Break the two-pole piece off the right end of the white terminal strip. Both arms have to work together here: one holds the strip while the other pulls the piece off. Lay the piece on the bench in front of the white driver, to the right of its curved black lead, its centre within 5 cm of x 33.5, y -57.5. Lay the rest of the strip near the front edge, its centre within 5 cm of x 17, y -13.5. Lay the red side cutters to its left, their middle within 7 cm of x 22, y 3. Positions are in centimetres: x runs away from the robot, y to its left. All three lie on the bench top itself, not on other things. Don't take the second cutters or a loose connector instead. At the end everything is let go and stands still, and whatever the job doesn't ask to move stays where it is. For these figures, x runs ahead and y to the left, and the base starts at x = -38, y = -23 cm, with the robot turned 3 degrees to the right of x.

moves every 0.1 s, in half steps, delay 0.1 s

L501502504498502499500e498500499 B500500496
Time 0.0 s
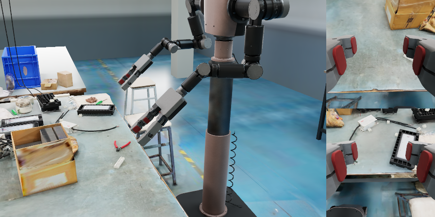C520 R427651776429568479471499596104e556587820 L469651574430567477469499595103e600586611 E500560

R498500508 L503512516495508494500e497500497
R498500508 L504524533493516487500e491498495
R498500506 L508532547490522484500e488498492
R499498504 L511538560489530482500e488498492
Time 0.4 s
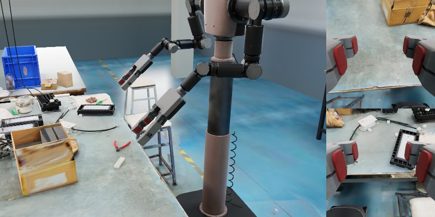C520 R427651776429568479471499596104e556587820 L470655581432571482478505598105e599585611 E500560

R499498504 L520546571486538477500e484496491
L526548577482542476500e482496490
L534550584481548473500e480494490
L545552585481552473500e478494489
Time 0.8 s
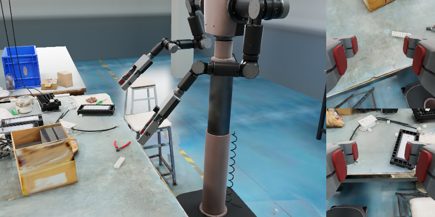C520 R427651776429568479471499596104e556587820 L475665598442581493513517598105e595584609 E500560

L556552582480556471500e478492489
L569552580478562470500e476492488
L576546572480564471500e478492489
L584542560482562471500e478490491
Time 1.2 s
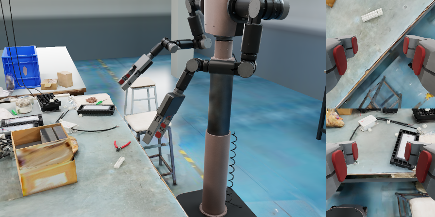C520 R427651776429568479471499596104e556587820 L489675616460592503558523578105e590583607 E500560

L585536550483562474500e478490489
L591534539483562474500e478490491
L590526526485558474500e479490493
L586520514487554475500e481490494
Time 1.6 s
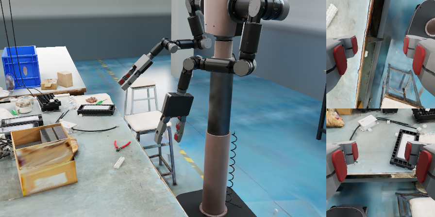C520 R427651776429568479471499596104e556587820 L508682626481598505590516540105e586581606 E500560

L580516506488550477500e483492495
L567512500491542482500e487494494
L556508495492534485500e489494495
L542506492493524487500e490496497
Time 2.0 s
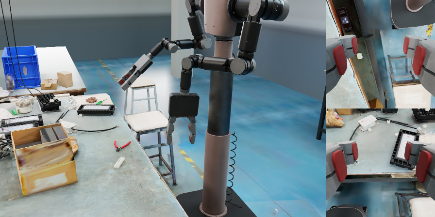C520 R427651776429568479471499596104e556587820 L522684628496600503600504507105e583579605 E500560

L525504493496514492500e494498498
L511504493499506497500e499500497
L504504493
L506502494
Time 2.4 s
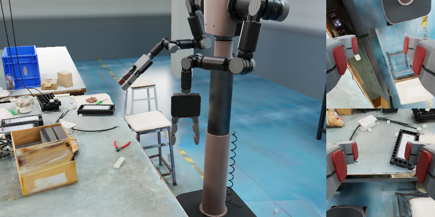C520 R427651776429568479471499596104e556587820 L525685628499600502600501501105e582579605 E500560

L504502493
L504504493
L503502497
hold
hold
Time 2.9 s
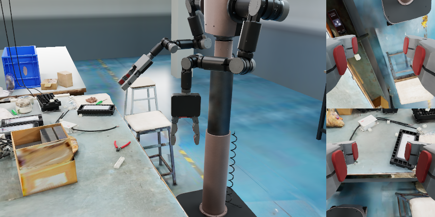C520 R427651776429568479471499596104e556587820 L525685627499600501600501501105e581579605 E500560

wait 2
B504498498
B509495497
B513493496
B516491496
B517491495
B517491495
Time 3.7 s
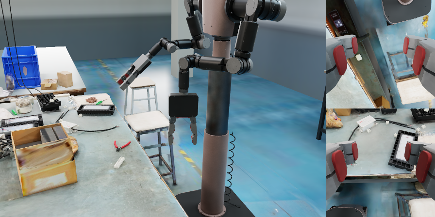C520 R424651778429568479471499596104e553587820 L521685628499600501600501500105e577579605 E500560

B517491495
B516491494
B516490494
B516490495
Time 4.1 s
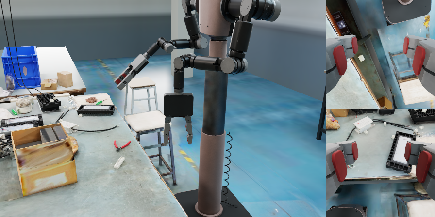C520 R419651780429568480472499596104e549587822 L515685630499600501600501499105e571579606 E500560

B517490494
B517491495
B517491495
B517491494
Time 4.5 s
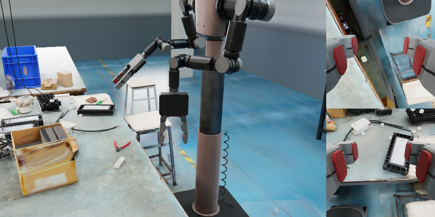C520 R415651783429568481473499596104e545587823 L509685631499600501600501498105e565579607 E500560

B516491495
B516490495
B516490495
B517490494
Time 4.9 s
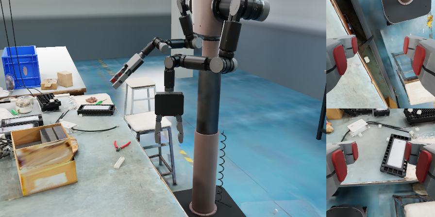C520 R411651786429568481474499597104e541587824 L503685633499600501600501497105e559579608 E500560

B517491494
B517491495
B517491495
B517491495
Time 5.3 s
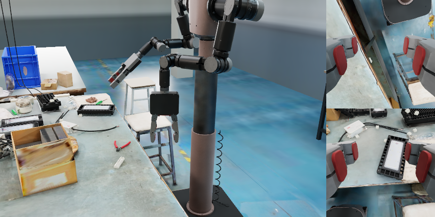C520 R407651788429568482475499597104e538587826 L498685635499600501600501496105e553579610 E500560

B517491495
B516490494
B516490494
B516490494
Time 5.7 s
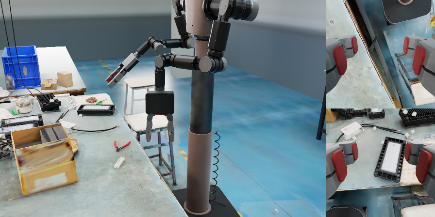C520 R402651791428568483476499597104e534587827 L492685637499600501600501495106e547579611 E500560

B517491495
B517491495
B517491495
B517491495
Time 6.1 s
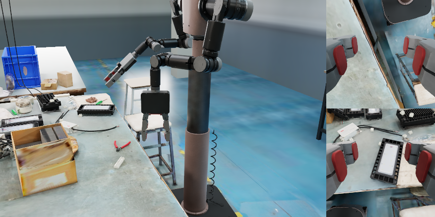C520 R398651794428568484477499597104e530587829 L486685639499600501600501494106e541579612 E500560

B517491495
B517491494
B516490494
B516490494
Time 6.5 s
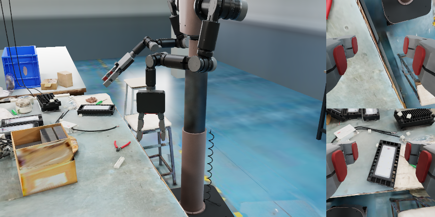C520 R394651797428568484478499598104e526587830 L480685641499600501600501493106e535579614 E500560

B516490495
B517491495
B517491495
B517491495
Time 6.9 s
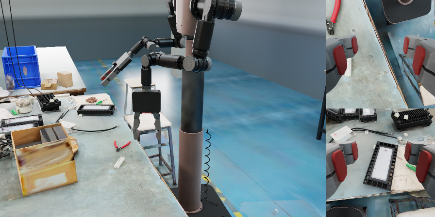C520 R390651800428568485479499598104e522587832 L475685643499600501600501492106e529579615 E500560

B517491495
B517491494
B516491494
B516491494
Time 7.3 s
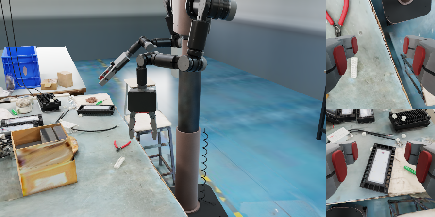C520 R386651803428568486480499598104e519587833 L469685645499600501600501491106e523579617 E500560

B516490495
B517490495
B517490495
B517491495
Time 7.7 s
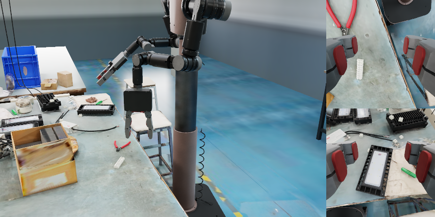C520 R382651806428568487481499598104e515587835 L464685647499600501600501490106e518579618 E500560

B517491494
B517491494
B517491495
B517491495
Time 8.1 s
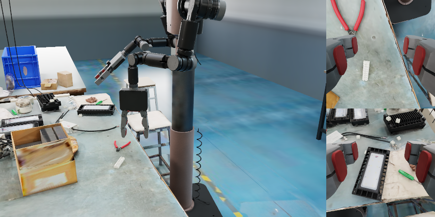C520 R378651809427568487482499598104e511587836 L458685649499600501599501489106e512579620 E500560

B516491495
B516491494
B516490494
B517490495
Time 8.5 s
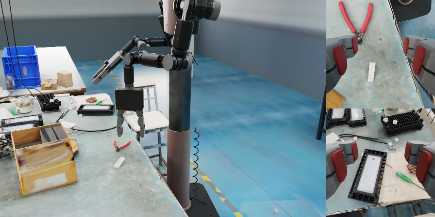C520 R374651812427568488483499599104e508587838 L452685651499600502599501488106e506579622 E500560

B517490495
B517491495
B517491495
B516491494
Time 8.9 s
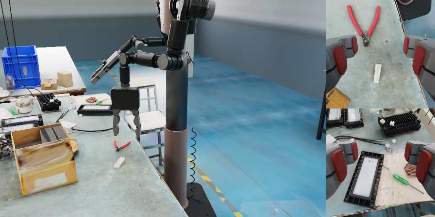C520 R370651815427568489484499599104e504587840 L447685654499600502599501487106e500579623 E500560

B516491494
B516491494
B517491494
B517491495
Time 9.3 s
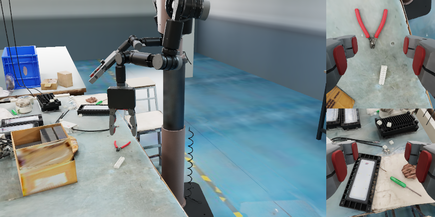C520 R366651818427568490485499599104e500587842 L441685656499600502599501486106e494579625 E500560

B517491495
B517490495
B517490495
B512493496
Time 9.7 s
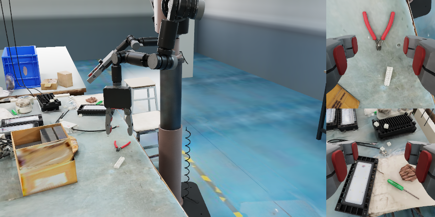C520 R362651821427568490486499599104e497587843 L436685658499600502599501485106e489579627 E500560

B508495497
hold
hold
hold
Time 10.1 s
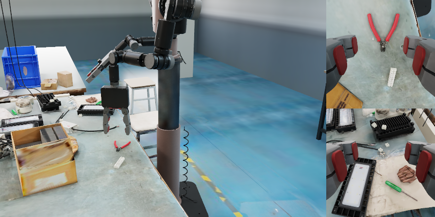C520 R361651822427568491486499599104e495587844 L434685659499600502599501485106e486579628 E500560

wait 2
L500518498e503504507
L507560497e514510518
L519588497e520514527
L520570499e517512521
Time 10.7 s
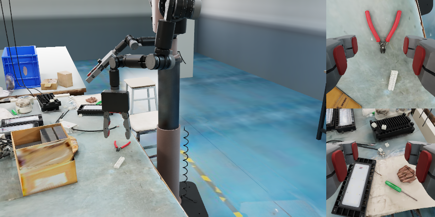C520 R361651823427568491486499599104e495587844 L435696658499600501599501484106e487580630 E500560

L512530498e507504509
L504506499
hold
hold
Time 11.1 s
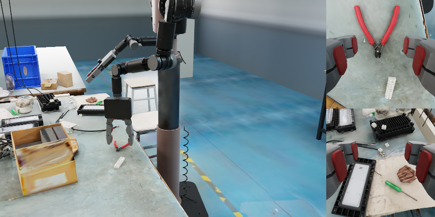C520 R361651823427568491486499599104e495587844 L437700658500600501599500485106e489581633 E500560

hold
L498508502500500500492
L497514504500500500492
L497512506
L495512505
L495512503
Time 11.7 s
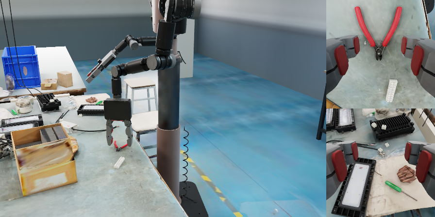C520 R361651823427568491486499599104e495587844 L436703659500600501599500485097e488581634 E500560

L497508504
L498504502
L498506502500500500490
L500508502500500500490
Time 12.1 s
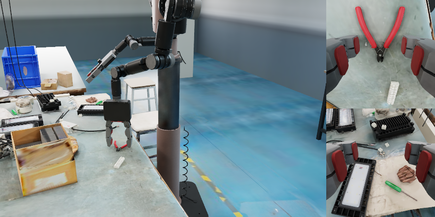C520 R361651823427568491486499599104e495587844 L436704660500600501599500485081e487581635 E500560

L500508500500500500506
L500506500
L500506500500500500482
L500506500500500500482
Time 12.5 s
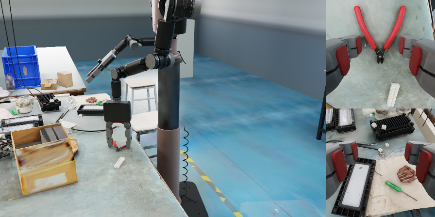C520 R361651823427568491486499599104e495587844 L436706660500600501599500484066e487580635 E500560

L500504500500500500488
L500504500500500500485
L500504500500500500490
L500504500500498500491
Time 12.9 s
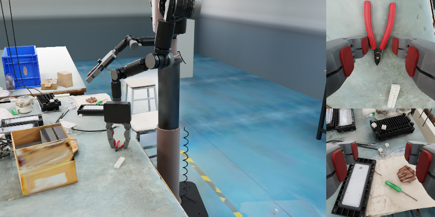C520 R361651823427568491486499599104e495587844 L436707660500600501599500485049e486580636 E500560

L500504500500498500495
L500504500500500500495
L498504502
L500504502500500500494
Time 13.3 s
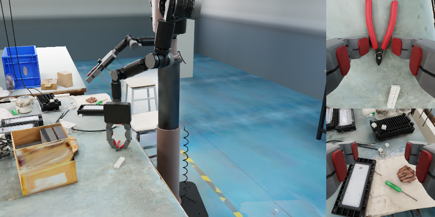C520 R361651823427568491486499599104e495587844 L436707659500600501599500485039e486580636 E500560

L500504500500500500492
hold
L500504500
L498504500498502500496
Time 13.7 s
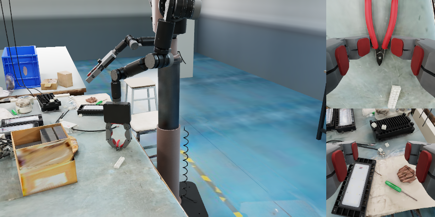C520 R361651823427568491486499599104e495587844 L435708660500600501599500485026e486580636 E500560

hold
hold
L500502500500500500508
hold
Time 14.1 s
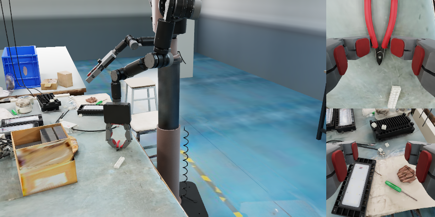C520 R361651823427568491486499599104e495587844 L435707660500600501599500485021e485580637 E500560

L500500500500500500505 B500500500
hold
L500500500500500500505
hold
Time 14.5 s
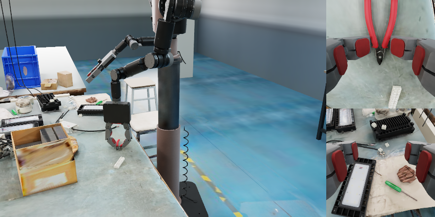C520 R361651823427568491486499599104e495587844 L435707661500600501599500485022e485580637 E500560

hold
hold
hold
L500488500
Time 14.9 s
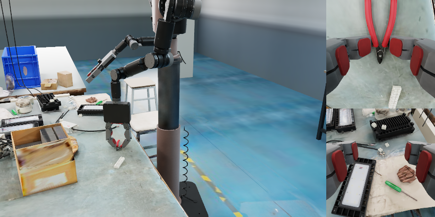C520 R361651823427568491486499599104e495587844 L435707661500600501599500485019e486580636 E500560

L500476500
L498474500
L498474498
L498474500
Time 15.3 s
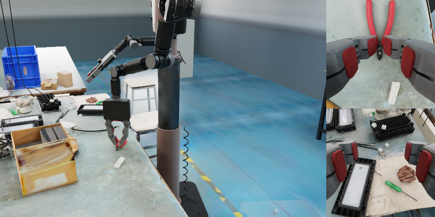C520 R361651823427568491486499599104e495587844 L435701660500600501599500485020e487580635 E500560

L498474500
L498472498
L500482500
L500496500
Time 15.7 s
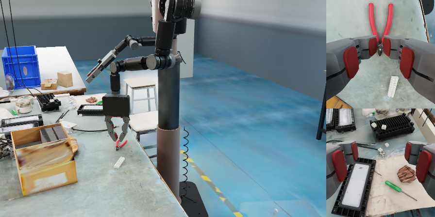C520 R361651823427568491486499599104e495587844 L435696660500600501599501485021e488581633 E500560

hold
hold
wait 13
L499504504500502500530
L499508504500502500530
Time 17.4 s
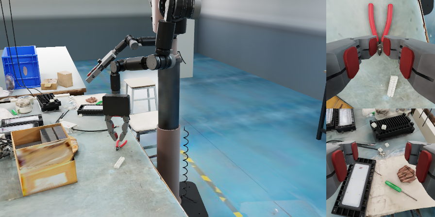C520 R361651823427568491486499599104e495587844 L435697660500600501599500485041e488581633 E500560

L501510504500502500532
L501512504500502500523
L501512504500502500507
L499510504
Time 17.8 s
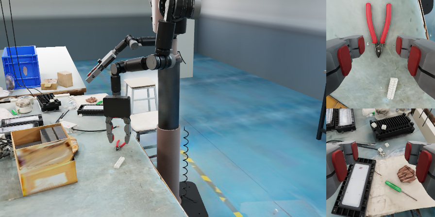C520 R361651823427568491486499599104e495587844 L436699661500600501599500484074e488581634 E500560

L500506502
L500504500
L500506500
L500508502
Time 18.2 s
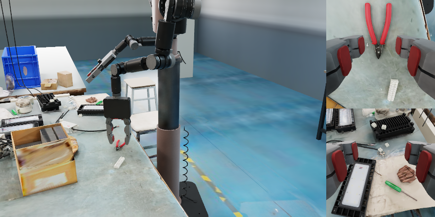C520 R361651823427568491486499599104e495587844 L436701661500600501599500483074e487581634 E500560

L500508500
L500506500
L500506502
L500506500
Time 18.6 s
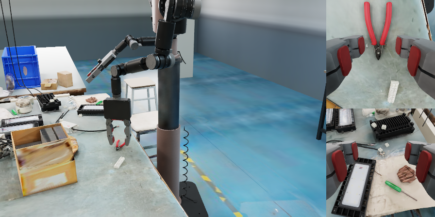C520 R361651823427568491486499599104e495587844 L436702661500600501599500483074e487581635 E500560

L500504500
hold
L500504502
L500506502
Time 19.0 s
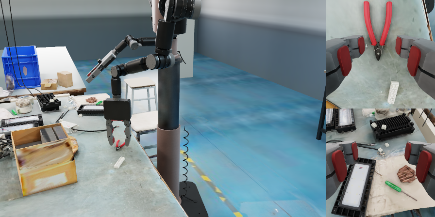C520 R361651823427568491486499599104e495587844 L436703661500600501599500483074e487581635 E500560

L500504500
L500504500
L500506500
L500506500
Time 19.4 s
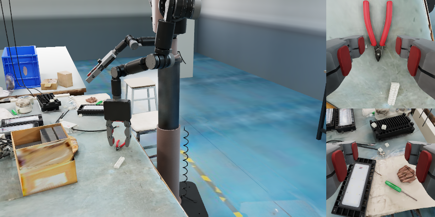C520 R361651823427568491486499599104e495587844 L436704661500600501599500483074e487580635 E500560

L500504500
hold
hold
hold
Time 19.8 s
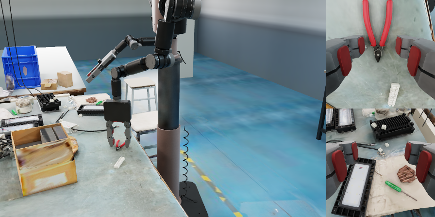C520 R361651823427568491486499599104e495587844 L436705661500600501599500483074e486580636 E500560

hold
L495502503500500500495
L494502503500500500495
L494502503
L495502503
L498502502500502500491
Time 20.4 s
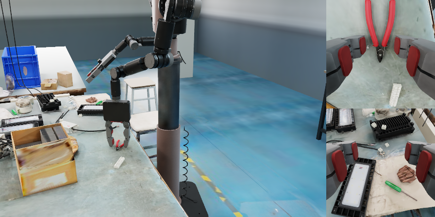C520 R361651823427568491486499599104e495587844 L435705661500600501599500483068e485580637 E500560

L500504500500502500490
L500504500500500500493
L500504502500500500493
L500504502500500500493
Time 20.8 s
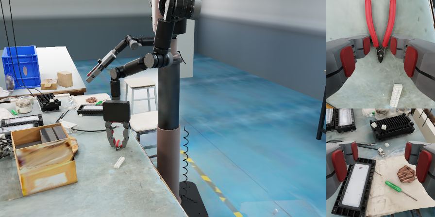C520 R361651823427568491486499599104e495587844 L435706661500600501598500483049e485580637 E500560

L500504500500500500495
L500504500500500500496
L500504500500500500495
hold
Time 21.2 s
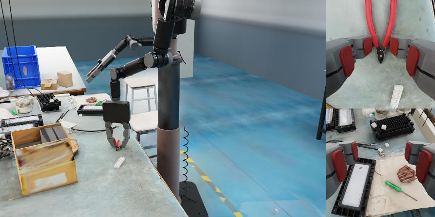C520 R361651823427568491486499599104e495587844 L434706661500600501598500483039e485579637 E500560

L500502500500500500492
L500504500500500500489
L500504500
L500504502500500500496
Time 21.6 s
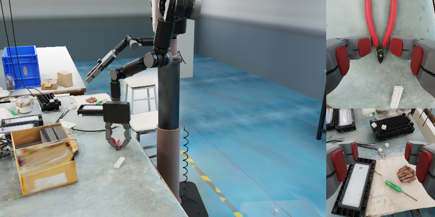C520 R361651823427568491486499599104e495587844 L435707661500600501598500483027e484579638 E500560

L500504500
hold
L500502500
hold
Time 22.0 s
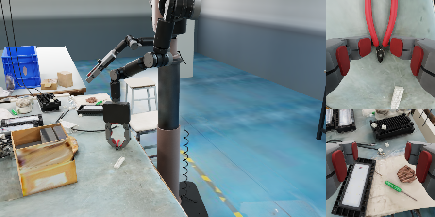C520 R361651823427568491486499599104e495587844 L435708661500600501598500482020e484579638 E500560

L500502500500500500505
hold
L500500500500500500505
hold
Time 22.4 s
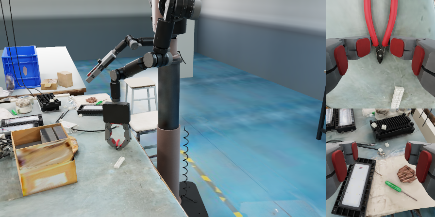C520 R361651823427568491486499599104e495587844 L434708661500600501598500482021e484579638 E500560

hold
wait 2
L500496502
L500492500
L500486500
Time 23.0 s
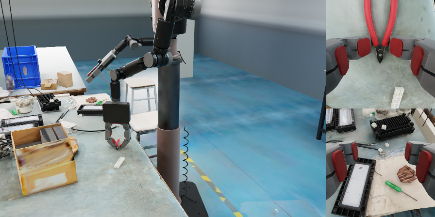C520 R361651823427568491486499599104e495587844 L434707662500600501598501482021e484579638 E500560

L500480500
L500474500
L500474500
L498474500
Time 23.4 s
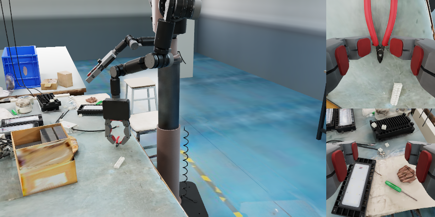C520 R361651823427568491486499599104e495587844 L434702662500600501598501482021e486580636 E500560

L498474500
L500474500
L500474500
L500484502
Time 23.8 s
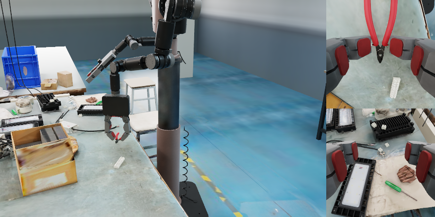C520 R361651823427568491486499599104e495587844 L434696662500600501598501482021e487580634 E500560

hold
hold
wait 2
L512506488500498498500e509504491
L543518452505494495500e535512467
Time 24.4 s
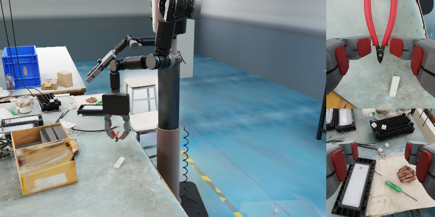C520 R361651823427568491487499599104e495587844 L435696661500600501599500483021e490581631 E500560

L578528406507490491500e567516437
L594522364507486491500e588512419
L592504331503488496500e601498409
L579482315496492503500e605484409
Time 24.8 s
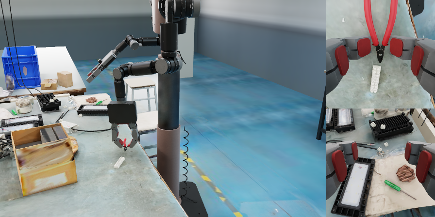C520 R361651824427568491487499599104e496587844 L452699634504600507599496490021e504582618 E500560

L554462320491498507500e591472421
L540458352491502507500e569470438
L518466410493502505500e541478463
L507486465e514492486
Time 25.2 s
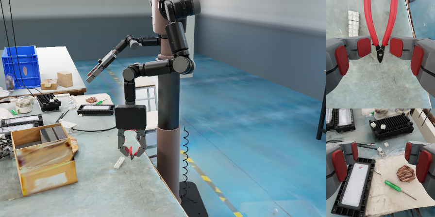C520 R361651823427568491487499599105e496587844 L461691603500600500600500490021e519578605 E500560

L501498494
hold
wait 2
L500512500
L500524500
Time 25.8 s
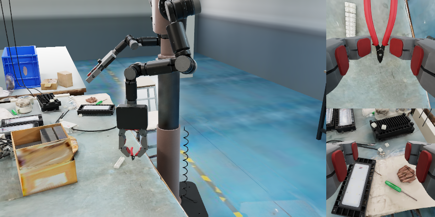C520 R361651823427568491487499599105e495587844 L461692603500600501600501490020e520577604 E500560

L500524500
L500522500
L500520500
L500516500
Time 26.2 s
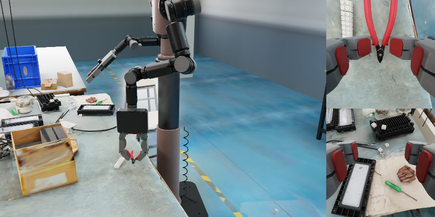C520 R361651823427568491487499599105e495587844 L462697603500600501600500490020e520578605 E500560

L500512500
L500512500
L500514500
L500512500
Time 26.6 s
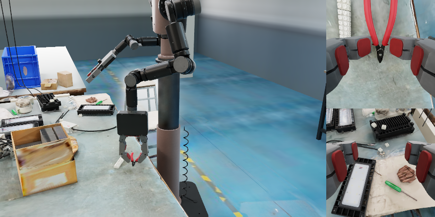C520 R361651823427568491487499599105e495587844 L462700603500600501600500491020e519578606 E500560

L500510500
L500510502
L502510502
L500508500
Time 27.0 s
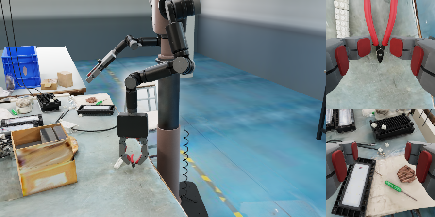C520 R361651823427568491487499599105e495587844 L462702603500600501600500491020e518579606 E500560

L500508500
L500506500
L500506500
L500506500
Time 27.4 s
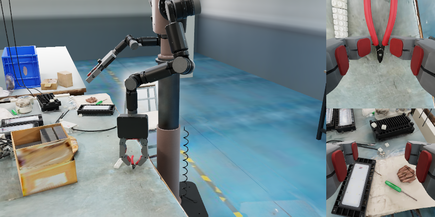C520 R361651823427568491487499599105e495587844 L462703603500600501600500491020e518579606 E500560

L500504500
L498504500
L498506502
L500506500
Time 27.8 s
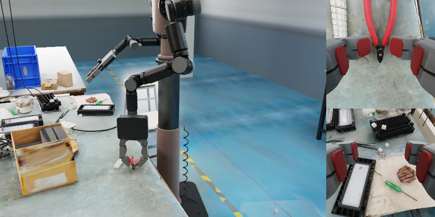C520 R361651823427568491487499599105e495587844 L462704603500600501600500491020e517579607 E500560

L500506500
L500506500
L500504500
L500504500
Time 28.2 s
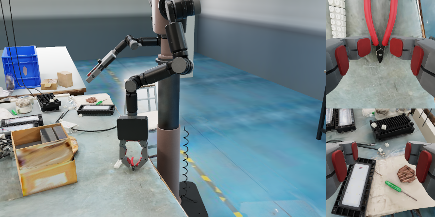C520 R361651823427568491487499599105e495587844 L462706603500600501600500491020e517579607 E500560

L500504500
hold
hold
hold
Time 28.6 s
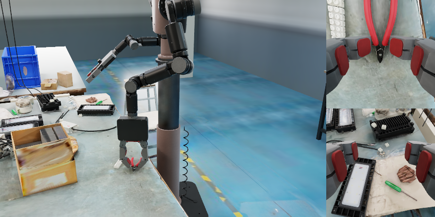C520 R361651823427568491487499599105e495587844 L462706603500600501600500491020e517579607 E500560

hold
L500498500500500500506
L500496500500500500506
L500496500500500500507
L500494502500500500508
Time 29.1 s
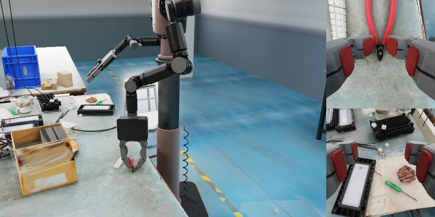C520 R361651823427568491487499599105e495587844 L461705603500600501600501490028e517579607 E500560

L500494500500500500510
L500496500500500500509
L500494500500500500515
L500494500500500500513
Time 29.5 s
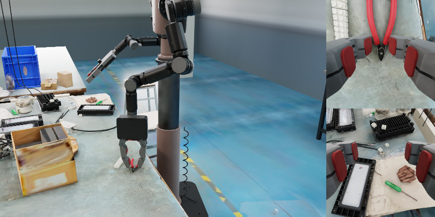C520 R361651823427568491487499599105e495587844 L461704603499600501599501490047e517579607 E500560

L500494500500500500514
L500494500500500500510
L500488500
L500482500
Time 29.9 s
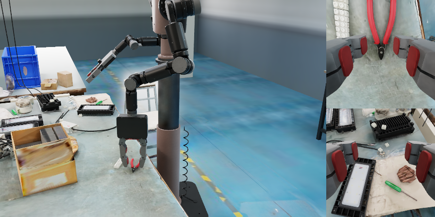C520 R361651823427568491487499599105e495587844 L461703603500600501599501490062e518579606 E500560

L500478500
L500474500
L498472500
L498472500
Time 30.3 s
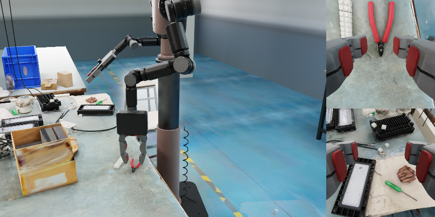C520 R361651823427568491487499599105e495587844 L461697603500600501599500490062e519578605 E500560

L500472500
L500486500
hold
hold
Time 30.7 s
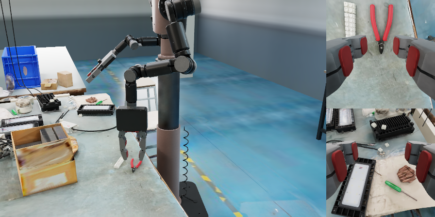C520 R361651823427568491487499599105e495587844 L461694603499600501599501490062e519578604 E500560

hold
L491504507500502500500e492502501
L467512522502506500500e465502503
L441518534504512501500e435500505
L418518537502516500500e414494506
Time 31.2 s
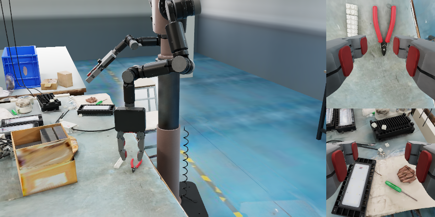C520 R361651822427568491486499599105e495587844 L455696607500600502599500485062e513577605 E500560

L413510526500516500500e408488507
L426502512498514502500e424484505
L449498503496510501500e453488503
L480498501e482496501
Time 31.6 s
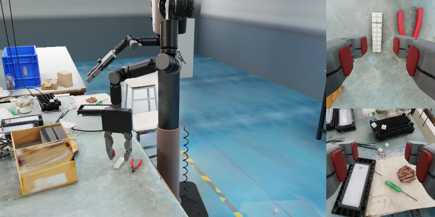C520 R361651823427568491487499599105e495587844 L441698610500600500597500475062e499575606 E500560

L496498501
hold
hold
hold
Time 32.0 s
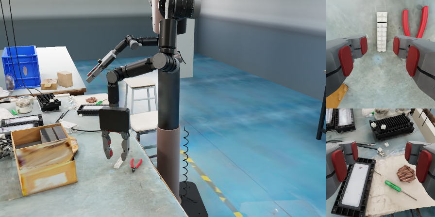C520 R361651823427568491487499599105e496587844 L439697611500600500597500475062e496575606 E500560

hold
L500506500
L502512500
L504510501
L504508501
L504510501
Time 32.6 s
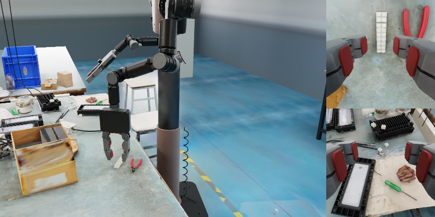C520 R361651823427568491487499599105e496587844 L440699611500600500597500475062e496575607 E500560

L502510500
L502508500
L502506500
L502506500
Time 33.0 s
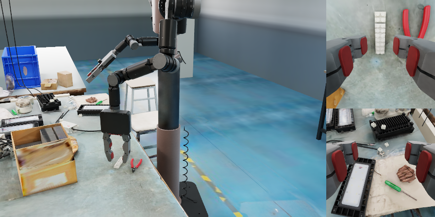C520 R361651823427568491487499599105e496587844 L440701611500600500597500475062e496575607 E500560

L502504500
L502504500500500500491
L500506500500500500491
L500506500
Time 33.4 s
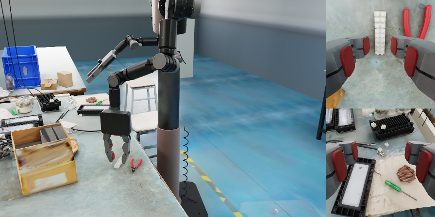C520 R361651823427568491487499599105e496587844 L441702611500600500597500475051e496576607 E500560

L500506500
L500504500
L500504500
L500506500
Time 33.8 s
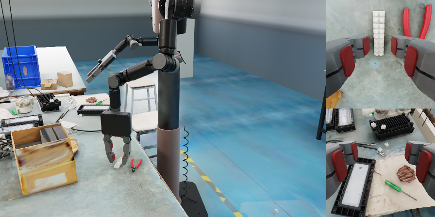C520 R361651823427568491487499599105e496587844 L441703611500600500597500475052e496576608 E500560

L500506500
L500504500
hold
hold
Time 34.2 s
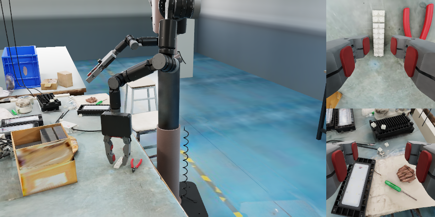C520 R361651823427568491487499599105e496587844 L441704611500600500597500475052e496576608 E500560

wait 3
L498504500500500500490
L496506499500500500490
L494506499
L496504499
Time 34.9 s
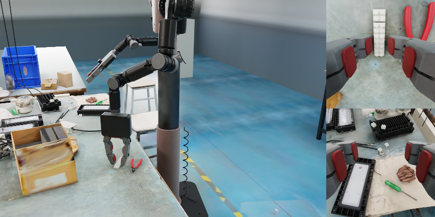C520 R361651823427568491487499599105e496587844 L440705610500600500597500475042e495576609 E500560

L500504500500502500491
L500504500500502500491
L500504500500500500494
L500502500500500500493
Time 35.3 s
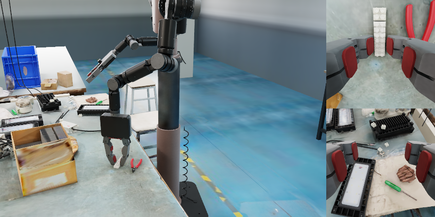C520 R361651823427568491487499599105e496587844 L440706610500600500597500474027e494576609 E500560

L500502500500500500493
L498502500500500500494
L500502500
L500502500
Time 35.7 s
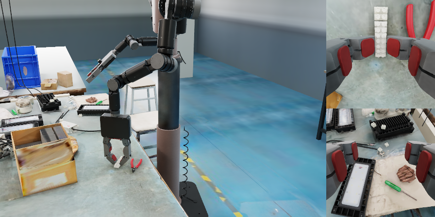C520 R361651823427568491487499599105e496587844 L440706610500600500597500474017e494576610 E500560

L500504500
L498506500
L500506500
L500504500
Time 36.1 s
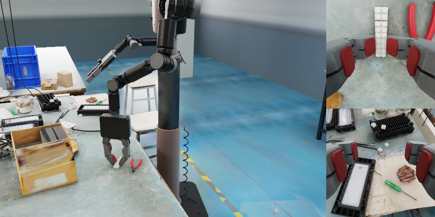C520 R361651823427568491487499599105e495587844 L439707610499600500597501474016e493576610 E500560

L500506500
L500506500
hold
L500504500
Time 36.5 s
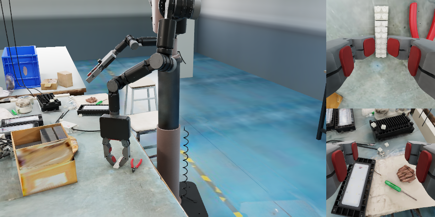C520 R361651823427568491487499599105e495587844 L439708610499600500597501474016e493576610 E500560

hold
hold
hold
hold
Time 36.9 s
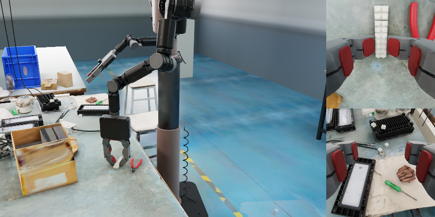C520 R361651823427568491487499599105e495587844 L439708610499600500597501474016e493576610 E500560

L502494500
L500490500
L500482502
L500474500
L498478498
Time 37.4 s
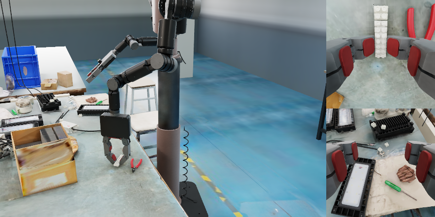C520 R361651823427568491487499599105e496587844 L440704612500600501596501474017e494576609 E500560

L500478498
L500474498
L500474500
L498476500
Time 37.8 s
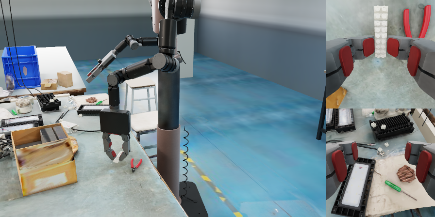C520 R361651823427568491487499599105e496587844 L440699611500600500596501474017e496575607 E500560

L498488498
hold
hold
hold
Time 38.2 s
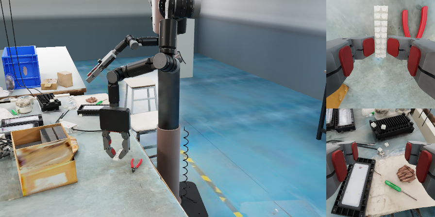C520 R361651823427568491487499599105e496587844 L440697611499600500596501473017e498576608 E500560

hold
L496508560514498504500e509508509
L484516706547490512500e528528534
L468492835578478519500e546546563
L479482711549486511500e530528545
L466448705551480513500e536526547
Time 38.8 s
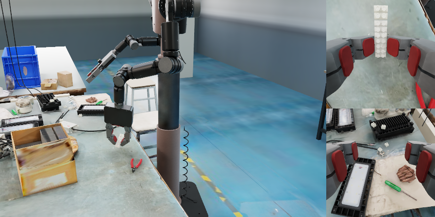C520 R361651823427568491487499599105e496587844 L435696659488592538598518487017e504581615 E500560

L440410748568466517500e550530563
L455418682553472511500e541522552
L484468560520488505500e517508521
L497494510
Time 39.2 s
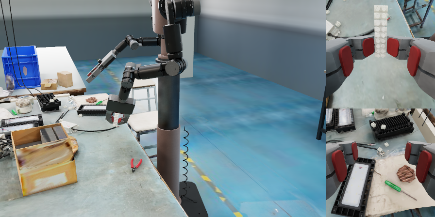C520 R361651823427568491487499599105e496587844 L426682693472573563596527512017e510585623 E500560

hold
hold
hold
R496498499e500500500
R486486496499500504500e496500499
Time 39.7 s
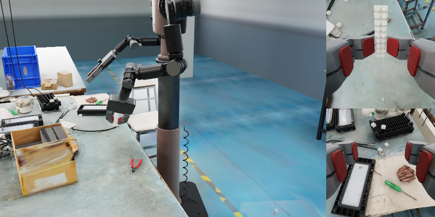C520 R361651823427568491487499599105e495587844 L426682693472573563596527512017e511585624 E500560

R473470492501500510500e496500499
R460458484500500516500e492502499
R449442475499498520500e488502498
R444426466499496522500e482502496
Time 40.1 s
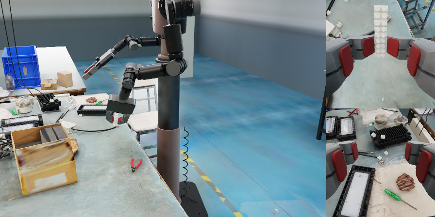C520 R353642820420559491487498599105e494587844 L426682693472573563596527512017e511585624 E500560

R438410449498494526500e480502495
R441400433498492530500e478502497
R447392416496488532500e478500497
R458384393496482532500e476500495
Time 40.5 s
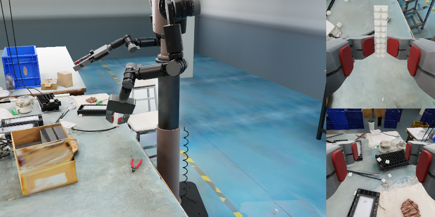C520 R340620806410540484481497598105e489587843 L426682693472573563596527512017e511585624 E500560

R471378371496476532500e473500494
R490384353494470531500e473498494
R512394336496466530500e473498494
R539406318498460526500e469498494
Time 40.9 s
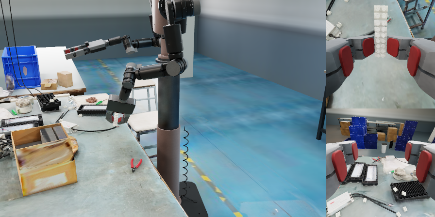C520 R337594774409516463462494592105e483587842 L426682693472573563596527512017e511585624 E500560

R564424309501456522500e469496494
R587450308504454519500e469496494
R611480311506452513500e469494494
R632512320511450508500e469494494
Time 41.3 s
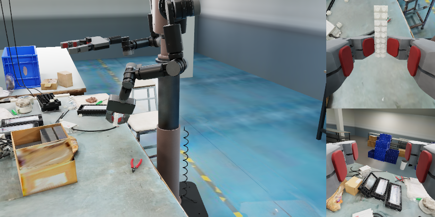C520 R356582732426505433433485573105e477586841 L426682693472573563596527512017e511585624 E500560

R645542338516450504500e469494494
R652570361520450501500e471492492
R650598391527454498500e471492490
R646620419531458494500e473492490
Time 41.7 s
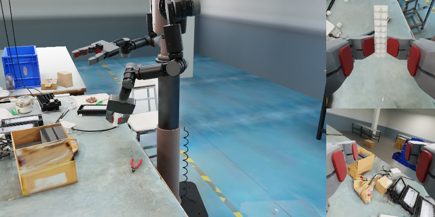C520 R390597700456517412411477540105e470585839 L426682693472573563596527512017e511585624 E500560

R632636451535464495500e475492491
R620646478537470495500e475492493
R600644506537476495500e476492495
R581642527539478495500e478492495
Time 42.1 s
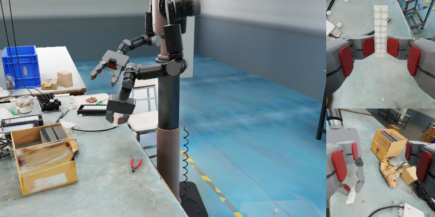C520 R417628694479543412404475510106e465583838 L426682693472573563596527512017e511585624 E500560

R561632541537484495500e479492493
R543620552534488499500e482492496
R531602555530492500500e486494498
R519584551524496499500e488494498
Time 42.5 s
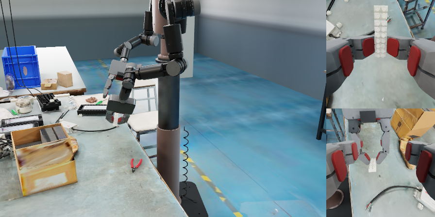C520 R428654705489565425403477494106e461581837 L426682693472573563596527512017e511585624 E500560

R510564546520496499500e490496499
R503544535514498500500e492496497
R501524520508500501500e496498499
R501510508e500500498
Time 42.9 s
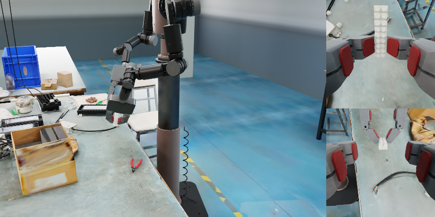C520 R430665713490574433403478490106e459581836 L426682693472573563596527512017e511585624 E500560

hold
hold
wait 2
R499506492500500500479
R496512483502500500479
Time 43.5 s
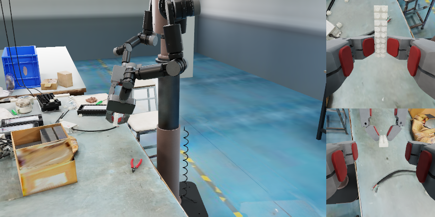C520 R430666713490574434403478489079e459580836 L426682693472573563596527512017e511585624 E500560

R496512483502500500505
R496506487
R497508490502498500479
R496510487502498500480
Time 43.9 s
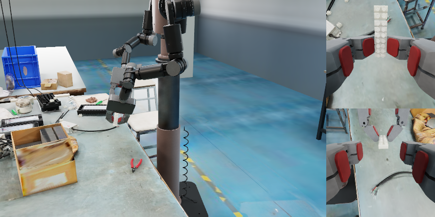C520 R429669710490575435403477488063e458580832 L426682693472573563596527512017e511585624 E500560

R496508487
R497508490
R497506490
R499504494
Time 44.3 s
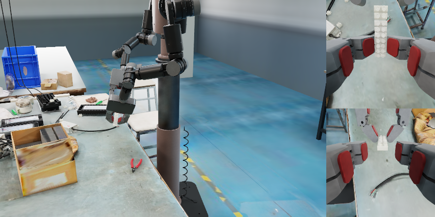C520 R428670707490575435403477488064e458579829 L426682693472573563596527512017e511585624 E500560

R499504494500500500492
R499504494500500500492
R499504494
R499506494
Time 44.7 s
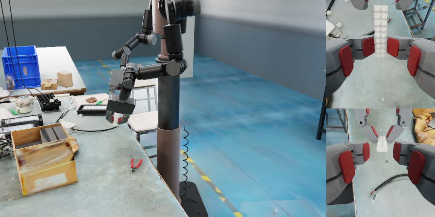C520 R428671706490575435403477488055e457579827 L426682693472573563596527512017e511585624 E500560

R499504494
R499504494
R501502496
R501502496500500500493
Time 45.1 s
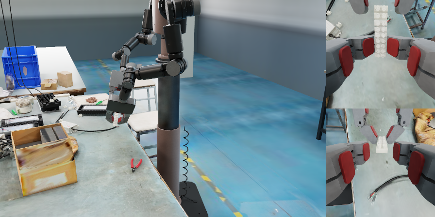C520 R428672705490575435403477488055e457578825 L426682693472573563596527512017e511585624 E500560

R499502496500500502492e490494497
R500504498e490494497
R501504496
R498504498
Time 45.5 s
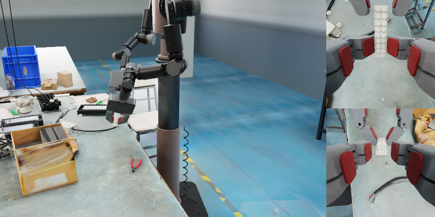C520 R428673705490575435404476488045e456578825 L426682693472573563596527512017e511585624 E500560

R500504498
R501502496
R501502496
R499504496
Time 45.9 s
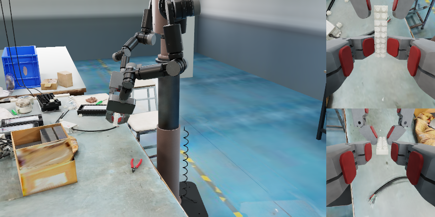C520 R428673704490575435404476488046e456578824 L426682693472573563596527512017e511585624 E500560

R499504496
R501502496
hold
hold
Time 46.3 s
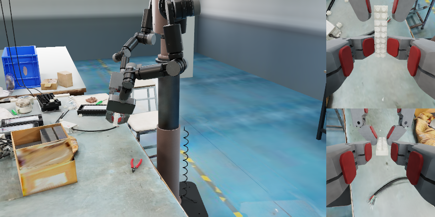C520 R428674703490575435404476488046e456577823 L426682693472573563596527512017e511585624 E500560

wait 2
R498500498
R499498496
R500498498500500500492
R500500498500500498492
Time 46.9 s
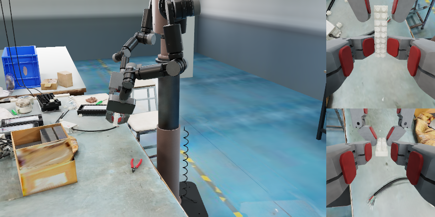C520 R428674703490575435404476488036e456577823 L426682693472573563596527512017e511585624 E500560

R500502498500502498495
hold
hold
R500502500500500500496
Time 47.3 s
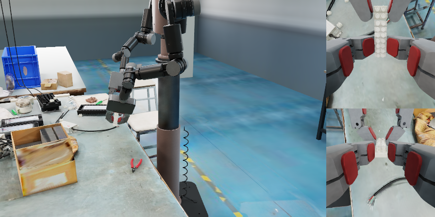C520 R427674702489575435403477489031e456577822 L426682693472573563596527512017e511585624 E500560

R498502498500500500491
R498502498
R498504498
R500504498
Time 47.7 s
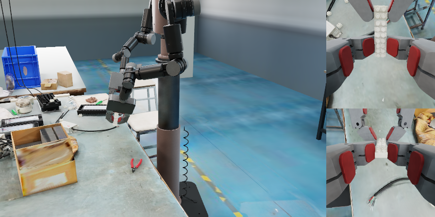C520 R427674702490575435403477489022e456577822 L426682693472573563596527512017e511585624 E500560

hold
R500502498
hold
hold
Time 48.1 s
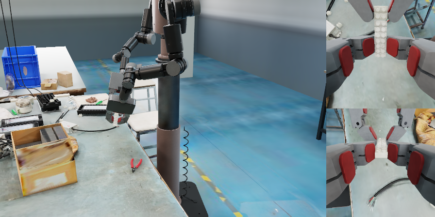C520 R427675702490575435403477489022e456577821 L426683693472573562596527512017e511585624 E500560

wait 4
R500500500500500500495
R500500500502500500495
R500500500500500500505
hold
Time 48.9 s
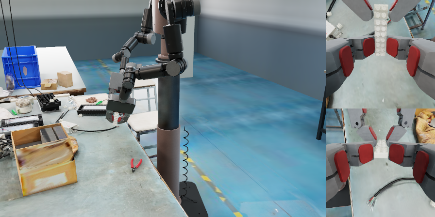C520 R427674701490575435403477488018e456577821 L426682694471572563595527512017e511585624 E500560

hold
hold
hold
hold
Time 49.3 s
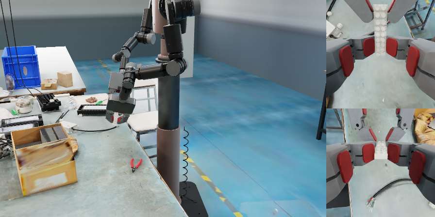C520 R427674701490575435403477489017e456577821 L426682694471572563595527512017e511585624 E500560

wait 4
R500498502
R499496504
R501496506
R501496508
R501496508
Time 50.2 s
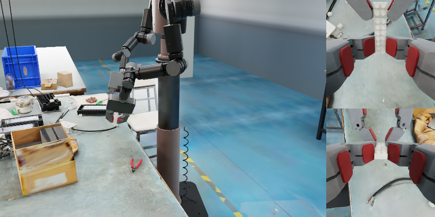C520 R427673702489575435403477489017e456577823 L426682694471572563595527512017e511585624 E500560

R501494508
R501492508
R500490512
R500488514
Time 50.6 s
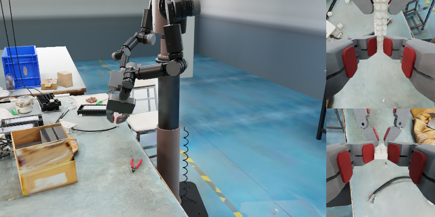C520 R427671704489575435403477489017e456578826 L426682694471572563595527512016e511585624 E500560

R500486518
R501484520
R500490514
R500490514
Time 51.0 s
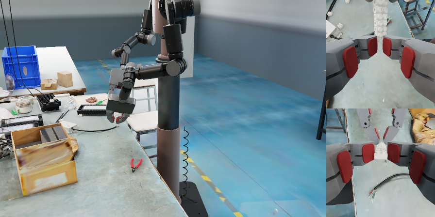C520 R427669708489575435403477489017e456578830 L426682694471572563595527512016e511585624 E500560

R501486520
R500486518
R499494508
hold
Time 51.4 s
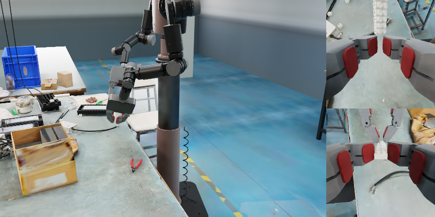C520 R427666711489575435403477489017e456578833 L426682694471572563595527512016e511585624 E500560

hold
hold
R500500502501504496500 L500500500500500500524
R500500500499506492500 L500500500500500500524
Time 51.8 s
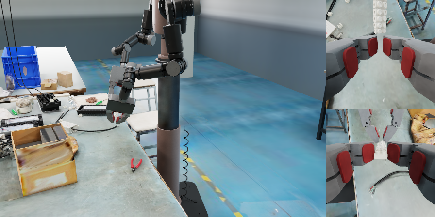C520 R427667711490575435403478490017e456579833 L426682694471572563595527512033e511585624 E500560

R500500500496510485500 L500500500500500500517
R500500500496516481500 L500500500500500500510
R500500502496516481500 L501494508
R500498500496514483500 L502488516
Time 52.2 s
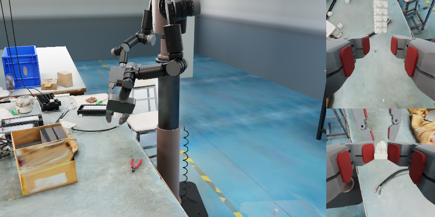C520 R427666711493574434400490500017e456579833 L426682693471573562595527513050e511586624 E500560

R500502500498510488500 L502490514
R500502500497508490500 L502490514
R498500500497508492500 L500490514
R498500500497506492500 L500490514
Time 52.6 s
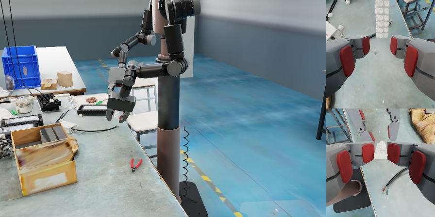C520 R427666711494574433400499507017e457579833 L426680696471573562595527512050e513586625 E500560

R500500500499506492500 L500490512
R500500502499506494500 L501492510
R500500500499504494500 L501494510
R500502502499504494500 L501494510
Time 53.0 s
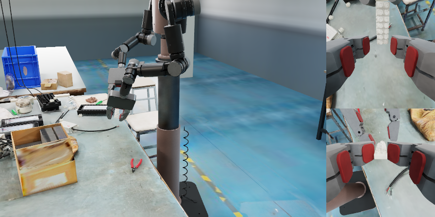C520 R428667711496573432401505512017e457579833 L426678698471573562595527512050e513586627 E500560

L503494508
R502500500499504496500 L501494508
R500500500499504496500 L501496506
R500500500501502496500 L501496506
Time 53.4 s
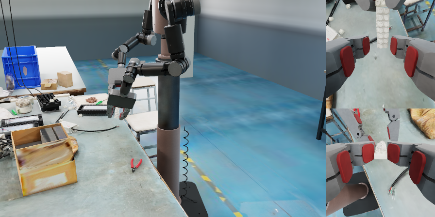C520 R428666711496573431401508514017e458579833 L426677700471573562595527512050e514587628 E500560

R500500500501502496500 L501496506
L499496506
R500500500498502498500 L499498504
L501498504
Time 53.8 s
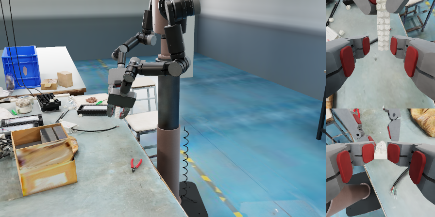C520 R428666711497572431402510515017e458579833 L426676701471573562595527512050e514587628 E500560

R500500500501504496500 L501496504
L501496504
L499498504
R500500500498502498500 L499498504
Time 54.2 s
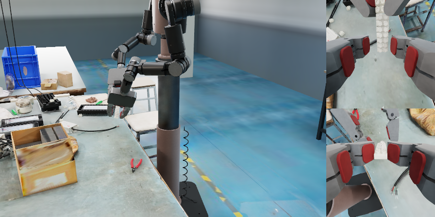C520 R428667711497573432402512517017e458579833 L426675702471573562595527512050e514587629 E500560

R500500500499504496500 L501496504
L501498504
R500500500499502496500 L499498504
L499496504
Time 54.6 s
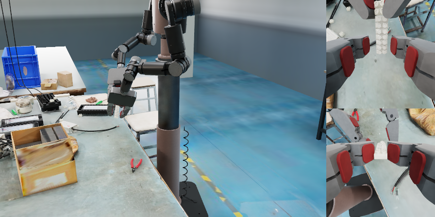C520 R427666711497572431403514518017e458580833 L427675703471573562595527512050e514587629 E500560

L501498504
hold
hold
hold
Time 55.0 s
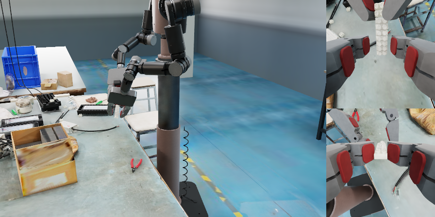C520 R427666711497572431403514519017e458580833 L427674703471573562595527512050e514587630 E500560

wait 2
L500498502500500500490
L501498504500500500490
L501500504
L501498504
L501498504500500500492
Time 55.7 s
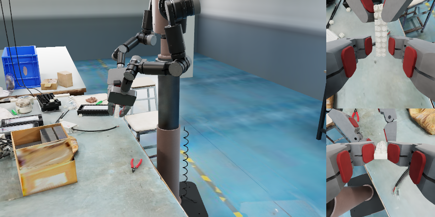C520 R427666711497572431403514519017e458580833 L427674704471573562595527512040e515587630 E500560

L501500504500500500493
L499500504
L500500502500500500496
L500500500500500500495
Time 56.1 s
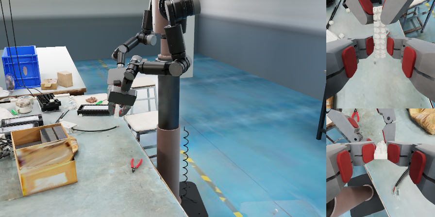C520 R427666711497572431403515519017e458580833 L427674705471573562595527512028e515587631 E500560

L500502500
L498502502500500500495
L497502504500500500492
L499504504
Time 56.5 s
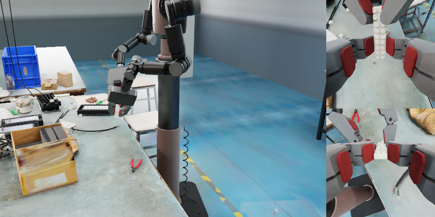C520 R428666710498572430403515519017e458580833 L427675705471573562596527512017e515587631 E500560

L500504502
L500504502
L500504502
L500502502
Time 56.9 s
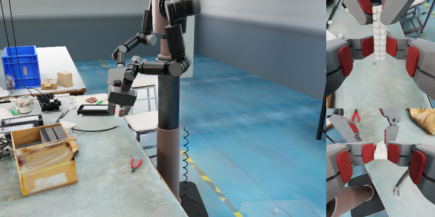C520 R428666711498572431403515519017e458580833 L427675706472573563596527513019e514587631 E500560

hold
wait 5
L498502500500500500496
L498502502
L500502502
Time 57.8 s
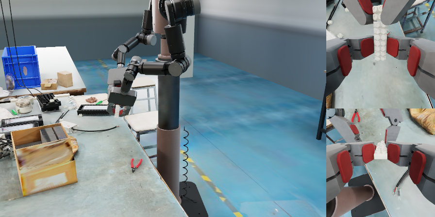C520 R428665710498572430403515519017e458580833 L427675706471573562595527513011e514587632 E500560

hold
R500500500
R500498502 L500500500500500500505
R499496504
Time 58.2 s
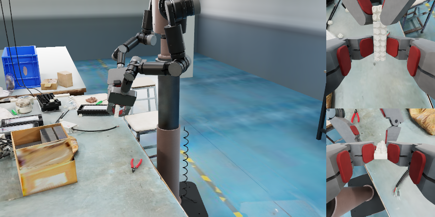C520 R428665711498572430403515519017e458580833 L427675706471572563595527513012e514587632 E500560

R499496506
R501498508
R501496506 L500502500500500500505
R501496506
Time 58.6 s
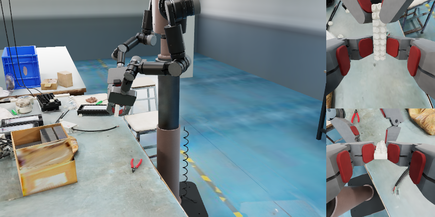C520 R428665712498572431403515519017e458580834 L427675707471572563595527513014e514587632 E500560

R500494502 L500500500500500500505
R499496504
R500496502
R499498504
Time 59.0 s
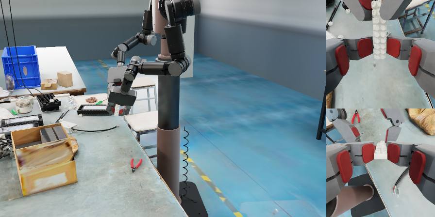C520 R427664713498572431403515519017e458580835 L426675707471572563595527513015e514587632 E500560

R501498504
R501498504
R501496504
R499496504
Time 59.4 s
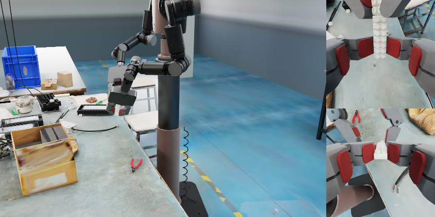C520 R428664714498572431403515519017e458580836 L427675707471572563595527513016e514587632 E500560

R501498504
R501496504 L500500500500500500505
R499496504
L500500500500500500505
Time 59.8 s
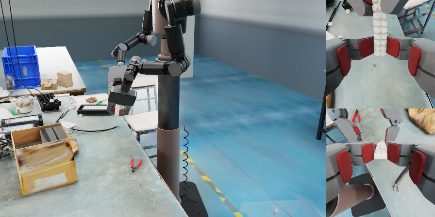C520 R428663715498572431403515519017e458580837 L427675707471572563595527513014e514587632 E500560

hold
hold
hold
hold
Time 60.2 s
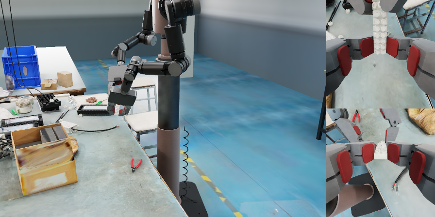C520 R428663714498572430403515519017e458580837 L427675707471572563595527513011e514587632 E500560

hold
hold
hold
hold
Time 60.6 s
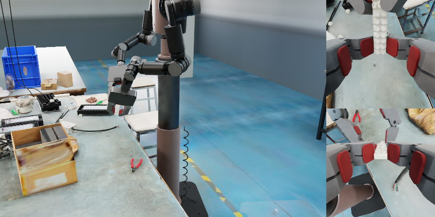C520 R428663714498572430403515519017e458580837 L427675707471572563595527513012e514587632 E500560

L500500500500500500505
L500500498
L500500500500500500505
hold
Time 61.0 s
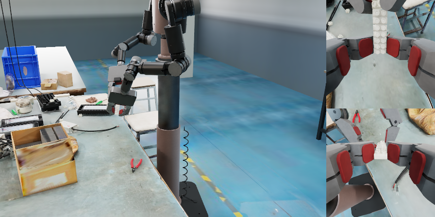C520 R428663715498572430403515519017e458580837 L427675707471572563595527513014e514587632 E500560

L500500500500500500505
hold
hold
hold
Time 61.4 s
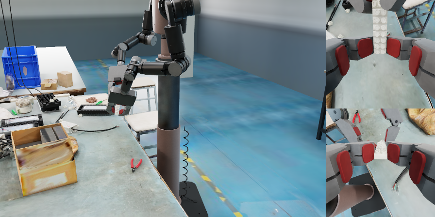C520 R428663715498572431403515519017e458580837 L427675707471572563595527513015e514587632 E500560

hold
hold
hold
L498500500500500500505
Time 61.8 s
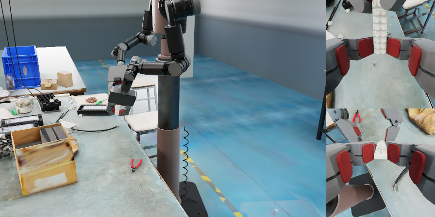C520 R428663715498572431403515519017e458580837 L427675707471572563595527513014e514587632 E500560

L500500500
L500502500500500500505
hold
L500500500500500500505
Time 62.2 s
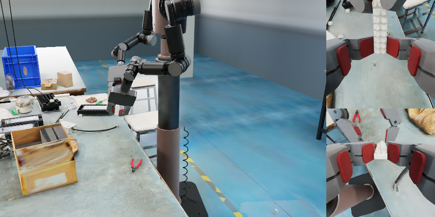C520 R428663714498572430403515519017e458580837 L426675707471572563595527512013e514587632 E500560

hold
hold
hold
hold
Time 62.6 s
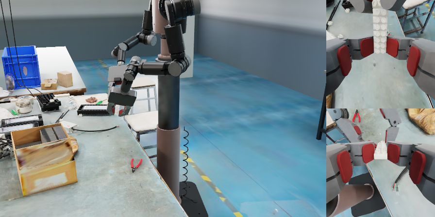C520 R428662714498572430403515519017e458580837 L426675707471572563595527512010e514587632 E500560

hold
hold
hold
hold
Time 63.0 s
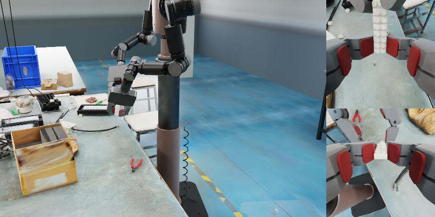C520 R428663714498572430403515519017e458580837 L426675707471572563595527513012e514587632 E500560

L500500500500500500506
hold
L500500498500500500505
hold
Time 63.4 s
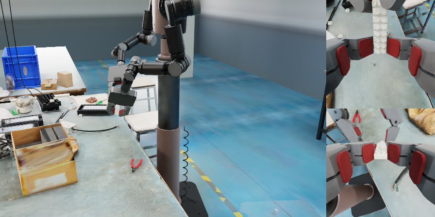C520 R428663715498572430403515519017e458580837 L426675707471572563595527512014e514587632 E500560

L500500500500500500505
hold
hold
hold
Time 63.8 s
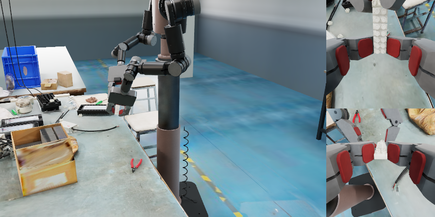C520 R428663715498572431403515519017e458580837 L427675707471572563595527512016e514587632 E500560

hold
hold
hold
hold
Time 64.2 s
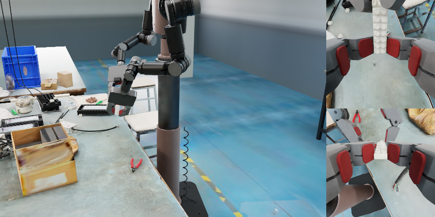C520 R428663715498572431403515519017e458580837 L427675707471572563595527512015e514587632 E500560

hold
L500500500500500500505
hold
L500500500500500500505
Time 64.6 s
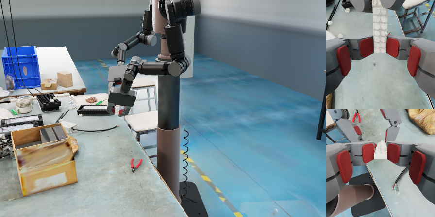C520 R428663715498572430403515519017e458580837 L427676706471572563596527512013e514587632 E500560

hold
hold
hold
hold
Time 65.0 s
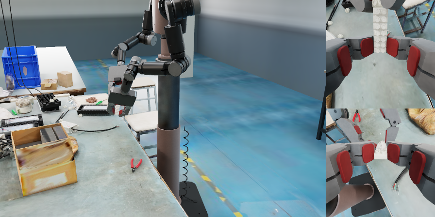C520 R428663714498572430403515519017e458580837 L427676706471572563596527512011e514587632 E500560

hold
hold
hold
hold
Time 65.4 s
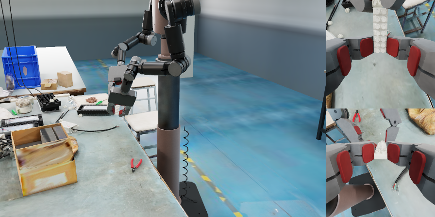C520 R428663715498572430403515519017e458580837 L427676706471573563596527512012e514587632 E500560

L500500500500500500505
hold
L500500500500500500505
hold
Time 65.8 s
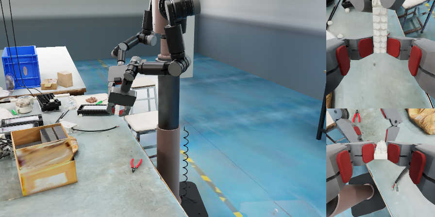C520 R428663715498572431403515519017e458580837 L427676706471573563596527512015e514587632 E500560

hold
hold
hold
hold
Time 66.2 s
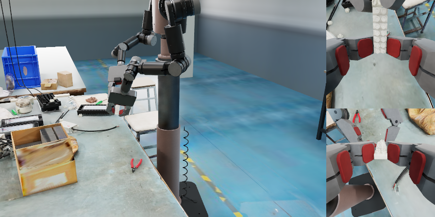C520 R428663715498572431403515519017e458580837 L427676706471573563596527512016e514587632 E500560

hold
hold
hold
L500502500500500500505
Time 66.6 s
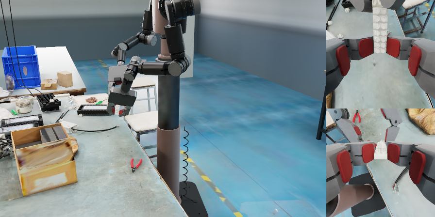C520 R428663715498572431403515519017e458580837 L427676706471573563596527512014e514587632 E500560

hold
L500500500500500500505
hold
hold
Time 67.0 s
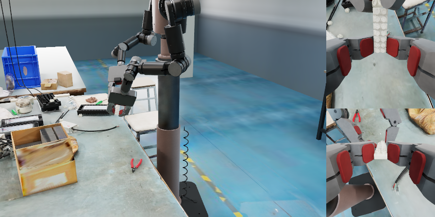C520 R428663715498572430403515519017e458580837 L427676706472573563596527512011e514587632 E500560

hold
hold
hold
hold
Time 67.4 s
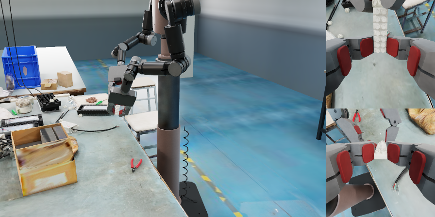C520 R428663715498572430403515519017e458580837 L427676706472573563596527512011e514587632 E500560

L500500500500500500505
hold
L500500500500500500505
hold
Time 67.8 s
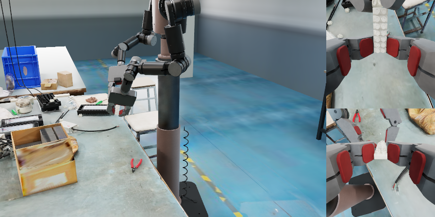C520 R428663715498572431403515519017e458580837 L427676706472573563596527512013e514587632 E500560

L500500500500500500505
hold
L500500500500500500505
hold
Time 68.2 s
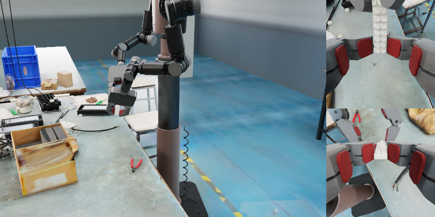C520 R428663715498572431403515519017e458580837 L427676706471573563596527512015e514587632 E500560

hold
hold
hold
hold
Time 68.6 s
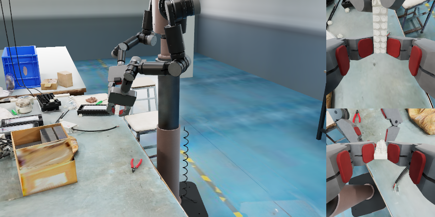C520 R428663715498572431403515519017e458580837 L427676706471573563596527512015e514587632 E500560

hold
L500500500500500500505
hold
L500502500500500500505
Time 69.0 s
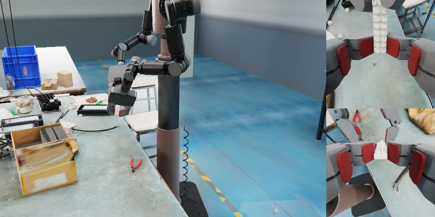C520 R428663715498572431403515519017e458580837 L427676706472573563596527512014e514587632 E500560

hold
L500500500500500500505
hold
hold
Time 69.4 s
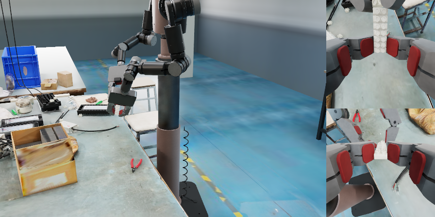C520 R428663715498572431403515519017e458580837 L427676706472573563596527512011e514587632 E500560

hold
hold
hold
hold
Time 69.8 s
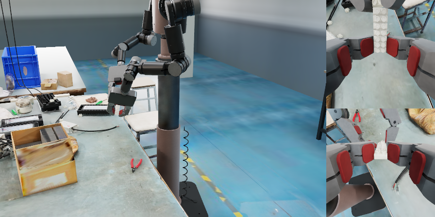C520 R428663715498572430403515519017e458580837 L427676706472573563596527512011e514587632 E500560

hold
hold
L500500500500500500505
hold
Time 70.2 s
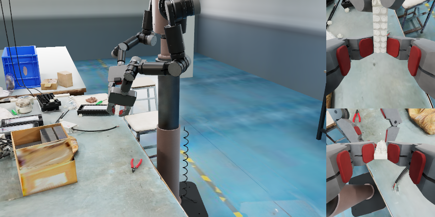C520 R428663715498572431403515519017e458580837 L427676706472573563596527512014e514587632 E500560

L500500500500500500505
hold
hold
hold
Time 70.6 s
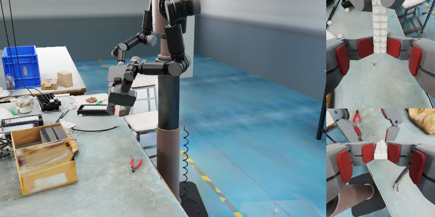C520 R428663715498572431403515519017e458580837 L427676706472573563596527512015e514587632 E500560

hold
hold
hold
L500500500500500500505
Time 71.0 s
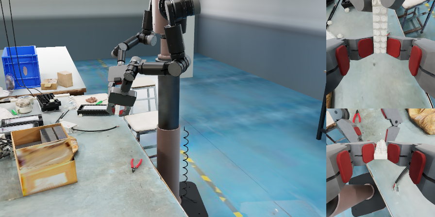C520 R428663715498572431403515519017e458580837 L427676706472573563596527512015e514587632 E500560

hold
L500500500500500500505
hold
L500500500498500500506
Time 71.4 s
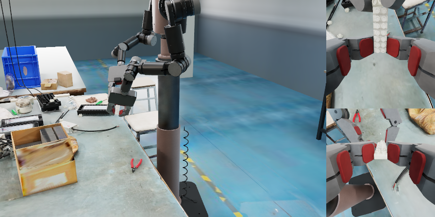C520 R428663715498572431403515519017e458580837 L427676706472573563596527512013e514587632 E500560

hold
hold
hold
hold
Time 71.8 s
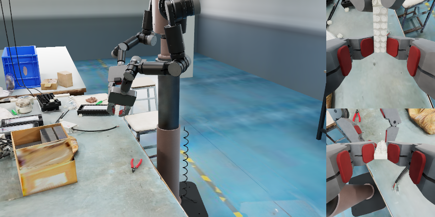C520 R428663715498572431403515519017e458580837 L427676706472573562596527512011e514587632 E500560

hold
hold
hold
hold
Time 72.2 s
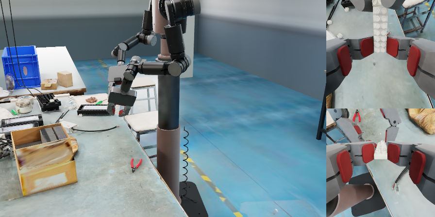C520 R428663715498572431403515519017e458580837 L427676706472573562596527512012e514587632 E500560

hold
hold
L500500500500500500505
hold
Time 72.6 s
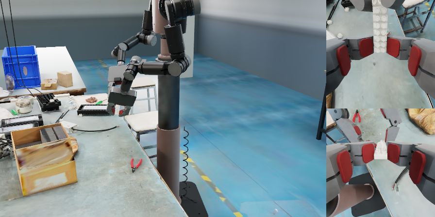C520 R428663715498572431403515519017e458580837 L427676706472573562596527512014e514587632 E500560

L500500500502500500505
hold
hold
hold
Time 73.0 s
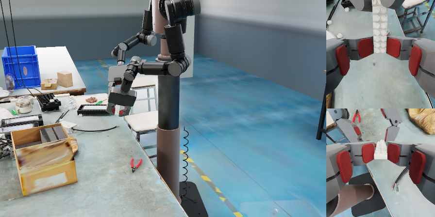C520 R428663715498572431403515519017e458580837 L427676706472573563596526513016e514587632 E500560

hold
hold
hold
hold
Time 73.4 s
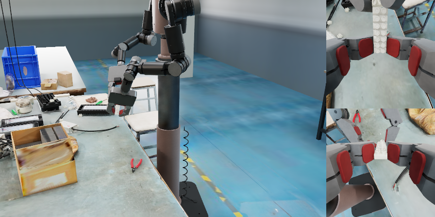C520 R428663715498572431403515519017e458580837 L427676706472573563596527512015e514587632 E500560

hold
L500500500500500500505
L500498498
L501496496500500500509
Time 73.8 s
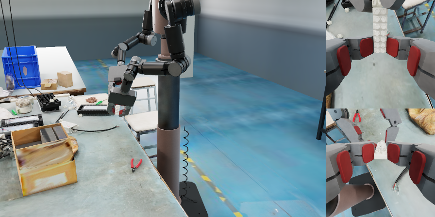C520 R428663715498572431403515519017e458580837 L427675706472573563596527512013e514587632 E500560

L501496496500500500511
L503496494500500500506
L503494496500500500510
L505494497500500500511
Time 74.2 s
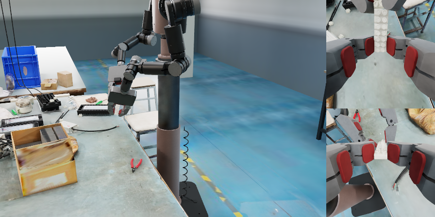C520 R428663715498572431403515519017e458580837 L427674706471572563595527512030e514587631 E500560

L504488501500500500510
L503484505500500498508
L503484508
L503484510
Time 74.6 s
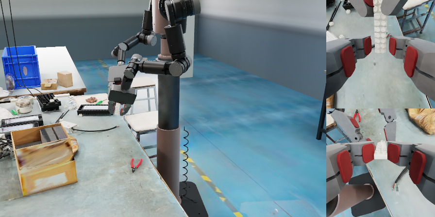C520 R428663715498572431403515519017e458580837 L427671706472573563596527512040e515587631 E500560

L503488508
L501494506
hold
hold
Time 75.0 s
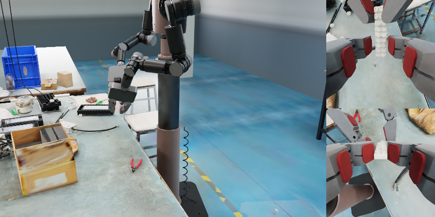C520 R428663715498572431403515519017e458580837 L428670707472573563596527512040e515588632 E500560

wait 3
L500500500500500500494
L500500502500500500494
L500500502500500500495
L500502502
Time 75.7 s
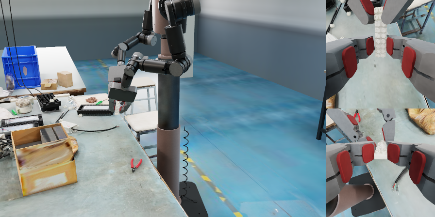C520 R428663715498572431403515519017e458580837 L428670707472573563596526512028e515588632 E500560

L500502502500500500496
L500502502498500500495
L500502502
L499502504
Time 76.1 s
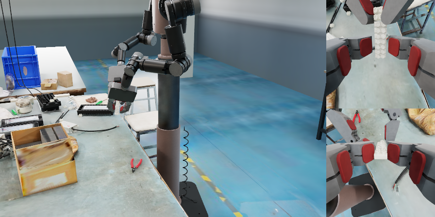C520 R428663715498572430403515519017e458580837 L427670708472573562596527512024e515588633 E500560

hold
L498502502500500500494
L498504502
L497504504
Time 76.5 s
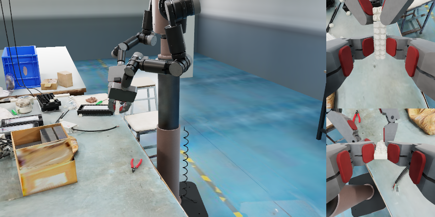C520 R428662714498572430403515519017e458580837 L428671708472573562596526512016e515588633 E500560

L497502504
hold
hold
hold
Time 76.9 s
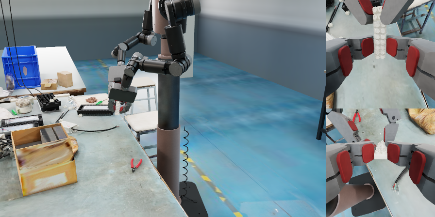C520 R428663715498572431403515519017e458580838 L428671709472573562596526512018e515588634 E500560

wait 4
R502498502
R501496504
R499496506
R499496506
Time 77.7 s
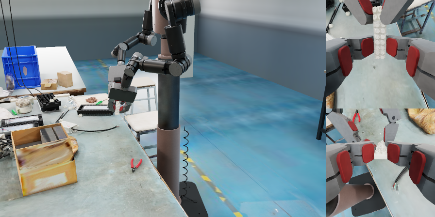C520 R428662716498572431403515519017e458580838 L427671709472573563596526512017e515588634 E500560

R501496508
R501494508
R501494508
R501492510
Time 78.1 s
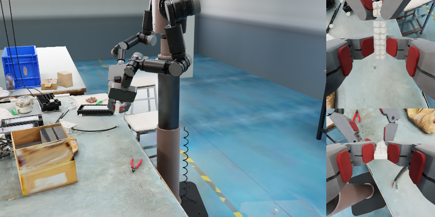C520 R428661717497572431403515519017e458580840 L427671709472573562596527512017e515588634 E500560

R500492512
R501492510
R501492510
R501496506
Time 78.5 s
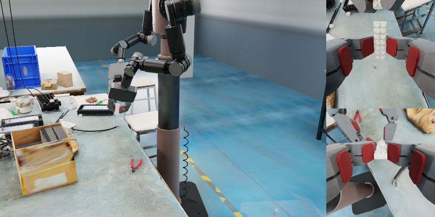C520 R428659720497572431403515519017e458579842 L427671709472573562596527512017e515588634 E500560

hold
hold
hold
L512514487496500497500e503500496
L539552451484498486500e505500495
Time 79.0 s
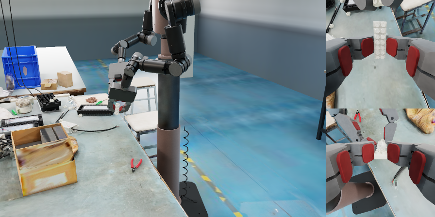C520 R428659720497572431403515519017e458579843 L428671708472574562596526512017e515588634 E500560

L572590405470492472500e505500497
L592604361456486466500e508500497
L598596328448482465500e509500495
L592574315446478468500e509500495
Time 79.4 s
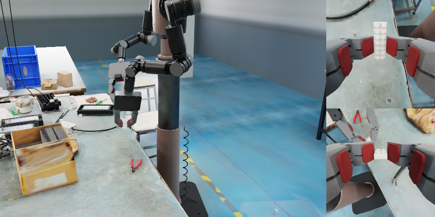C520 R428659720497572431403515519017e458579843 L446692680489593534598506518017e516588633 E500560

L578546317447476477500e508500497
L555520350456480486500e508500497
L532508414475488493500e502500498
L511502467490496497500e500500498
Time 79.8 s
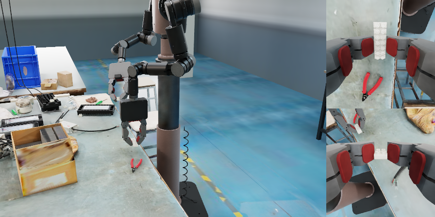C520 R428659720497572431403515519017e458579843 L459699648499600501595501531017e518588632 E500560

L503500494
hold
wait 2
R492502499498504500500e502502498
R471508494498510500500e505502495
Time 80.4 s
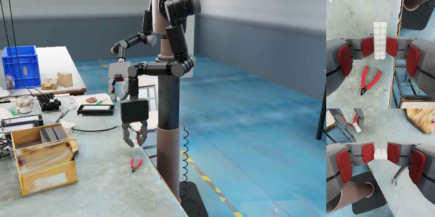C520 R428659720497572430403515520017e459580842 L460699648500600501595500531017e518588632 E500560

R443518488496518501500e504504484
R421524485494526503500e507506481
R406534491495530505500e507506475
R403542501495534505500e510506469
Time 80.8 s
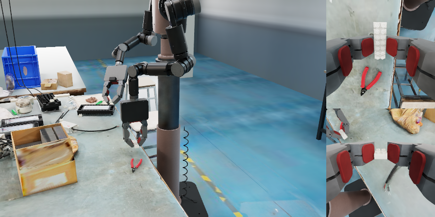C520 R411665718482569430408514537017e460580839 L460699648500600501595500531017e518588632 E500560

R401550513497538506500e513506467
R408552524499538506500e511504463
R422556536499536506500e513504463
R438558542501534506500e513504463
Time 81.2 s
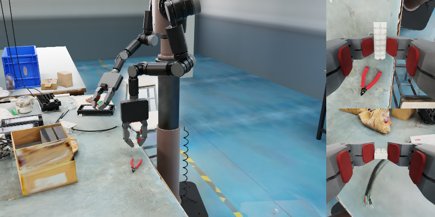C520 R390675723459566437422510561017e462581831 L460699648500600501595500531017e518588632 E500560

R460556545503530505500e513502463
R474546545503528506500e513502467
R486540543503524505500e510500473
R497532534504518503500e507498477
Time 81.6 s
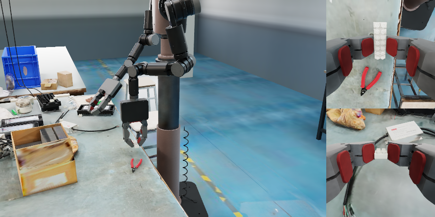C520 R383687733444566450437505577017e465582825 L460699648500600501595500531017e517588632 E500560

R505526525504510503500e506498483
R506516515504506501500e504500488
R499502504e502502498
R502502500
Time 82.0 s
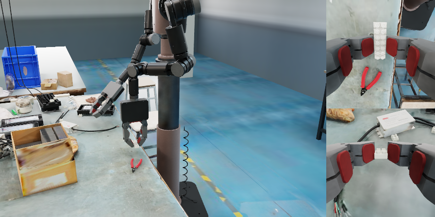C520 R383690736440566455442503581017e466582822 L460699648500600501595500531017e517588632 E500560

R500500500
hold
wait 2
R500510500 L498506500
R500518500 L496510499
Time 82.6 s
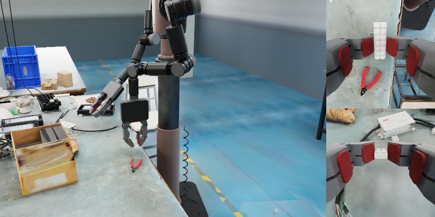C520 R384691737441567455443504582017e464581821 L460700647500600500595500531017e517588632 E500560

R496518499 L496510499
R496518497e520542519 L498510498e502526498
R500516500e527542524 L498510500
R501516506 L498510500
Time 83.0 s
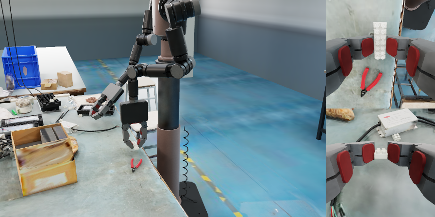C520 R384695737441567455441503581017e459581819 L459702647500600500595500532017e517591632 E500560

R500514500 L498508500
R499512496e489506492 L500508500
R500514500 L500508500
R500514500 L498508498
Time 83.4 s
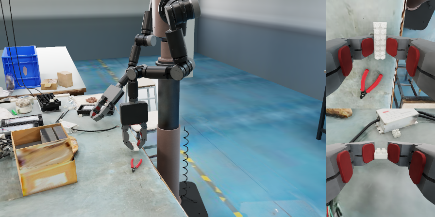C520 R383697736440566455441503581017e457581817 L459703647500600500595500532017e517593632 E500560

R500512500 L498508500
R500512500 L498506500
R500510500e507518507 L498504500
R500510500e509520509 L498508500
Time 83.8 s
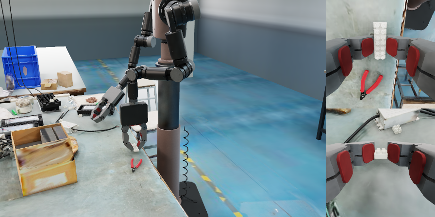C520 R383699736440566455441502581017e457583817 L459704647500600500595500532017e517595632 E500560

R500508498 L500506500
R500510500 L500504500
R500508500 L500504500
R500506500e487494490 L498506500
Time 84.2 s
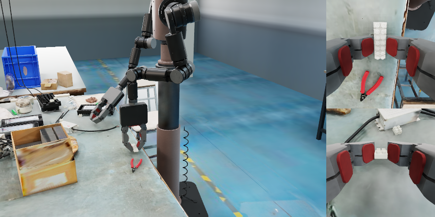C520 R384701737441567455442503581017e457585817 L459705647500600500595500532017e516597632 E500560

R500506500
R500506500
R500506500 L500502498
R500506500 L500504498
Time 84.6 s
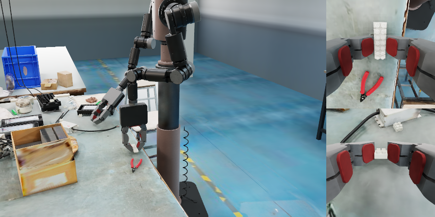C520 R384702737441567455442503581017e456584816 L459706647500600500595500531017e516597632 E500560

R500506500 L500504500
R500506500 L498504500
R500506500
R500506500 L500502500
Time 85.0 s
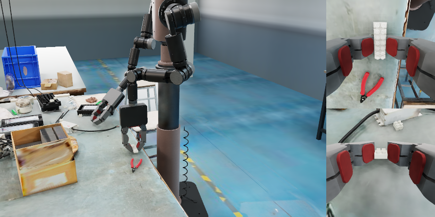C520 R384703737441567455442503581017e455585815 L458706647500600500595500531017e516598632 E500560

R498506500 L500502500
R498506500 L500504500
hold
hold
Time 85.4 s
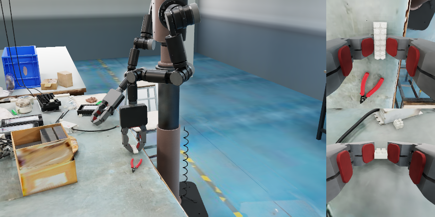C520 R384704737441567455442503581017e455585814 L458707647500600500595500532017e516599632 E500560

hold
hold
hold
hold
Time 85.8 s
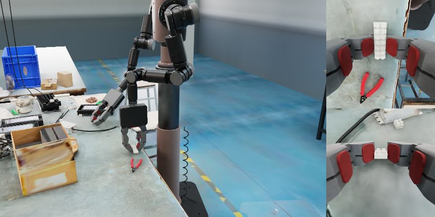C520 R384704737441567455442503581017e455585814 L458707647500600500595500532017e516599632 E500560

R500500500500500500506 L500498500500500500508
R500502500500500500506 L500496500500500500508
R502502500500500500506 L498496500500500500508
R502500500500500500508 L500496500500500500508
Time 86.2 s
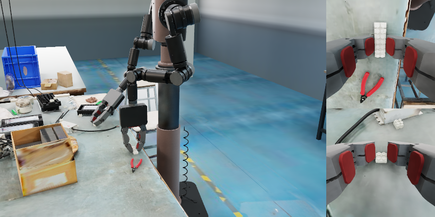C520 R383704737440566455442503581025e455585814 L458706647500600500595500532029e516599632 E500560

R502498502500500500507 L500494500500500500509
R504496503500500500508 L500494500500500500509
R504496503500500500508 L500494500500500500512
R504496503500500500511 L500494500500500500509
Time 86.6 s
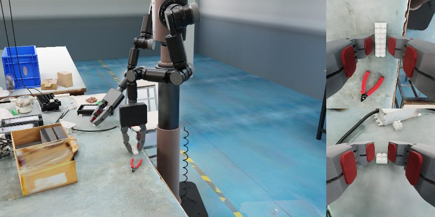C520 R384703737440566455442503581037e455585815 L458705647500600500595500532046e516598632 E500560

R502498502500500500512 L500492500500500500510
R502498502500500500510e520522531 L500490498500500500507
R502496500500500500515e531534542 L500488500
R498494500498500500512 L500484500
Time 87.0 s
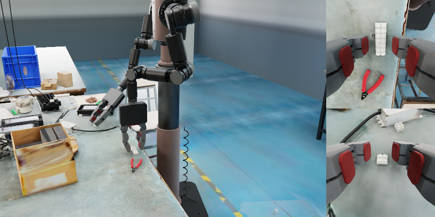C520 R384702737440566455441502581055e457587818 L458703647500600500595500532055e516598632 E500560

R499502504 L500480500
L500480500
L500482500
L500482500
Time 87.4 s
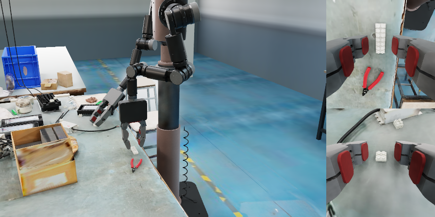C520 R385703738441567455441503581061e459588820 L458699647500600501595500532056e516598632 E500560

L500484502
L500486502
L500490500
L500490500
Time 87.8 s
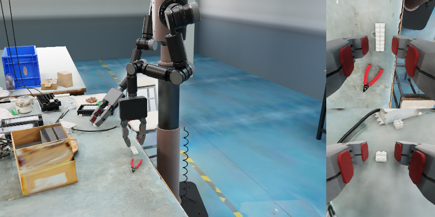C520 R385703738441567455441503581061e459588820 L458696647500600500595500532056e516598632 E500560

L500490500
L500490500
L500492500
L500492500
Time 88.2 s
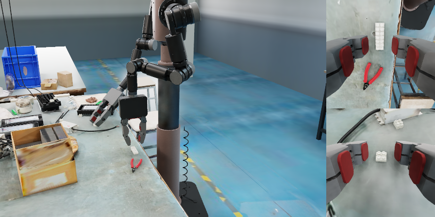C520 R385703738441567455441503581061e459588820 L459694647500600500595500531056e516598632 E500560

L500492500
L500494500
L500496500
L500496500
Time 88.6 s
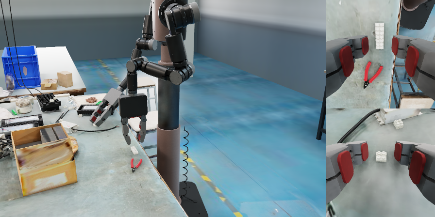C520 R385703738441567455441503581061e459588820 L459692646500600500595500532056e516598632 E500560

L500494500
L500494500
L500496500
L500496500
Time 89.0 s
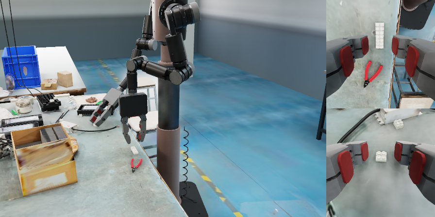C520 R385703738441567455441503581061e459588820 L459691646500600500595500531056e516598632 E500560

L500496502
L500496500
L500496500
L500496500
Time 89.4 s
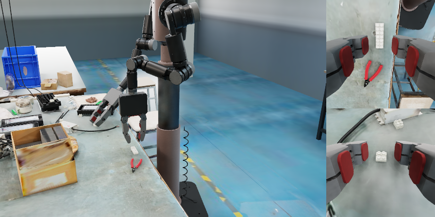C520 R385703738441567455441503581061e459588820 L459690647500600500595500531056e516598632 E500560

L500496500
L500496500
hold
hold
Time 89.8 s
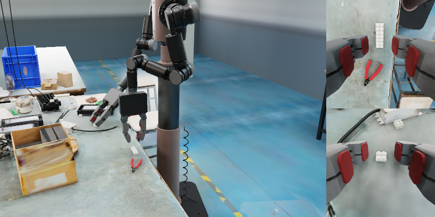C520 R385703738441567455441503581061e461589821 L459689647500600500595500531056e516598632 E500560

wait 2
R504488503
R505478505
R508478513
R509478511
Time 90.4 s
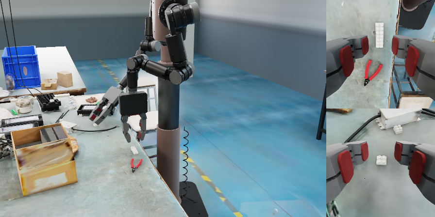C520 R385698738441566454440501580061e469593826 L459689646500600500595500532056e516598632 E500560

R505488509
R508488503
R508480503
R510476503
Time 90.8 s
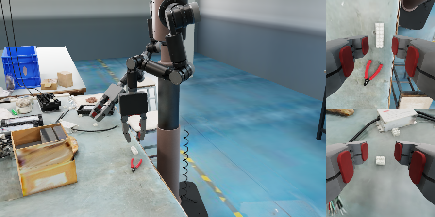C520 R386694739441566454440502580061e479596827 L459689646500600500595500532056e516598632 E500560

R509476505
R504484503
R508486503
R507478505
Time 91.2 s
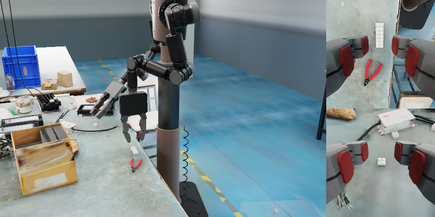C520 R387689740441566454441503581061e484598829 L459689646500600500595500532056e516598632 E500560

R507478505
R507476505
R506486503
R502496500
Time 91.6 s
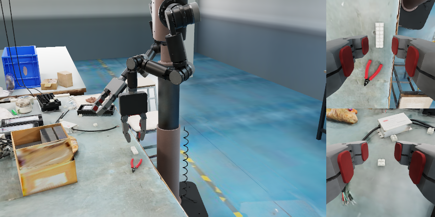C520 R388684740441566454441503581061e485598833 L459689646500600500595500532056e516598632 E500560

hold
Re509502495
Re509502495
hold
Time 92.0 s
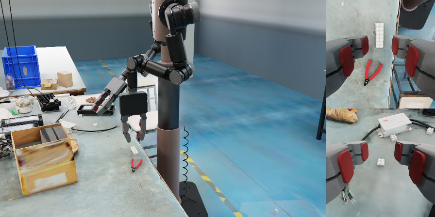C520 R388685741441566455441502581061e485598833 L459689646500600500595500532056e516598632 E500560

hold
hold
hold
hold
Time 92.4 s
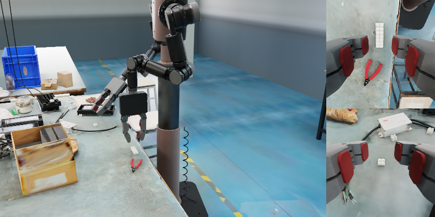C520 R388685741441566454441502581061e485598833 L459689646500600500595500532056e516598632 E500560

hold
hold
hold
hold
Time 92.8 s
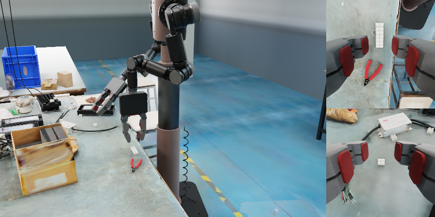C520 R388685741441566454441502581061e486598833 L459689646500600500595500532056e516598632 E500560

hold
hold
hold
hold
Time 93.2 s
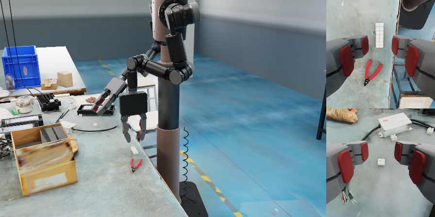C520 R388685741441566454441502581061e486598833 L459689646500600500595500532056e516598632 E500560

hold
hold
hold
hold
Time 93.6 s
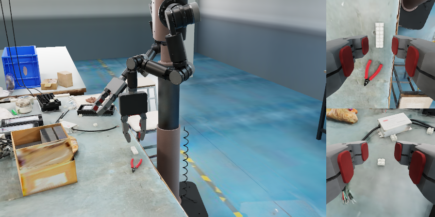C520 R388685741441566454441502581061e486598833 L459689646500600500595500532056e516598632 E500560

done
